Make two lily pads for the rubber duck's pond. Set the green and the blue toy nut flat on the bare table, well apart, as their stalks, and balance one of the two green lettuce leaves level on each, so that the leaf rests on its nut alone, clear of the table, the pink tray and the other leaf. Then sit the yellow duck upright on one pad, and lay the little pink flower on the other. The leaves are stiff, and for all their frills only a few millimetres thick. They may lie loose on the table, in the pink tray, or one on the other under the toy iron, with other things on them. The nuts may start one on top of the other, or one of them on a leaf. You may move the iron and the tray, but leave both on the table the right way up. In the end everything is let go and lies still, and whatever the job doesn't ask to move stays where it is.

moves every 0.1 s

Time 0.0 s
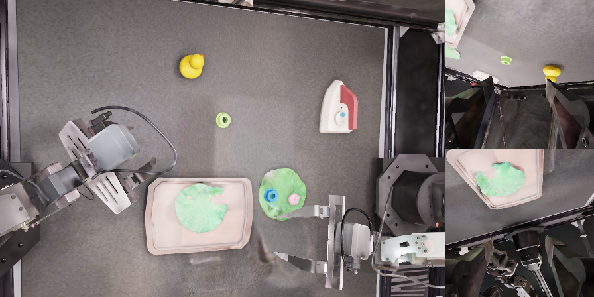C609 R573642205420560501483478404057 L516657245570565531445521581058

R506509504500506494500
R512519508500511487500
R518528510500516478500
R520531509498519472500
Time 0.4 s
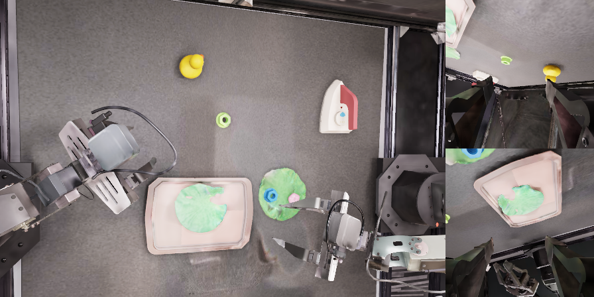C609 R578650209434574513465484408057 L516657245570565531445521581058

R521531509494520468500
R521531508491520466500
R519528508487520467500
R518526509484520468500
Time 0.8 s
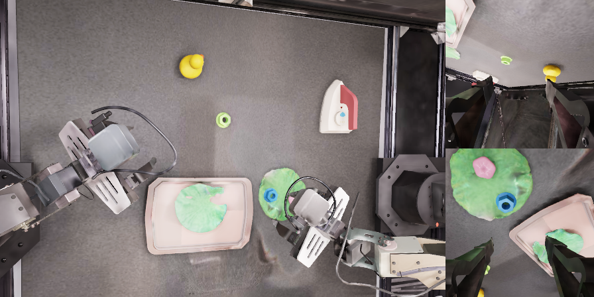C609 R586662213475596515439497421057 L516657245570565531445521581058

R514525507483516473500
R511527505484514477500
R504523502490508488500
R499519500495503496500
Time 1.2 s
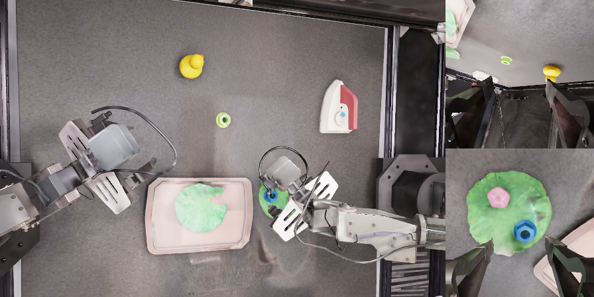C609 R591673215502600502428503431057 L516657245570565531445521581058

R496509498
R497502499
R498498500
R498497500
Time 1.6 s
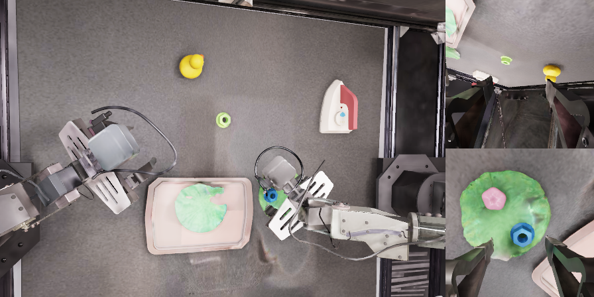C609 R590674215502600501428502431057 L516657245570565531445521581058

R498498500
R499498500
R498498500
R498497500
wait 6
R499498500
hold
hold
R500500499
R500500497499500499500
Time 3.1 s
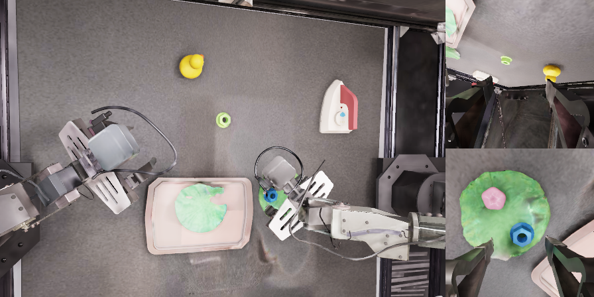C609 R590674215502600501428502431057 L516657245570565531445521581058

R501510497
R500519498
R502521499
R504518499
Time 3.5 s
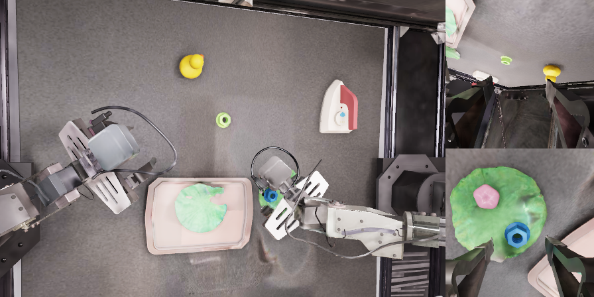C609 R588677214500600500428500431057 L516657245570565531445521581058

R506514499
R506512499
R507511499
R507510499
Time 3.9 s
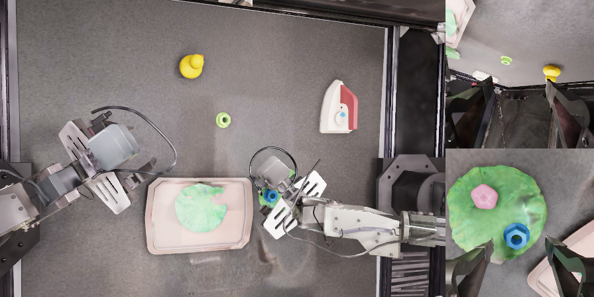C609 R588678214500600500428500431057 L516657245570565531445521581058

R507510499
R507509499
R505507499500500498460
R503504500500500499460
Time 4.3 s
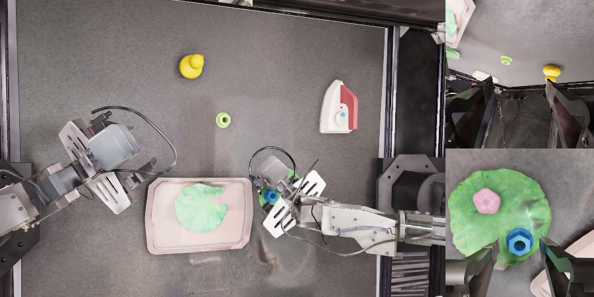C609 R590680214502600500428501431036 L516657245570565531445521581058

R502502499500500500465
R501501500500500500482
R501501500500500500482
R501500500500500500482
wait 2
R501487500
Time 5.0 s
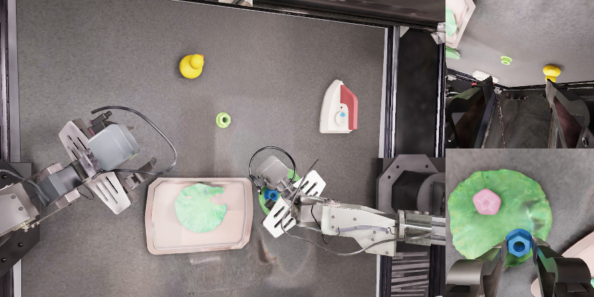C609 R590680214502600500428501431027 L516657245570565531445521581058

R501473499
R500468499
R495466500
R493475500500499503490
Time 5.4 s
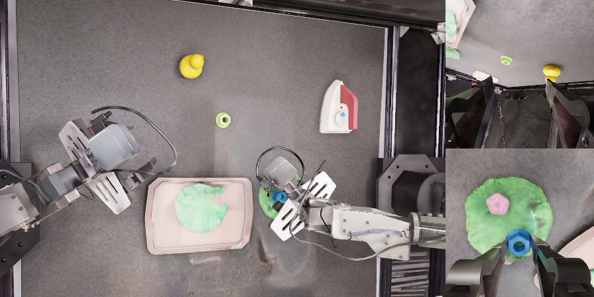C609 R592673214505600500428503431027 L516657245570565531445521581058

R493484499500499503490
R494489499500500503490
R493490499500500503490
R493489499500500504490
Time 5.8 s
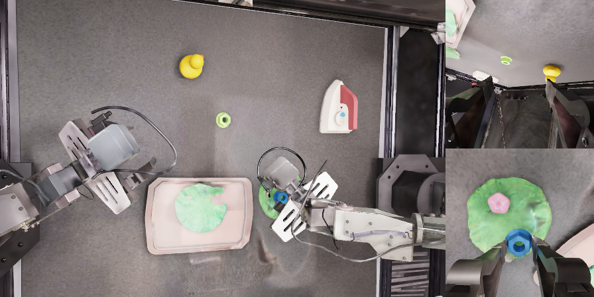C609 R592672214505600500428503431027 L516657245570565531445521581058

R493490499500500503490
R494492500
R497496499
R498497499
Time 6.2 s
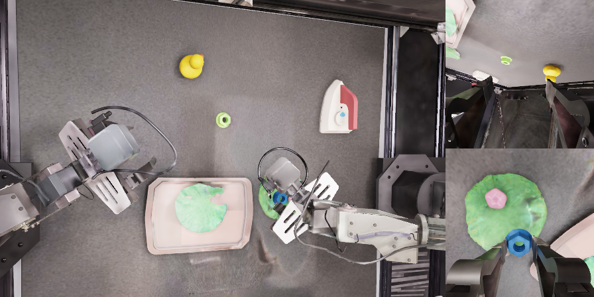C609 R590670214502600500428502431027 L516657245570565531445521581058

hold
hold
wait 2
R509500515500502500490
R518501528500505500490
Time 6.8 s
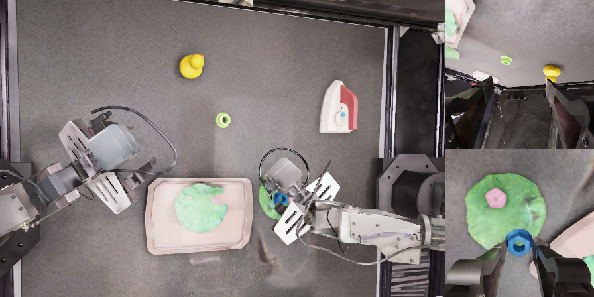C609 R591669216502600500428501431027 L516657245570565531445521581058

R530502546500509500490
R538504556500511499490
R535508551500510499490
R531512542500509499490
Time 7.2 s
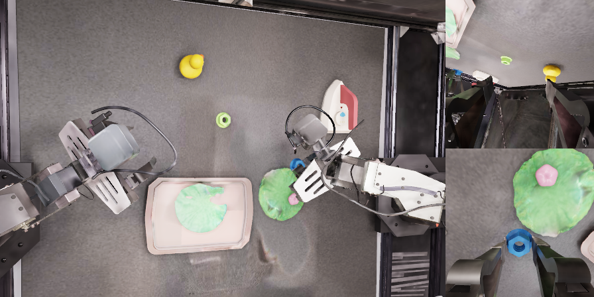C609 R601669233501600500420500440027 L516657245570565531445521581058

R521519524500505498490
R513524513
R509523504
R508522502
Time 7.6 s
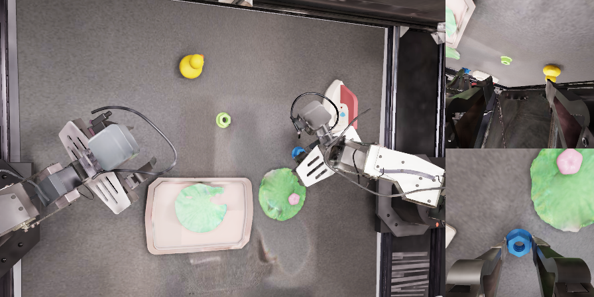C609 R603674238499600500418499442027 L516657245570565531445521581058

R508521501499500497490
R509520501499500497490
R509518501499500497490
R508516500499501497490
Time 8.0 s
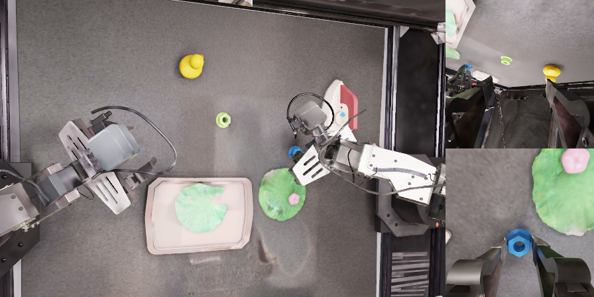C609 R603677238499600501419499442027 L516657245570565531445521581058

R508513500499501497490
R509512501499501496490
R509511500499501496490
R509511500499500496490
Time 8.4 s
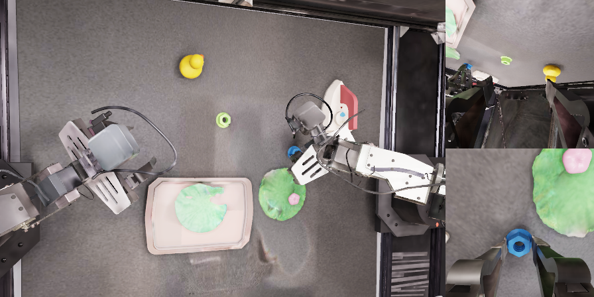C609 R603678238499600500419499442027 L516657245570565531445521581058

R509510501499500497519
R508509501499501497519
R506507501499501498514
R504504500
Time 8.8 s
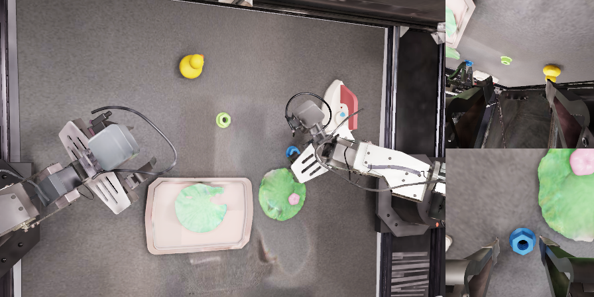C609 R604679238501600500418501442044 L516657245570565531445521581058

R502502500
R501501499
hold
R499489500
R497476500
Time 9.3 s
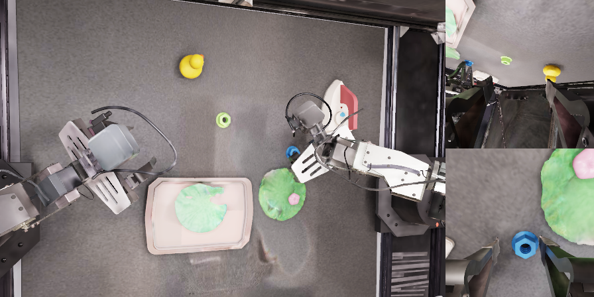C609 R606679238503600499418502442044 L516657245570565531445521581058

R495464495
R492457491
R492465488
R492474487
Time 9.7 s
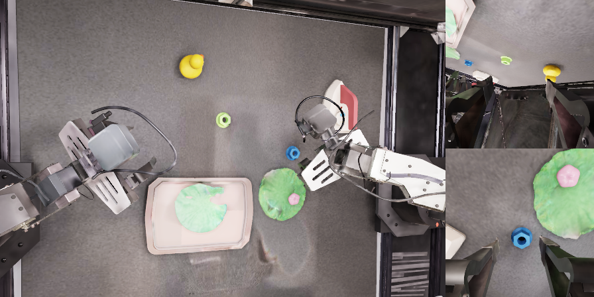C609 R606670236504600499418502442044 L516657245570565531445521581058

R493483492
R494488496
R494491498
R494492500
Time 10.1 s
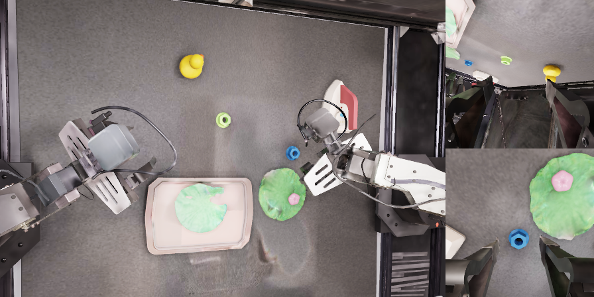C609 R606668234504600499418502442044 L516657245570565531445521581058

R494492500
R494492500
R495494499
R497496499
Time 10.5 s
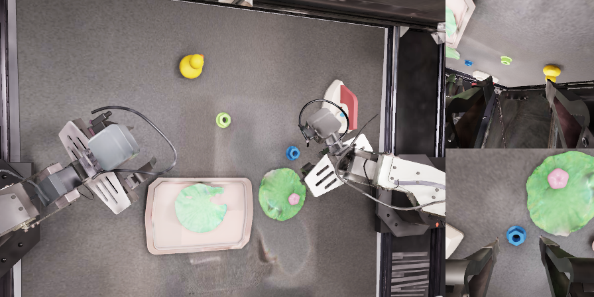C609 R605666234502600499418501442044 L516657245570565531445521581058

R498498499
hold
hold
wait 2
R500500492504492499473 L512502498497502504460
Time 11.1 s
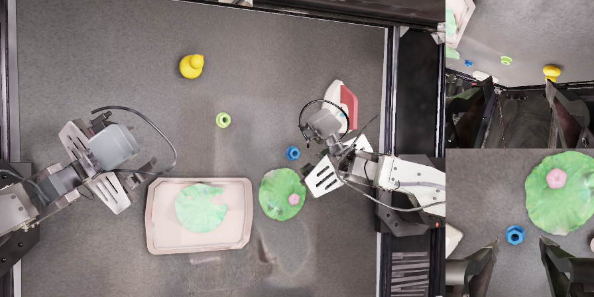C609 R604666233502600500419501442039 L516658245569566530445521581052

R502500484507483499473 L525504495494504508460
R503501472511472498485 L545503492490507512474
R506503466514464497500 L559503490488509515493
R507504464516459498500 L567504489486510515500
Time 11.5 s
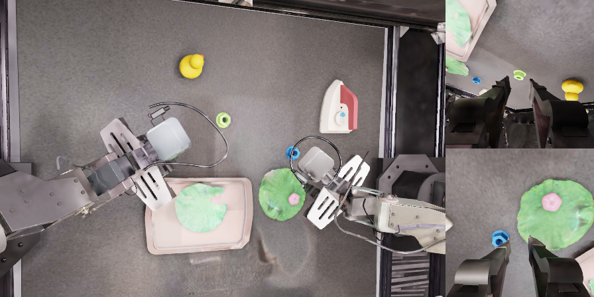C609 R604665225501599511437509423018 L528660242561578518447522582020

R508504464517458498500 L569503488486510514500
R507504466517459499500 L570503489486510512500
R506504466518458500500 L571502488486511511500
R505504467518458500500 L571502487485511509500
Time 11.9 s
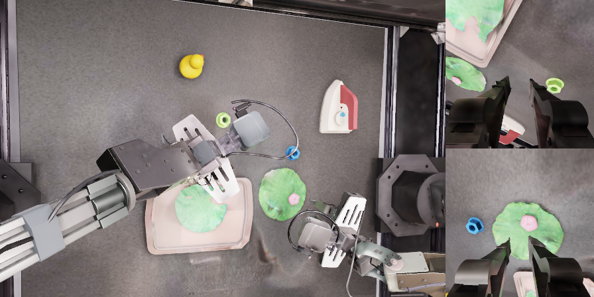C609 R605665210487594531488530405018 L554665238544589493454529584020

R505505468517458500500 L571500487485511508500
R503512475515462501500 L571498487486513505500
R501519481514467501500 L571497486487514503500
R501525493509480500500 L561504485489513500500
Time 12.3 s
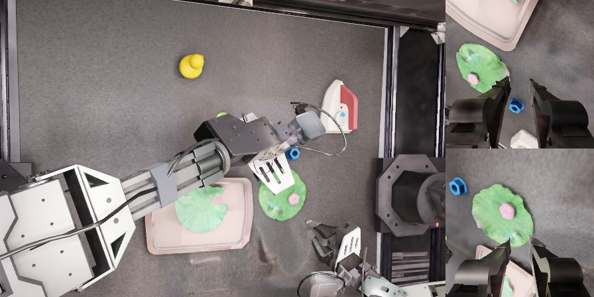C609 R605668200469588536526545415018 L578670233533590471462540583020

R501529503506491498500 L552511484491511499500
R503523508503498498500 L535510487495507497500
R504515508502500497500 L521507489498503497500
R505509507502501497500 L512496494500501496500
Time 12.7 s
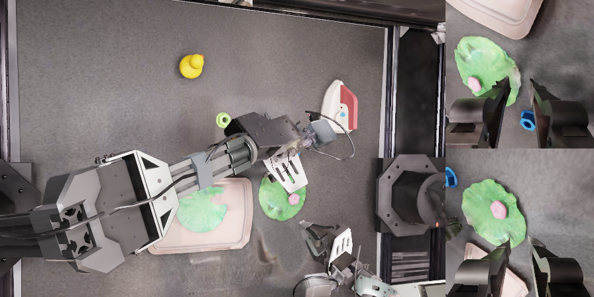C609 R604672199466587536531547417018 L587679229529588463467545583020

R505508507502501497500 L509489498500501496500
R506508507502501497500 L508483500500501495500
R505508507502500497500 L507483501500501496500
R505506505 L507483501501501496500
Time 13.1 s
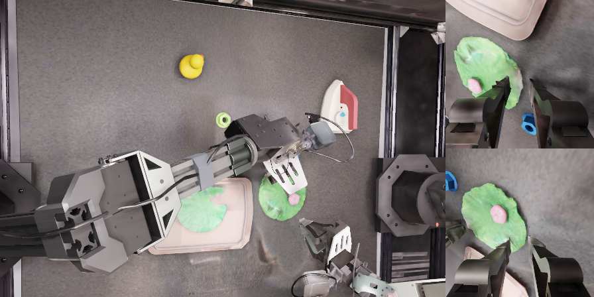C609 R605674200468587537531547417018 L587680228529588463467546582020

R503503503 L506484501501501496500
R502502502 L505485502501501496500
L505486501501501497500
L504487501
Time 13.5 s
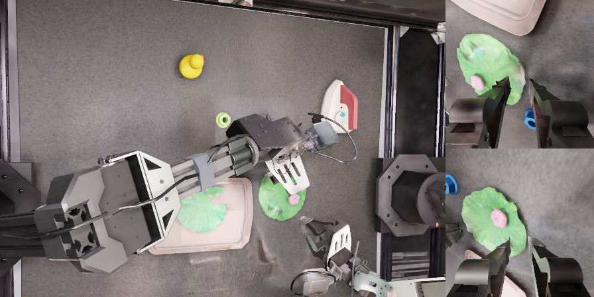C609 R605674201469587538531547418018 L588678228531588463469546583020

L503490501
L501494501
L500497500
hold
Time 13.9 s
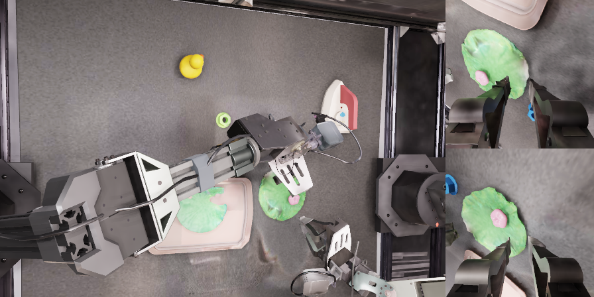C609 R605674201469587538531547418018 L589676229532587463469546583020

hold
hold
R498507500 L501507500
R497515501500500501500 L501514501500499500500
R498519502 L502518500
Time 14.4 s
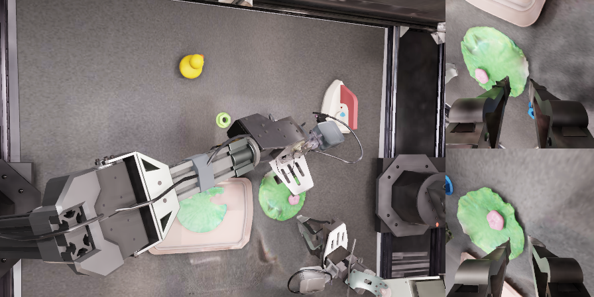C609 R605677201468587538532548418018 L590676229533587464470546583020

R498518502 L501523499499500500500
R499511502 L498523498
R501505501 L496522498499500503500
R502503501 L494519499499499504500
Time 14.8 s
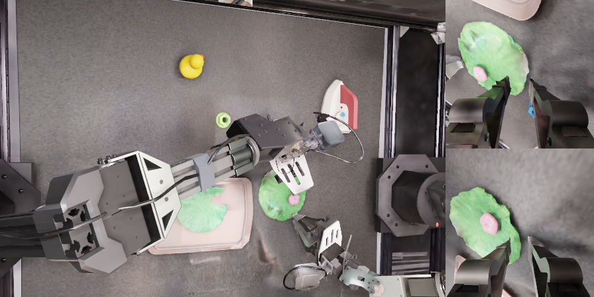C609 R604680201467586538532548418018 L591677229535586464471547584020

R502503500 L494518498499499504500
R502503501 L494518498499499504500
R502503501 L494518498499499504500
R502503501 L495514498499500503500
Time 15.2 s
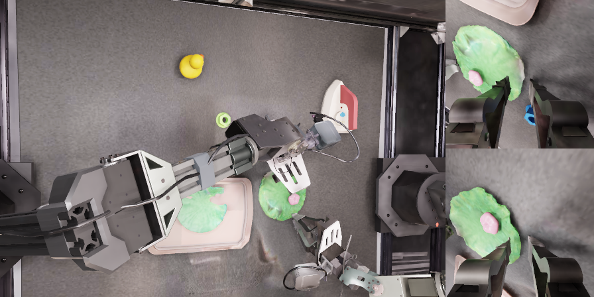C609 R604680201467586538532548418018 L591680229534587464470546583020

R502503501 L497509499
R502503501 L499504499
R502503501 L499503499
R502503501 L499502499
R502503501 L499502500
R502503501
R502503501
R502503501 L499502501
R502503501 L499502500
R502503501 L499502500
R502503501
R502499501 L499499500
R502496501 L499495500
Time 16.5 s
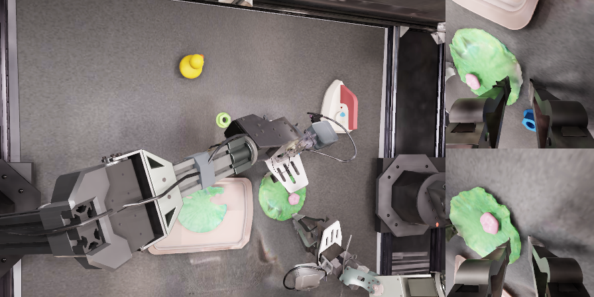C609 R604680202467587538532548418018 L590681229533587463469547583019

R502497502 L500496500
R501497502 L500497498
R499498502 L501498498
R499499503 L502499497
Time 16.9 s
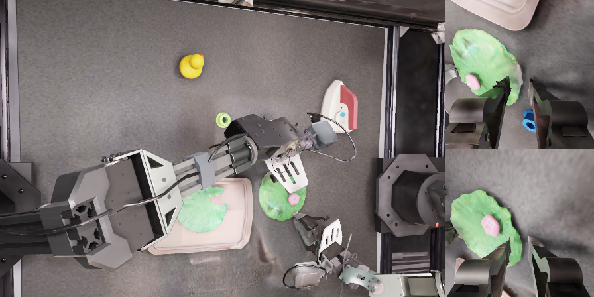C609 R604680202468587538532548418018 L590681229533587463469547583019

R498499504 L502499494
R498499505 L504499491
R498499506 L505499489
R497499505 L506499487
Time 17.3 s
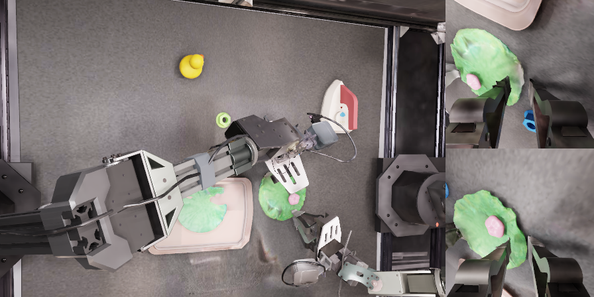C609 R603680204468587538531548418018 L590681228533587463469547583019

R498499506 L506499485
R498499506 L506499485
R498499505 L506499486
R499499505 L505499487
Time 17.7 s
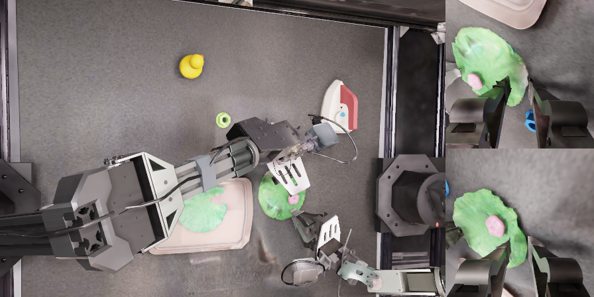C609 R603680204468587537532547418018 L591681228533587464468546583019

R499499505 L505498486
R499499505 L505498486
R499499506 L505499486
R499499506 L505498486
R500499505 L504499486
R499499506 L504499486
R499497507 L503497488
R499495508 L502496489
R499489508 L502491489
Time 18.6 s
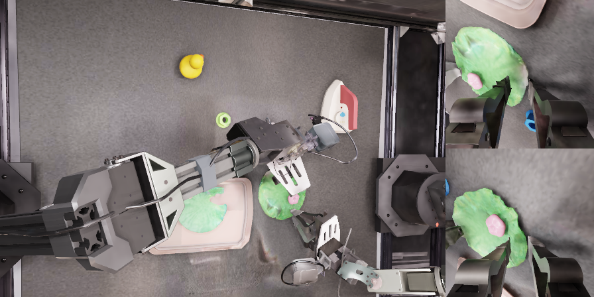C609 R603680204468587537533547418018 L591681228533587464468546583019

R499485507500503501500 L502485488
R499477506500503502500 L502475490
R498473506500503502500 L503466489
R497470504499503502500 L506457489500502497500
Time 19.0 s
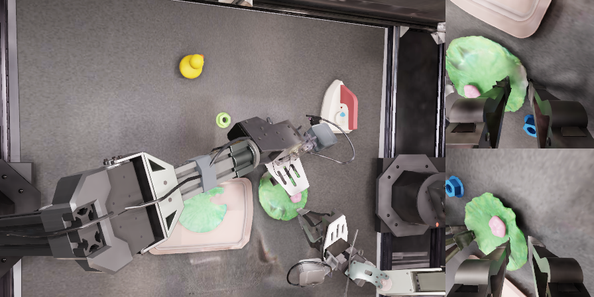C609 R604675206469587538533548418018 L589680227529588463466545582019

R495469502499502502500 L510449491501501495500
R495469500 L511445492501501494500
R495468500499502502500 L511445491501501494500
R495468500499502502500 L510444491501502494500
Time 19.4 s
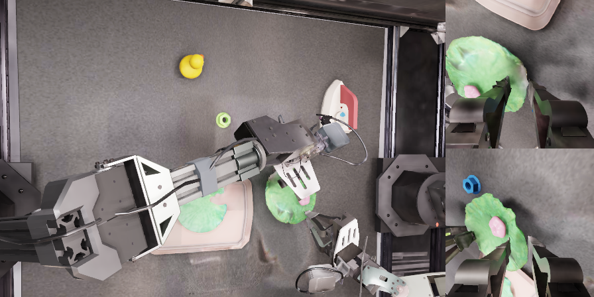C609 R604666206470587538533547418018 L589671227528589463466545582019

R496468500499501503500 L510444490501502494500
R496471500499501503500 L510446490500501494500
R495473500 L509448490500501494500
R495480500 L509456489500501494500
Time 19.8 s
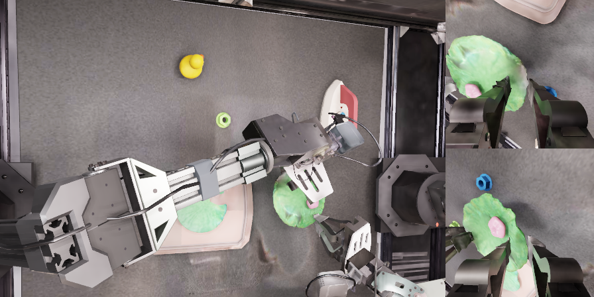C609 R604658206470587538532547418018 L589663228528589463466545582019

R495487500 L509463490501501493500
R495491500 L509469490501501493500
R495492500 L508471489500501494500
R495492500 L508472489500502494500
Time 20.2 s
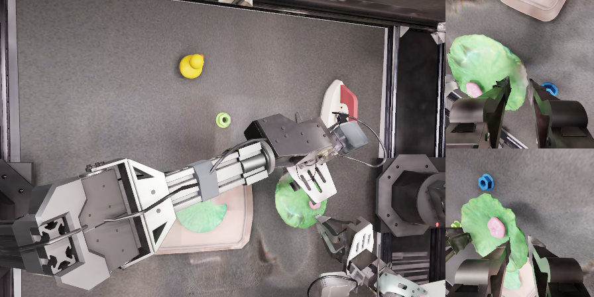C609 R604657206470587538532547418018 L589660228529589464466545583019

R494492500 L508474489500501495500
R495494501 L507478488500502495500
R497497502 L505484489500502496500
R498497502 L504490489
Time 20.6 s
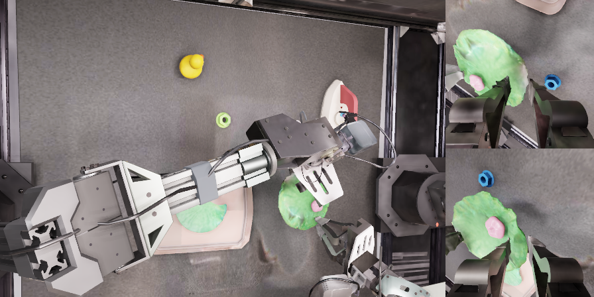C609 R603656205468587538531547417019 L590656228532588464467545583019

R498497503 L504491488
R498498502 L503493488
R498498502 L503494488
R498498502 L503494488
R498498502 L503495488
R499498503 L502495488
R502498516500499500500 L506496503499500499500
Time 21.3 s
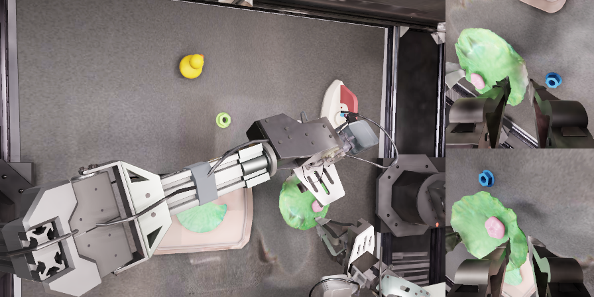C609 R603656205468587537532547418019 L591655228533588465468546583019

R507498529500497501500 L508497517499499499500
R512500543500498500500 L511501531499497500500
R514502548500499500500 L510511537499497501500
R514506546500498500500 L509518535499496502500
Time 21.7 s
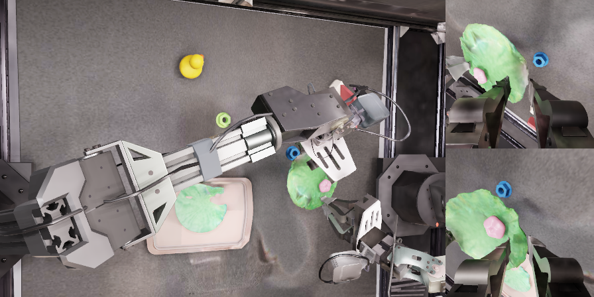C609 R606655218466587535536547419019 L594652241537587466465546581019

R514510542500497500500 L508522531499497502500
R510513530 L506525520
R507515520 L504526510
R505517511 L503526502
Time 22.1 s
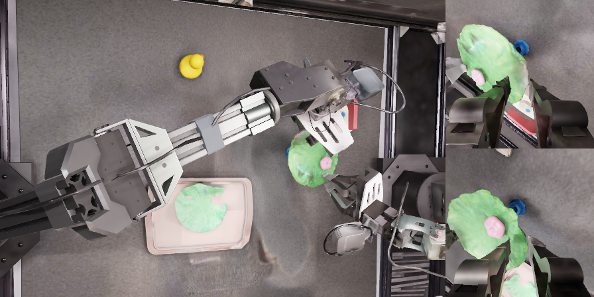C609 R609659227464587534538547420019 L596657250537587468462546580019

R504518508 L502526499
R504520506 L502527497
R503521504 L501527496
R503522503 L500529494
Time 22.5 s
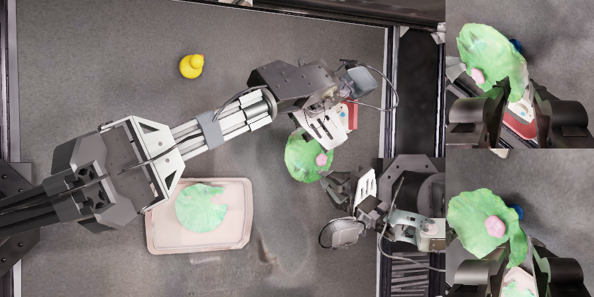C609 R609664228464587534538547420019 L597662251538587468463546581019

R503522503 L499531494498501502500
R503522503 L498531494498500503500
R504522503 L498531493498501503500
R504521503 L498532493498501503500
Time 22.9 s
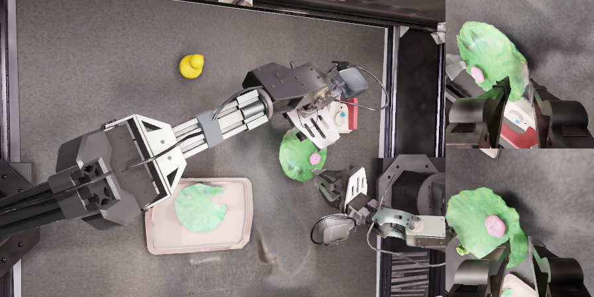C609 R609670228463587534538547420019 L597668251538587468462546580019

R504520502 L497531493498501502500
R505515503 L497526492498501502500
R505510503 L497519492498501503500
R505506503 L497516492498502503500
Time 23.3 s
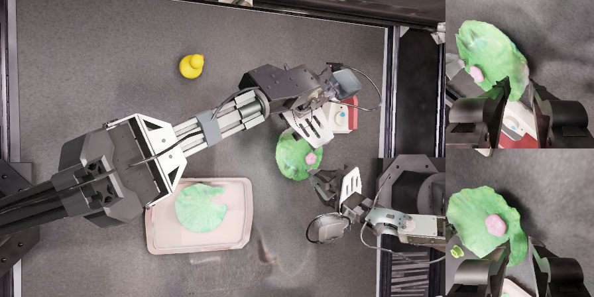C609 R608673228463587534539547421019 L597671251538587468462546580019

R506506503 L497515492498502503500
R505506503 L498514493499501502500
R506506503 L498512493
R506506503 L498512493499501502500
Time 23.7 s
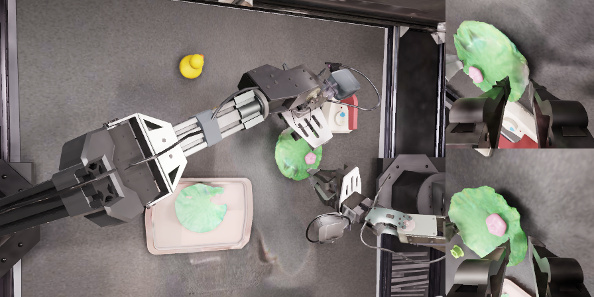C609 R609673228463587534539547421019 L597672252538587468462546580019

R506506503 L497512492498502503500
R504504502 L498510492499502502500
R503503502 L499507494
R503502502 L501504495
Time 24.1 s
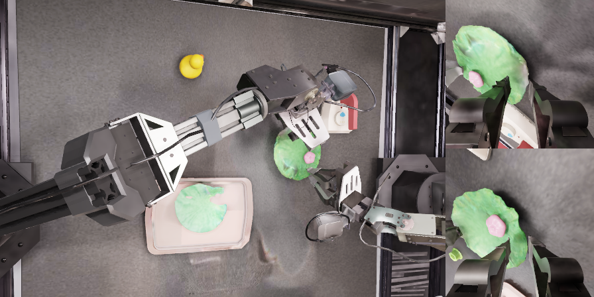C609 R609674228464587534539547421019 L596674251537587467462546580019

R502502501 L500505494
R502502501 L500504494
R502504500 L500505494
R503506500501502500500 L500508494
R502507499 L500510494
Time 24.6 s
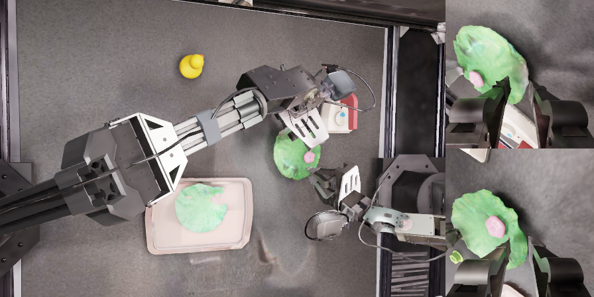C609 R609675229464587535537547420019 L596674251537587468462546580019

R502508497 L499510494
R502507497 L499511493
R502506496 L499510494
R503506495 L496510503
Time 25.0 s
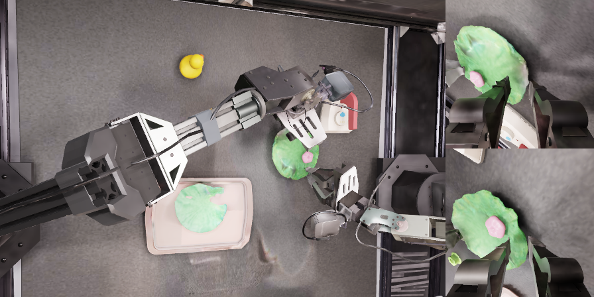C609 R610676228464586536536548420019 L596676251537587467462546580019

R504505494 L493509512
R505505493 L490508520
R504504493 L489506529
R505504490 L490504532
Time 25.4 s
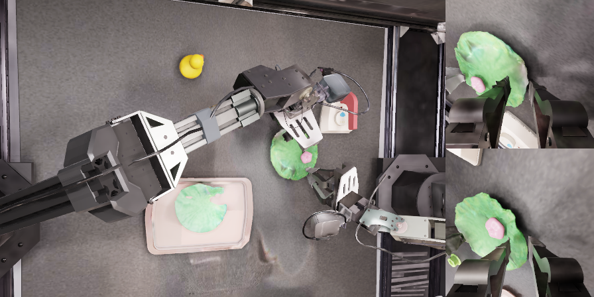C609 R610677228464586536535548420019 L595677251535587465465547581019

R506503488 L490503533501497501500
R508498485 L487499529501496501500
R508492483 L486493523501496501500
R506492486 L488493520501497500500
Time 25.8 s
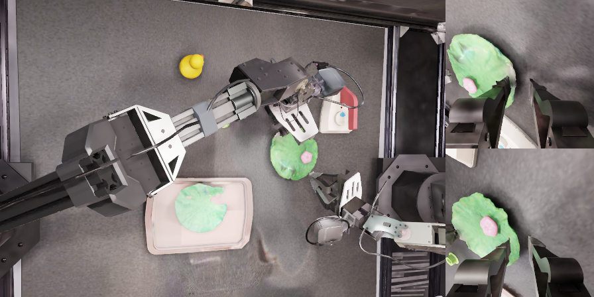C609 R612676225465586537536548420019 L592678253534587464464548580019

R504497490 L492490521502497499500
R503500493 L494490521502497499500
R502501494 L494491522502497499500
R502500494 L494490522502496499500
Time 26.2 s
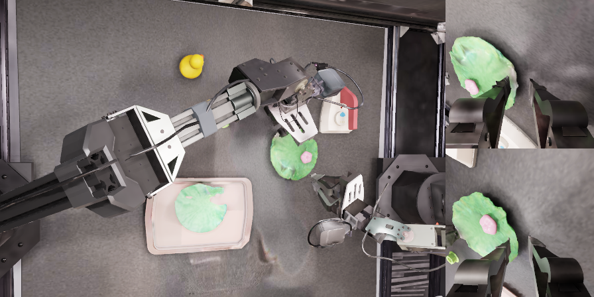C609 R612675224465586536536548420019 L592678253534587463464548580019

R501500493 L494491523503496499500
R501500495 L495493520502497499500
R501501497 L497496512
L499499504
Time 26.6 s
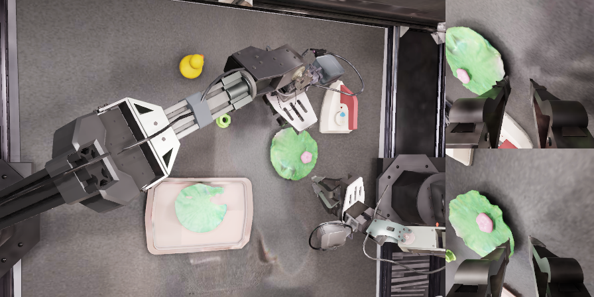C609 R613675223465587536537548420019 L591676258536587466462547580019

hold
L500500498
L501500497
hold
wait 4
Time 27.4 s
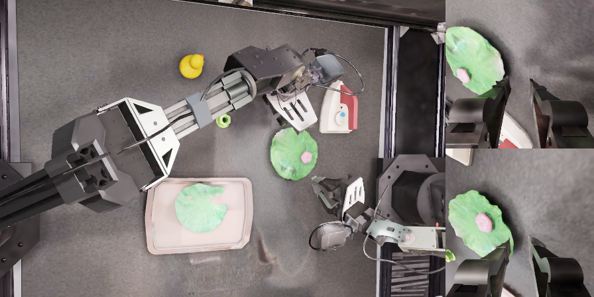C609 R613675223465587536537548420019 L590676258536587466462547580019

hold
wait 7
R499487492499498500500 L492487501501497501500
R498474484499497500500 L486473501501495503500
R480474467497486499500 L473475489504482510500
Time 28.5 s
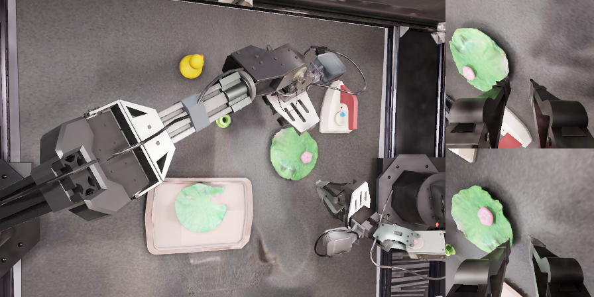C609 R613671220465587534542547422019 L587670258535589469456544578019

R462481454495475497500 L463485476506470517500
R449488451494469495500 L454496460509464518500
R444493452494467493500 L448501452511463517500
R441496469494465495500 L444503451513465510500
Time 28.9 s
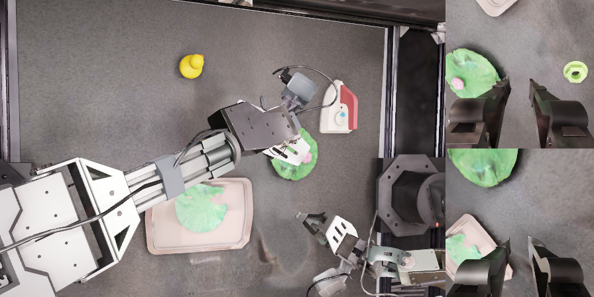C609 R597667203462592514575539447019 L571666244525597492418526551019

R439497486494464498500 L442505454515467506500
R437496511494465505500 L441506455513471499500
R437496525494466509500 L441507455512475495500
R442503529495474511500 L442508456508479489500
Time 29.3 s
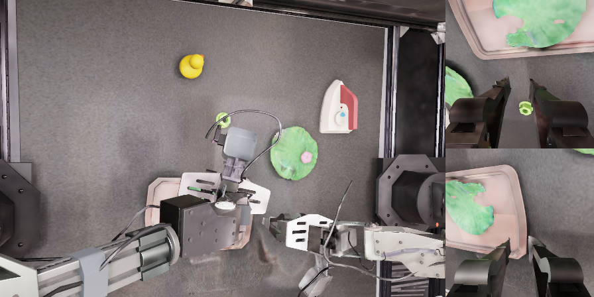C609 R580667204460591493591539487019 L553665228525596512405522521019

R448511527496480511500 L442508455505483486500
R464516514497490507500 L448515457500488483500
R475517508497499504500 L453521459496491482500
R485509502498502502500 L473530476497497490500
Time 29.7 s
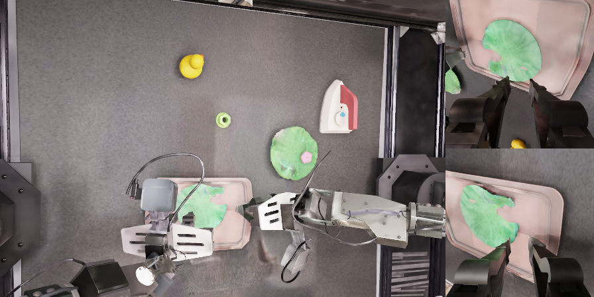C609 R567673211455588482589546502019 L534667208546587517412547497019

R492503502 L490534490
R494498503 L497528503503502504500
R495498503 L495522506503501506500
R494497503 L494518507503500506500
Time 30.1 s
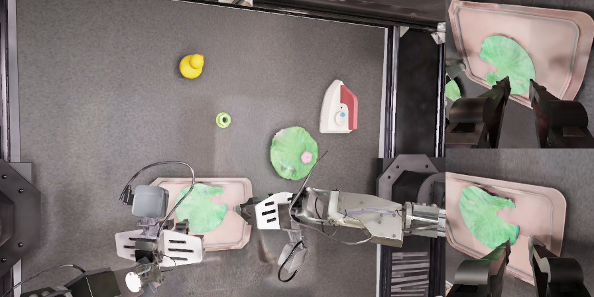C609 R566674211455587482589546501019 L534670206549586515413550499019

R495498503 L494518507503499505500
R496498502 L494517507503499505500
R497498502 L493517507503499506500
R499500502 L495512505502499504500
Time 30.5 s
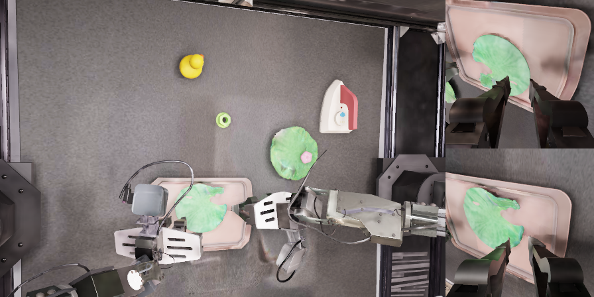C609 R565673211454587482588547501019 L533673207547587517412547499019

R500500501 L497507504
L499503502
L499502502
hold
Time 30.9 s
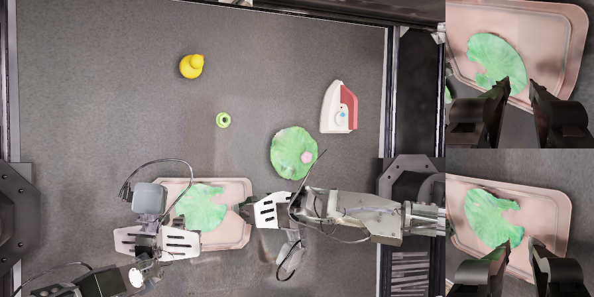C609 R565673211454587482588547500019 L533674208545587518411546499019

hold
hold
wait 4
R500508500 L501507500
R498515500 L503514500
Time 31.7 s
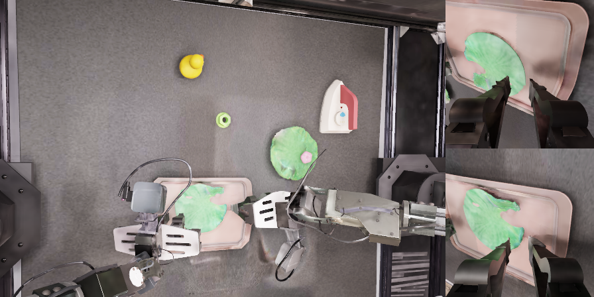C609 R565675211454587482588547501019 L533676208545587518411546499019

R498518501 L503518500
R499519500 L502518500
R500512500 L502511500
R501506500 L501504500
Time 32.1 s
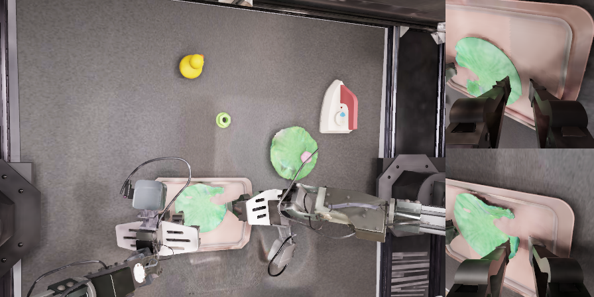C609 R564680211453587482588548501019 L534680208546587518412547499019

R501503500 L499504500
R502502500 L499503500
R502503500 L499503500
R502503500 L499503500
R502502500 L499503500
R502502500 L499503500
R502502500 L499503500
R502502500 L499503500
L499503500
R501499500 L499499500
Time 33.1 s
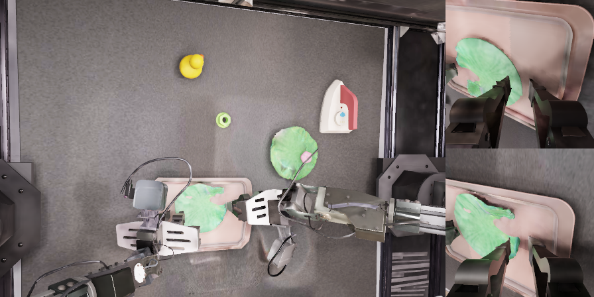C609 R564680211453586482588548500018 L534680208546587518412547500019

R501496500 L499496500
R501496500 L500497500
R499497500 L502498500
R497498499 L503499500
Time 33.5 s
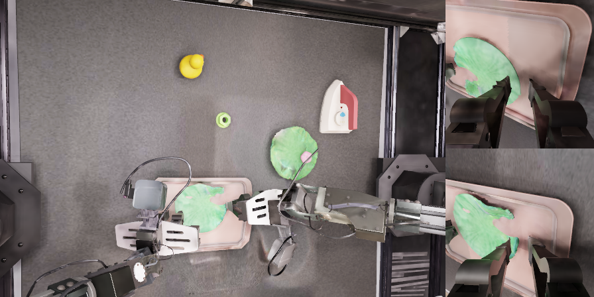C609 R564680211454587482588547501018 L533680208545588518411546499019

R496499499 L505499500
R493499499 L508499500
R490499499 L511500500
R489499499 L512499500
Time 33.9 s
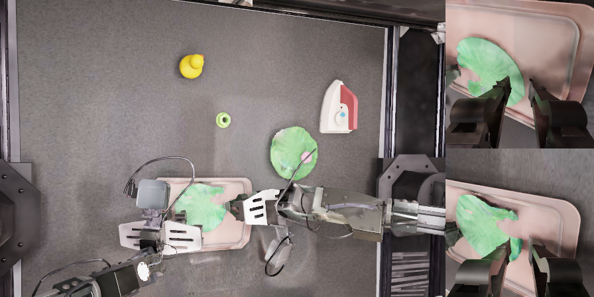C609 R562680211454587482588547501018 L535680208545587518411546499019

R489499499 L512499500
R492498498 L508500501
R495499498 L505499500
R495499498 L505499500
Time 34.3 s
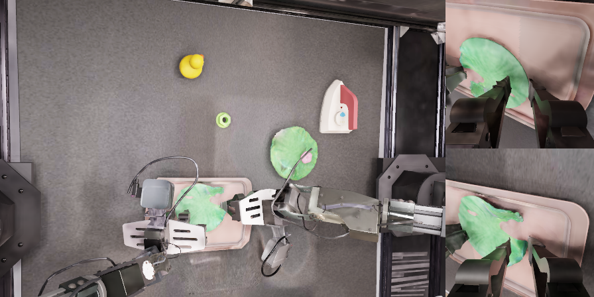C609 R561680211454587482588547501018 L537680208545588518411546499019

R495498498 L505499500
R496499498 L505499500
R495498498 L505499500
R496499498 L505499500
R496499498 L505499500
R495498498 L505499500
R496499498 L504500500
R496499498 L505499500
R494497499 L507498499
R492495500 L509496499
R491492500 L509493498
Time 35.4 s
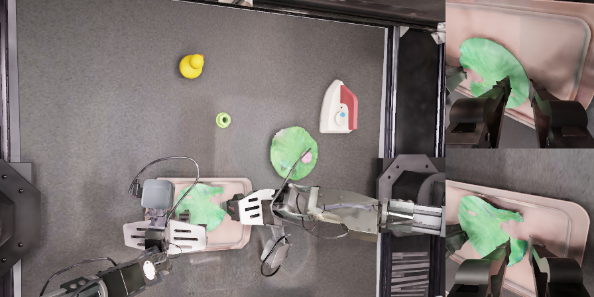C609 R561680211455587482589546501018 L537680208544588518411545499019

R490489500 L510491498
R491486500 L510487498
R491482500 L510483498
R490473501500501503500 L510476497500501497500
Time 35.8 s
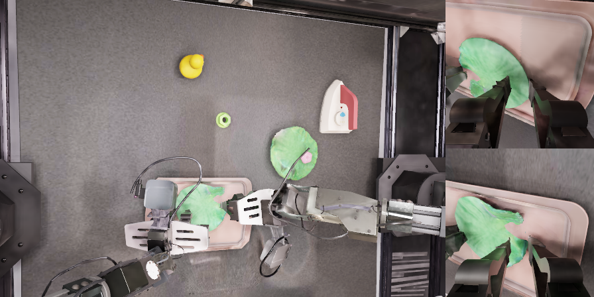C609 R561679212458589482590543501018 L537679208542589519410543499019

R489465500500501504500 L509469497500501496500
R489460500500500505500 L509468497499500496500
R489460500500500505500 L508469496499500496500
R490467501500501505500 L509477495499501497500
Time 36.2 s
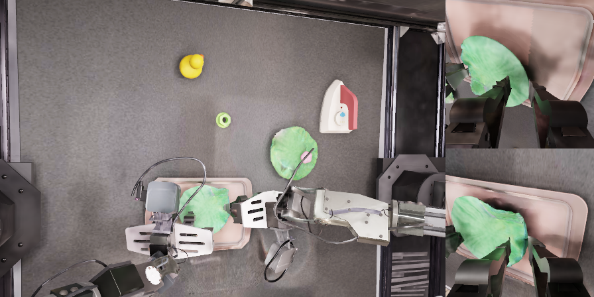C609 R561673212459589481591542501018 L537673209542589520410543499019

R490474500501501505500 L508484495499501497500
R490479500500500505500 L509487495499501496500
R489480499500500506500 L509488495499502496500
R489481499500500506500 L509488496499502496500
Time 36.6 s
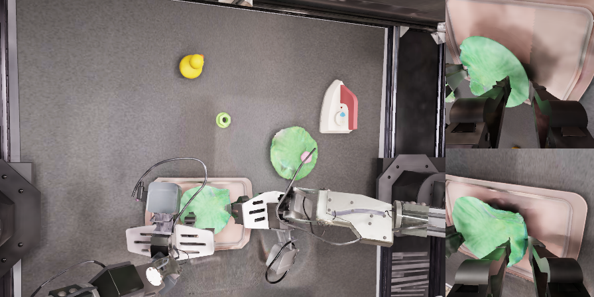C609 R561672212458589482591542500018 L537672209542589520410543499019

R490481500500500505500 L509489496499502496500
R491483500500500505500 L509489496499502496500
R490483500500501505500 L508490496499501497500
R490486500500501505500 L507492496499501497500
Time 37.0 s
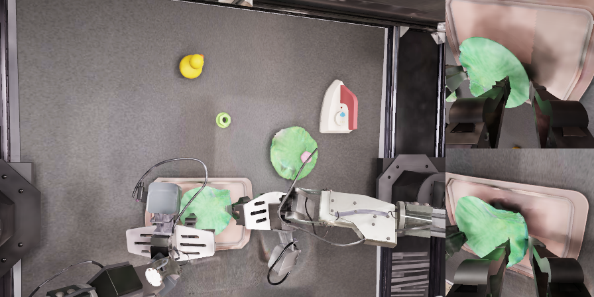C609 R561671212458589481590543501019 L537671208542589519410543498020

R491487500501500504500 L508492497500501497500
R491488500501500504500 L507493497500502497500
R495489513500504504500 L510494511500504497500
R499491523500506504500 L513495525499507497500
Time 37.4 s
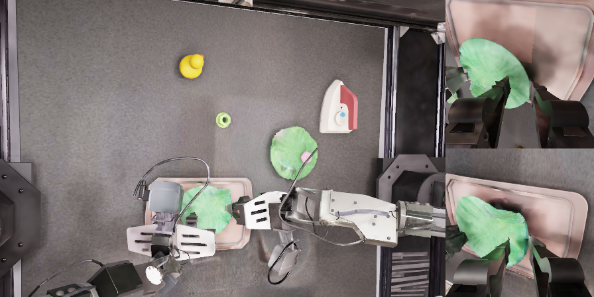C609 R561671212458589482590543501020 L537671209542589519410543500020

R504493535500509504500 L516495539499508497500
R505494539501510504500 L515496544499507497500
R505494539501510505500 L516496542498507496500
R507495538501509504500 L517497540498508496500
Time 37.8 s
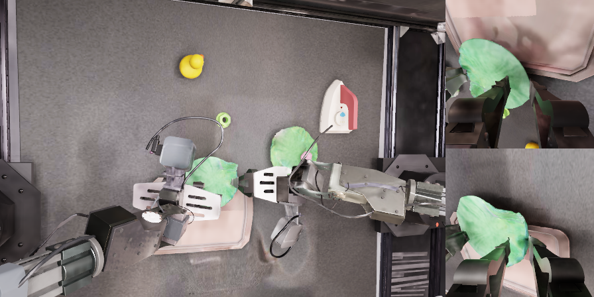C609 R564671226454588487589545490020 L540671226544589513410543512021

R509497539500510503500 L518497540497507496500
R509497538500510502500 L519497540497506497500
R509496539500510502500 L519497541497506497500
R510497539501509501500 L520496541498506497500
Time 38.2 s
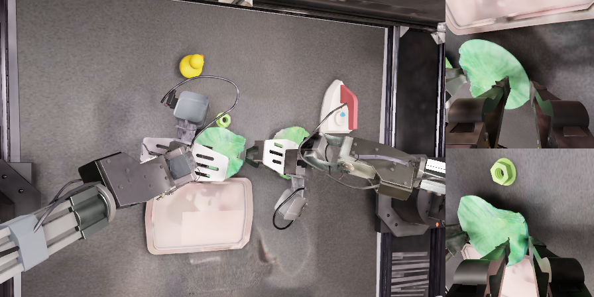C609 R568671240452588492587545480020 L544672242546589508413543522021

R509496539501509502500 L520496541498506497500
R510497539501509501500 L520495539498506497500
R507500530501507501500 L518499532498505497500
R504504522501506501500 L516503526498505497500
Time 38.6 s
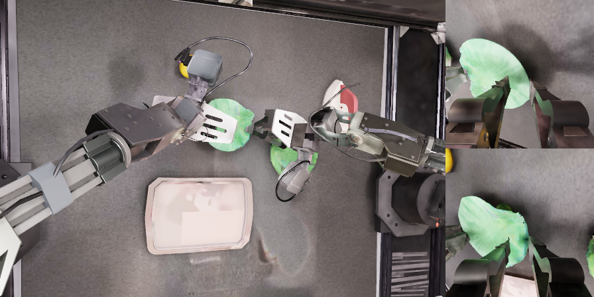C609 R571671251452588497584546472020 L548672256547588504415544528021

R502508512501503501500 L511508514499503498500
R501513505 L510509505
R501513501 L509505497
R501510500 L509501496
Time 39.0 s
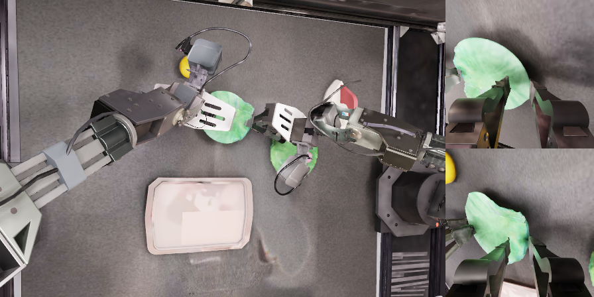C609 R571672255450587499583548471020 L548676260547588502415545529021

R502507499 L509497495
R502507499 L508497495
R502507499 L508496496
R502506499 L508496495
R502506499 L508496495
R502506499 L508496496
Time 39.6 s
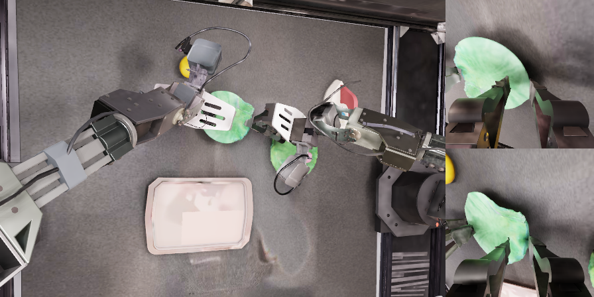C609 R572673255450587499583547471020 L549676260547588502415545529021

R501505499 L508497495
R501505500 L508497495
R502505499 L506497496
R503504499 L505497496
R504505499 L505496496
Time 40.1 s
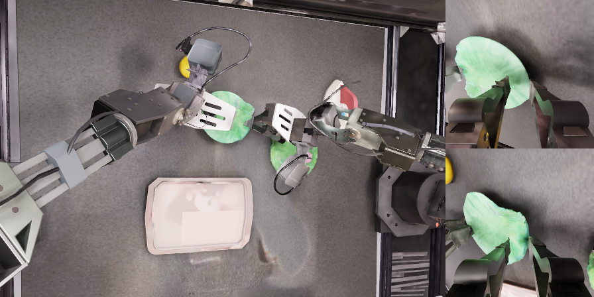C609 R572673254450587499583547470020 L549676260548588502416545529021

R503504499 L503497496
R503503499 L503497496
R503503499 L503497497
R503503499 L503497496
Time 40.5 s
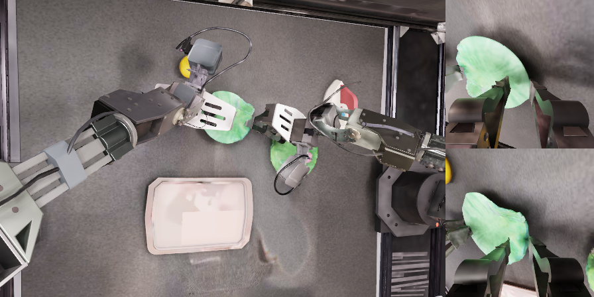C609 R572674254450587499583547470019 L549676260548588502416545529020

R502502499 L503498496
R502502500 L503498496
L502498497
L501498498
L501498498
L501498499
L501498499
L501498500
L501498499
L501498499
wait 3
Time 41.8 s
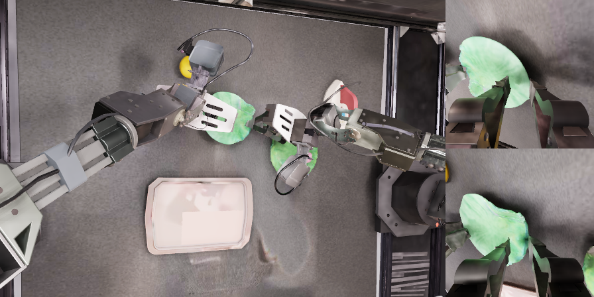C609 R573674254451587499583547470019 L550675260549587502416546530020

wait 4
R499502499 L500502498
R498504498 L499504498
R498505499 L499506498
R497506498 L498508496
R497506497 L497509496
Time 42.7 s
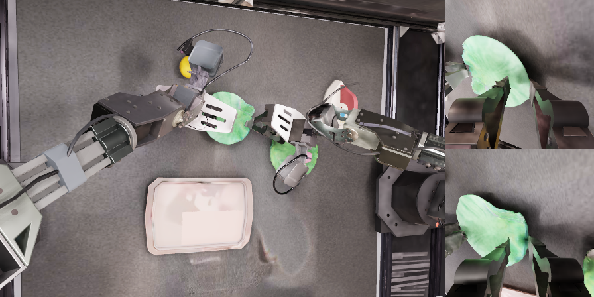C609 R573676254451587499583546470019 L550675260549587502417547530020

R497506497 L497510495
R499506496 L495511497
R502506495 L493511499
R504506494 L490512500
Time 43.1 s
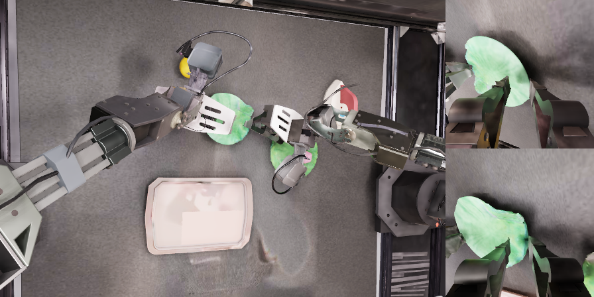C609 R573677254450587500583547470019 L550676259551586502418547531020

R505507494 L488513503
R507505493 L485512505498499502500
R509504493 L483511508498498502500
R512494493 L480504508498497503500
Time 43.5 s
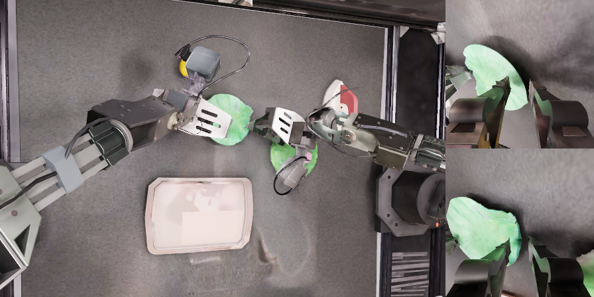C609 R575679253451587500583547470019 L548677258551586501419547533020

R513484494 L477495510498496503500
R509484495 L481494509499497502500
R506491497 L485501509499497502500
R504497497 L489505508499497502500
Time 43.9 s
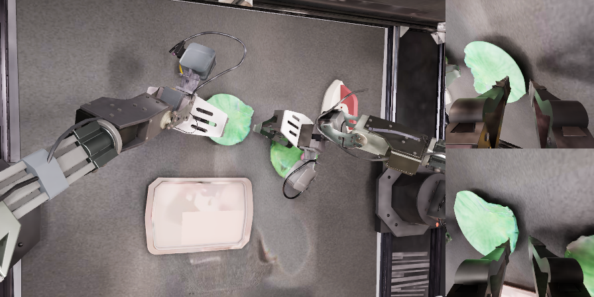C609 R577676252450587499583547471019 L546674258550586501418547533020

R502497498 L489506508498497502500
R502497498 L490506508499497502500
R502497499 L489507508499497502500
R502498499 L492505507499497501500
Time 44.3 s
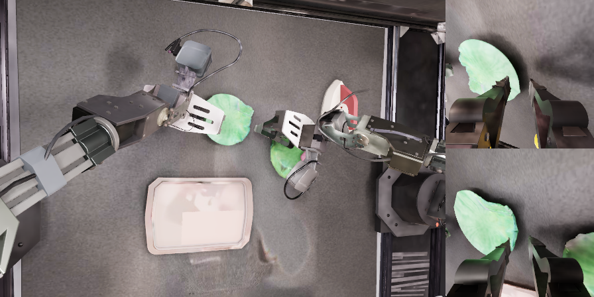C609 R578675252450587499583547471019 L544675259550587501417547531020

L495504504
L498502502
hold
hold
hold
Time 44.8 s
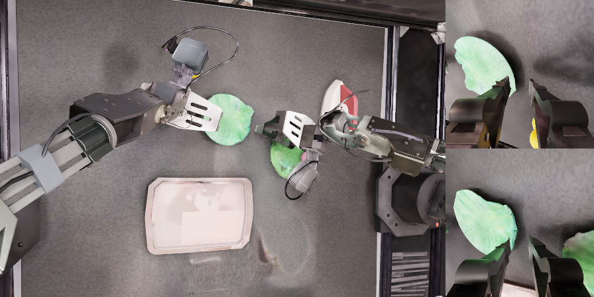C609 R578675252451587499583547471019 L543675260549587501417547530020

R506487500 L499488502499500501538
R513475499 L499473505498501501538
R523469503496512500500 L510467510497506512525
R529469506491523500500 L521469513495511523507
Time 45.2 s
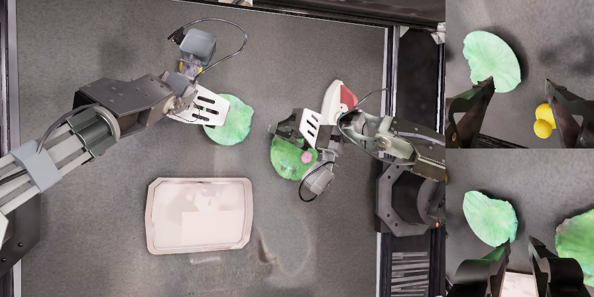C609 R583666252450587501580546461019 L544668262541591495414541531057

R532472509490528498500 L524480512500511532500
R533476511491528495500 L524488508506508534500
R526483509494521494500 L520492505509505527500
R519489506496515495500 L516493503509503519500
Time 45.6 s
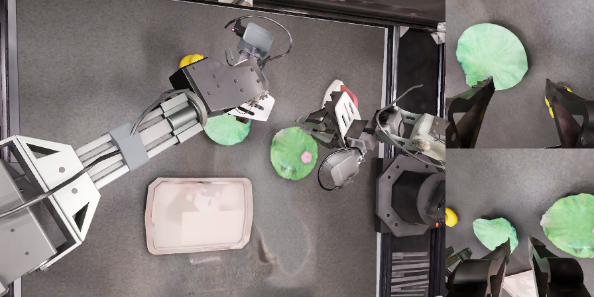C609 R594658255456589507563537432019 L551665264506600496408507540057

R510496503499507497500 L509494504506501510500
R503499502 L506495503504500504500
L504496501
R500502501 L504497499
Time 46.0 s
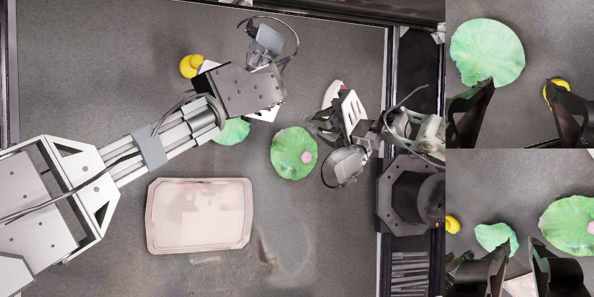C609 R596657256457590508561536429019 L551664266499600500409500540057

R500502501 L505496499
R499502500 L505496498
L503498499
R500502500 L502499500
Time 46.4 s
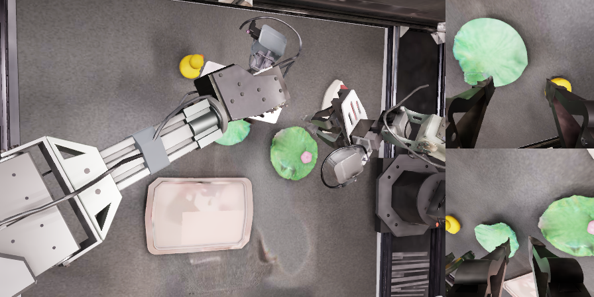C609 R596657256457590508561536429019 L552664265500600500408499540057

R500502500
hold
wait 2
L493503512
L486505525
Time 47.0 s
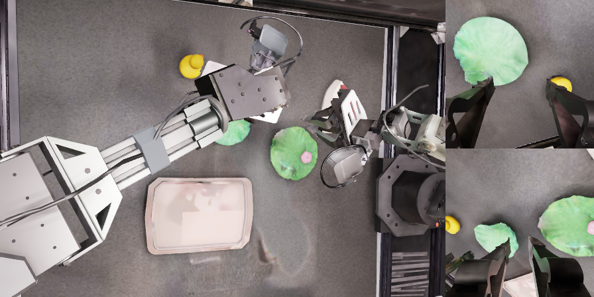C609 R596657256457590508561536429019 L552664266500600501409500541057

L477509539
L470512546
L472515540
L477515531
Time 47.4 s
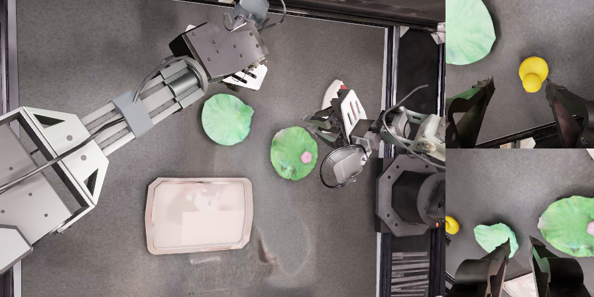C609 R596657256458590508561535429019 L545666281501600501408500540057

L485516517
L492516507
L494512502
L495508500
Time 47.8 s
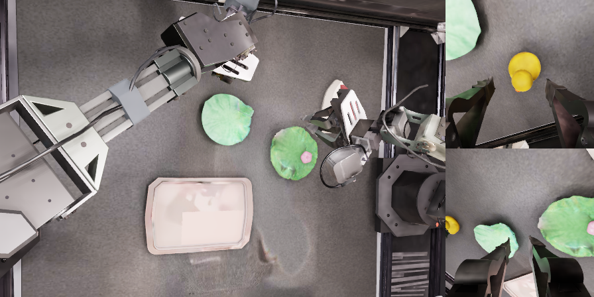C609 R596657256458590508561535429019 L543670283501600501408500540057

L495514500
L495522501
L495527501
L495528500
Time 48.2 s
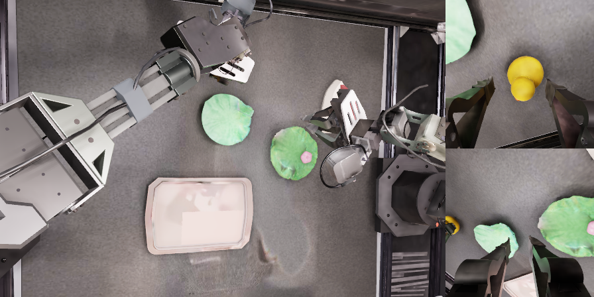C609 R596657256458590508561535429019 L544676283501600501408500540057

L495521500
L494515500
L494509500
L494507500
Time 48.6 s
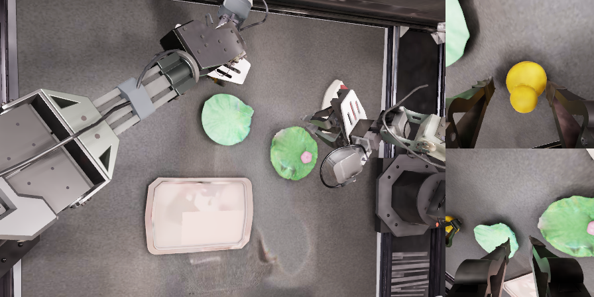C609 R596657256458590508561535429019 L544679283501600501408500540057

L494506500
L494505500
L494504500
L494505500
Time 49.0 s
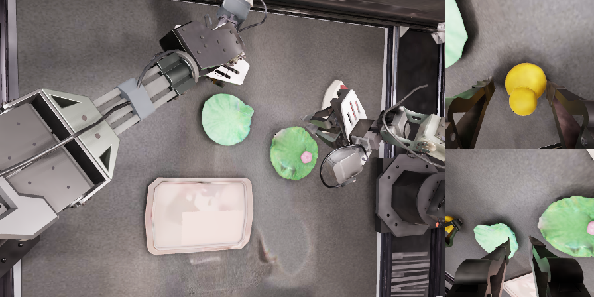C609 R596657256458590508561535429019 L543680283500600501408500540057

L495503501499499500460
L497502501499499500460
L499500500499500500471
L499500500500500500478
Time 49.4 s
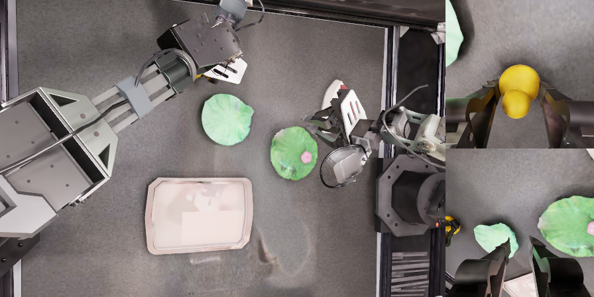C609 R596657256458590508561535429019 L542681283500600500408500540038

L499500500500500500478
L499500500500500500478
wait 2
L499489500
L499477500
L499465500
L503452503501500498480
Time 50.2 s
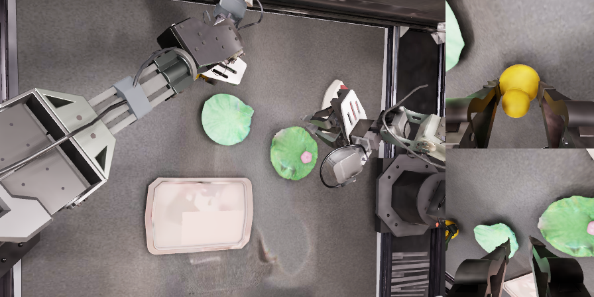C609 R596657256458590508561535429019 L541677282497600498408498540036

L505454504502500497480
L505462504502500497480
L505474503502500497490
L505481503502500497490
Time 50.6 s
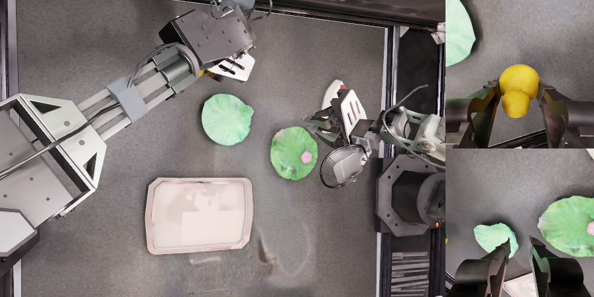C609 R596657256458590508561535429019 L541669282497600498408498540036

L505484503502500497490
L505485503502500497490
L505486503502500497490
L505485503502500497490
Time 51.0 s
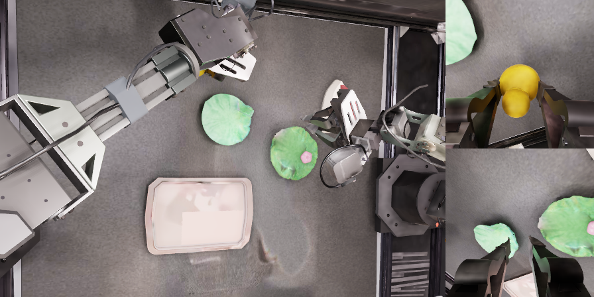C609 R596657256458590508561535429019 L541668283498600499408499540036

L504489502
L503494501
L501497500
L501498500
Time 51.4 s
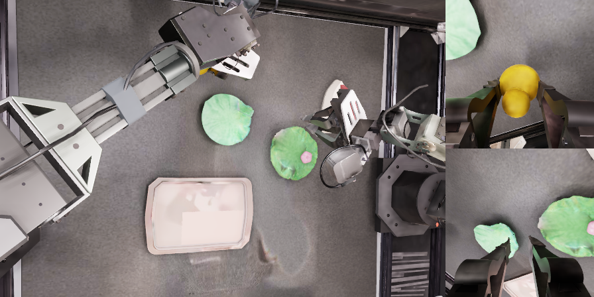C609 R596657256458590508561535429019 L542666283500600500408500540036

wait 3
L506500489500501500490
L513500478500503500490
L523499463500505500490
L528500452500507500490
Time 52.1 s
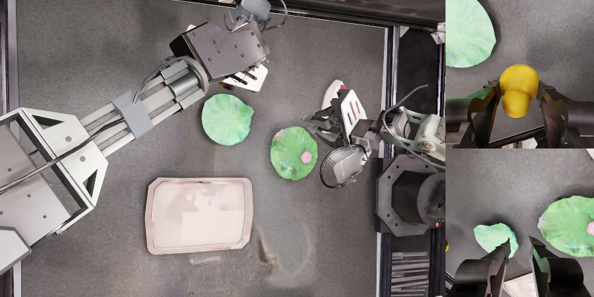C609 R596657256458590508561535429019 L545665278500600500409500542036

L529500448500508500490
L528501448500507501490
L522505458500505500490
L517511468499504501490
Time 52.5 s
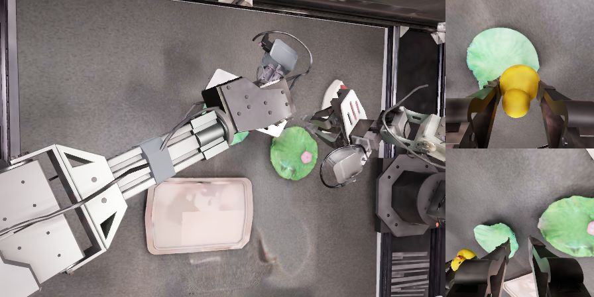C609 R596657256458590508561535429019 L556664260501600501414501551036

L510519482
L504526491
L501526496
L498525497
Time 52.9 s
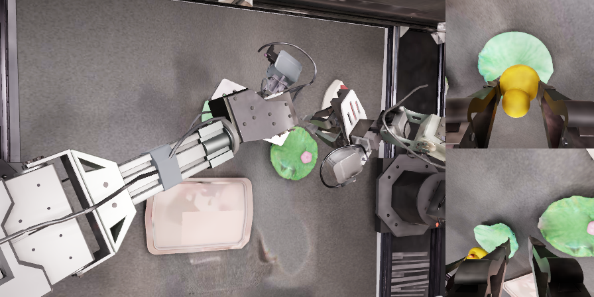C609 R596657256458590508561535429019 L559667258503600501414502551036

L496525495499500503490
L495525496499500503490
L495523495499500503490
L495521495499500504490
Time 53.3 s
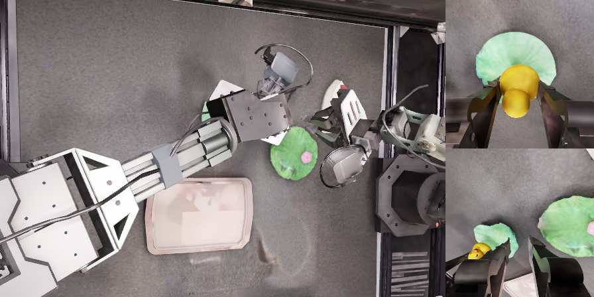C609 R596657256458590508561535429019 L559670258504600501414502551036

L495519495499500504490
L495517495499500504490
L494516496499500504490
L495515495499500504490
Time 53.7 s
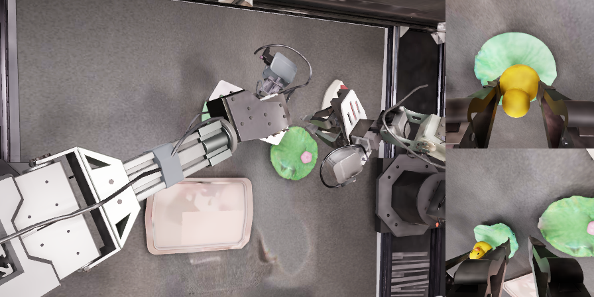C609 R596657256458590508561535429019 L559671258503600501414502551036

L495515495499500504519
L495516495499500504519
L496511496499500503514
L497506498
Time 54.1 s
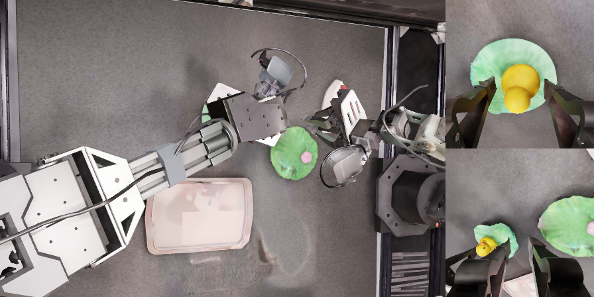C609 R596657256458590508561535429019 L559674257501600500414500551053

L499503499
L499502500
hold
L501498500
L502496500
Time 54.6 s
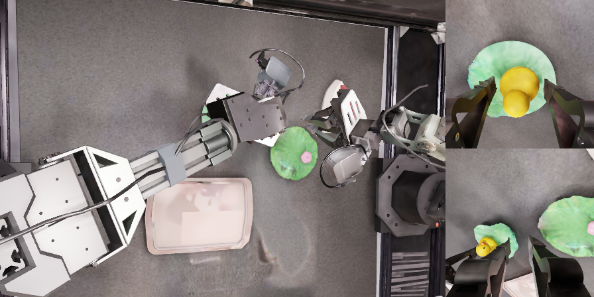C609 R596657256458590508561535429019 L558675257499600500414499551053

L502495501
L503496501
L504496502
L504496501
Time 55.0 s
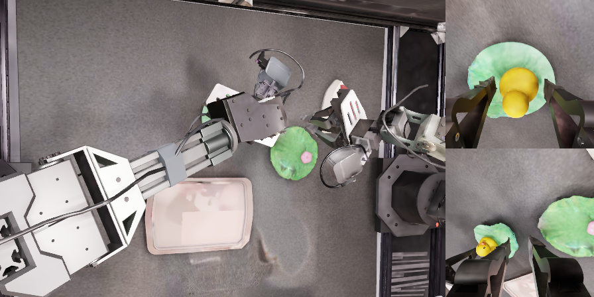C609 R596657256458590508561535429019 L558674257499600500414499551053

L503496502
L503497501
L502498500
hold
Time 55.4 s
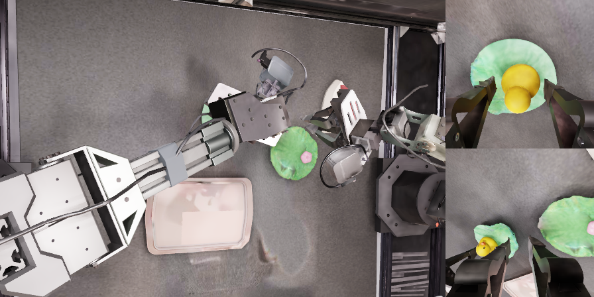C609 R596657256458590508561535429019 L559674257500600500414500551053

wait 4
L499486500
L500471500
L498450502
L498433505
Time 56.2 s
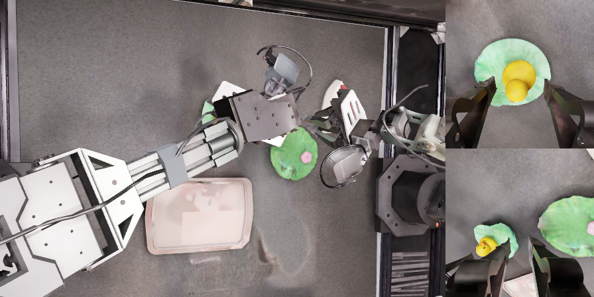C609 R596657256458590508561535429019 L558665257497600499414498551053

L486442521504506490500
L473457538508511483500
L459474552507513487500
L450486555506513494500
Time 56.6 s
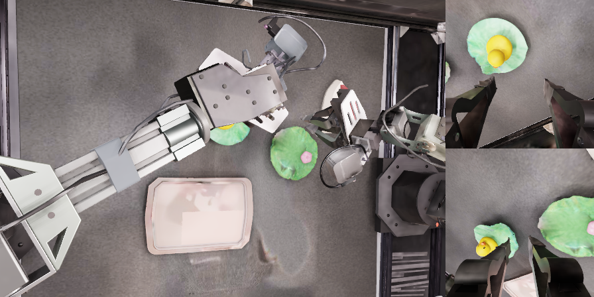C609 R596657256458590508561535429019 L550652268512599505423506564053

L441493534504514499500
L436494514505515500500
L441494491505514499500
L446497476504512499500
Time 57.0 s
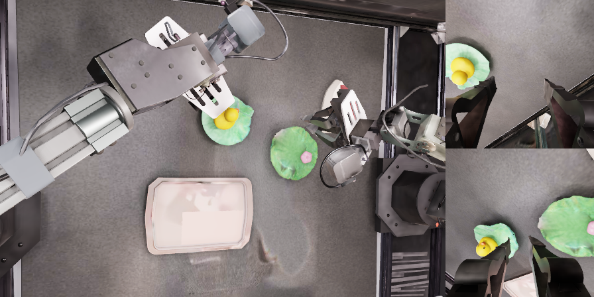C609 R596657256458590508561535429019 L530650272513599509436502577053

L459500476503508499500
L470501481502505500500
L483502489501503500500
L491502495
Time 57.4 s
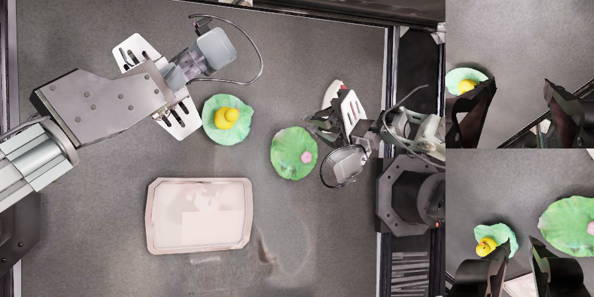C609 R596657256458590508561535429019 L521649267515598510440501580053

L496502497
L498502498
L497502498
L497502498
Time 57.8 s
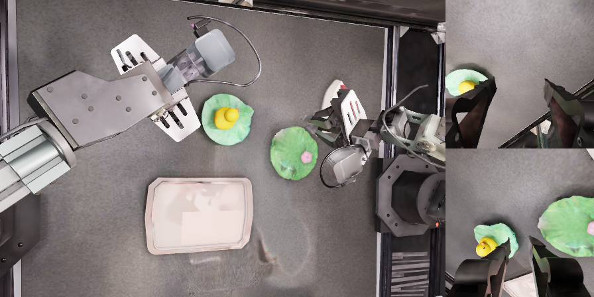C609 R596657256458590508561535429019 L521650267515598510440501580053

L498501499
hold
hold
hold
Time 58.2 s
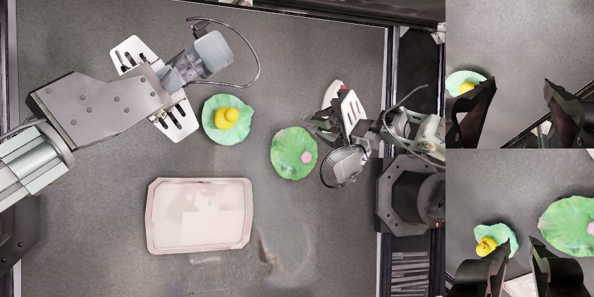C609 R596657256458590508561535429019 L520650266515598510441501581053

hold
hold
hold
hold
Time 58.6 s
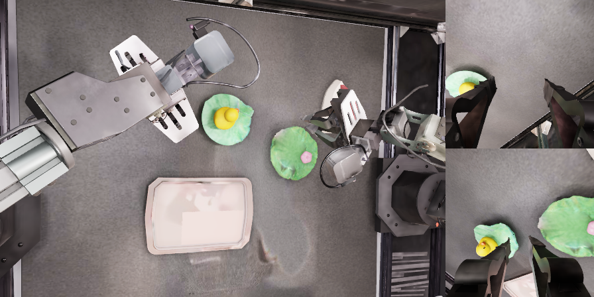C609 R596657256458590508561535429019 L520650266515598510441501581053

hold
hold
hold
hold
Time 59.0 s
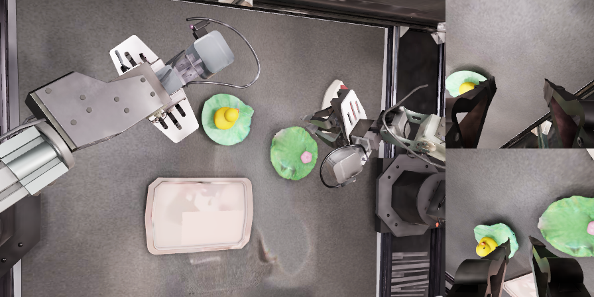C609 R596657256458590508561535429019 L520650266515598510441501581053

hold
hold
hold
hold
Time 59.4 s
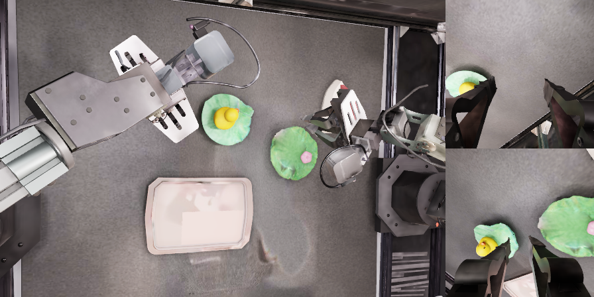C609 R596657256458590508561535429019 L520650266515598510441501581053

done
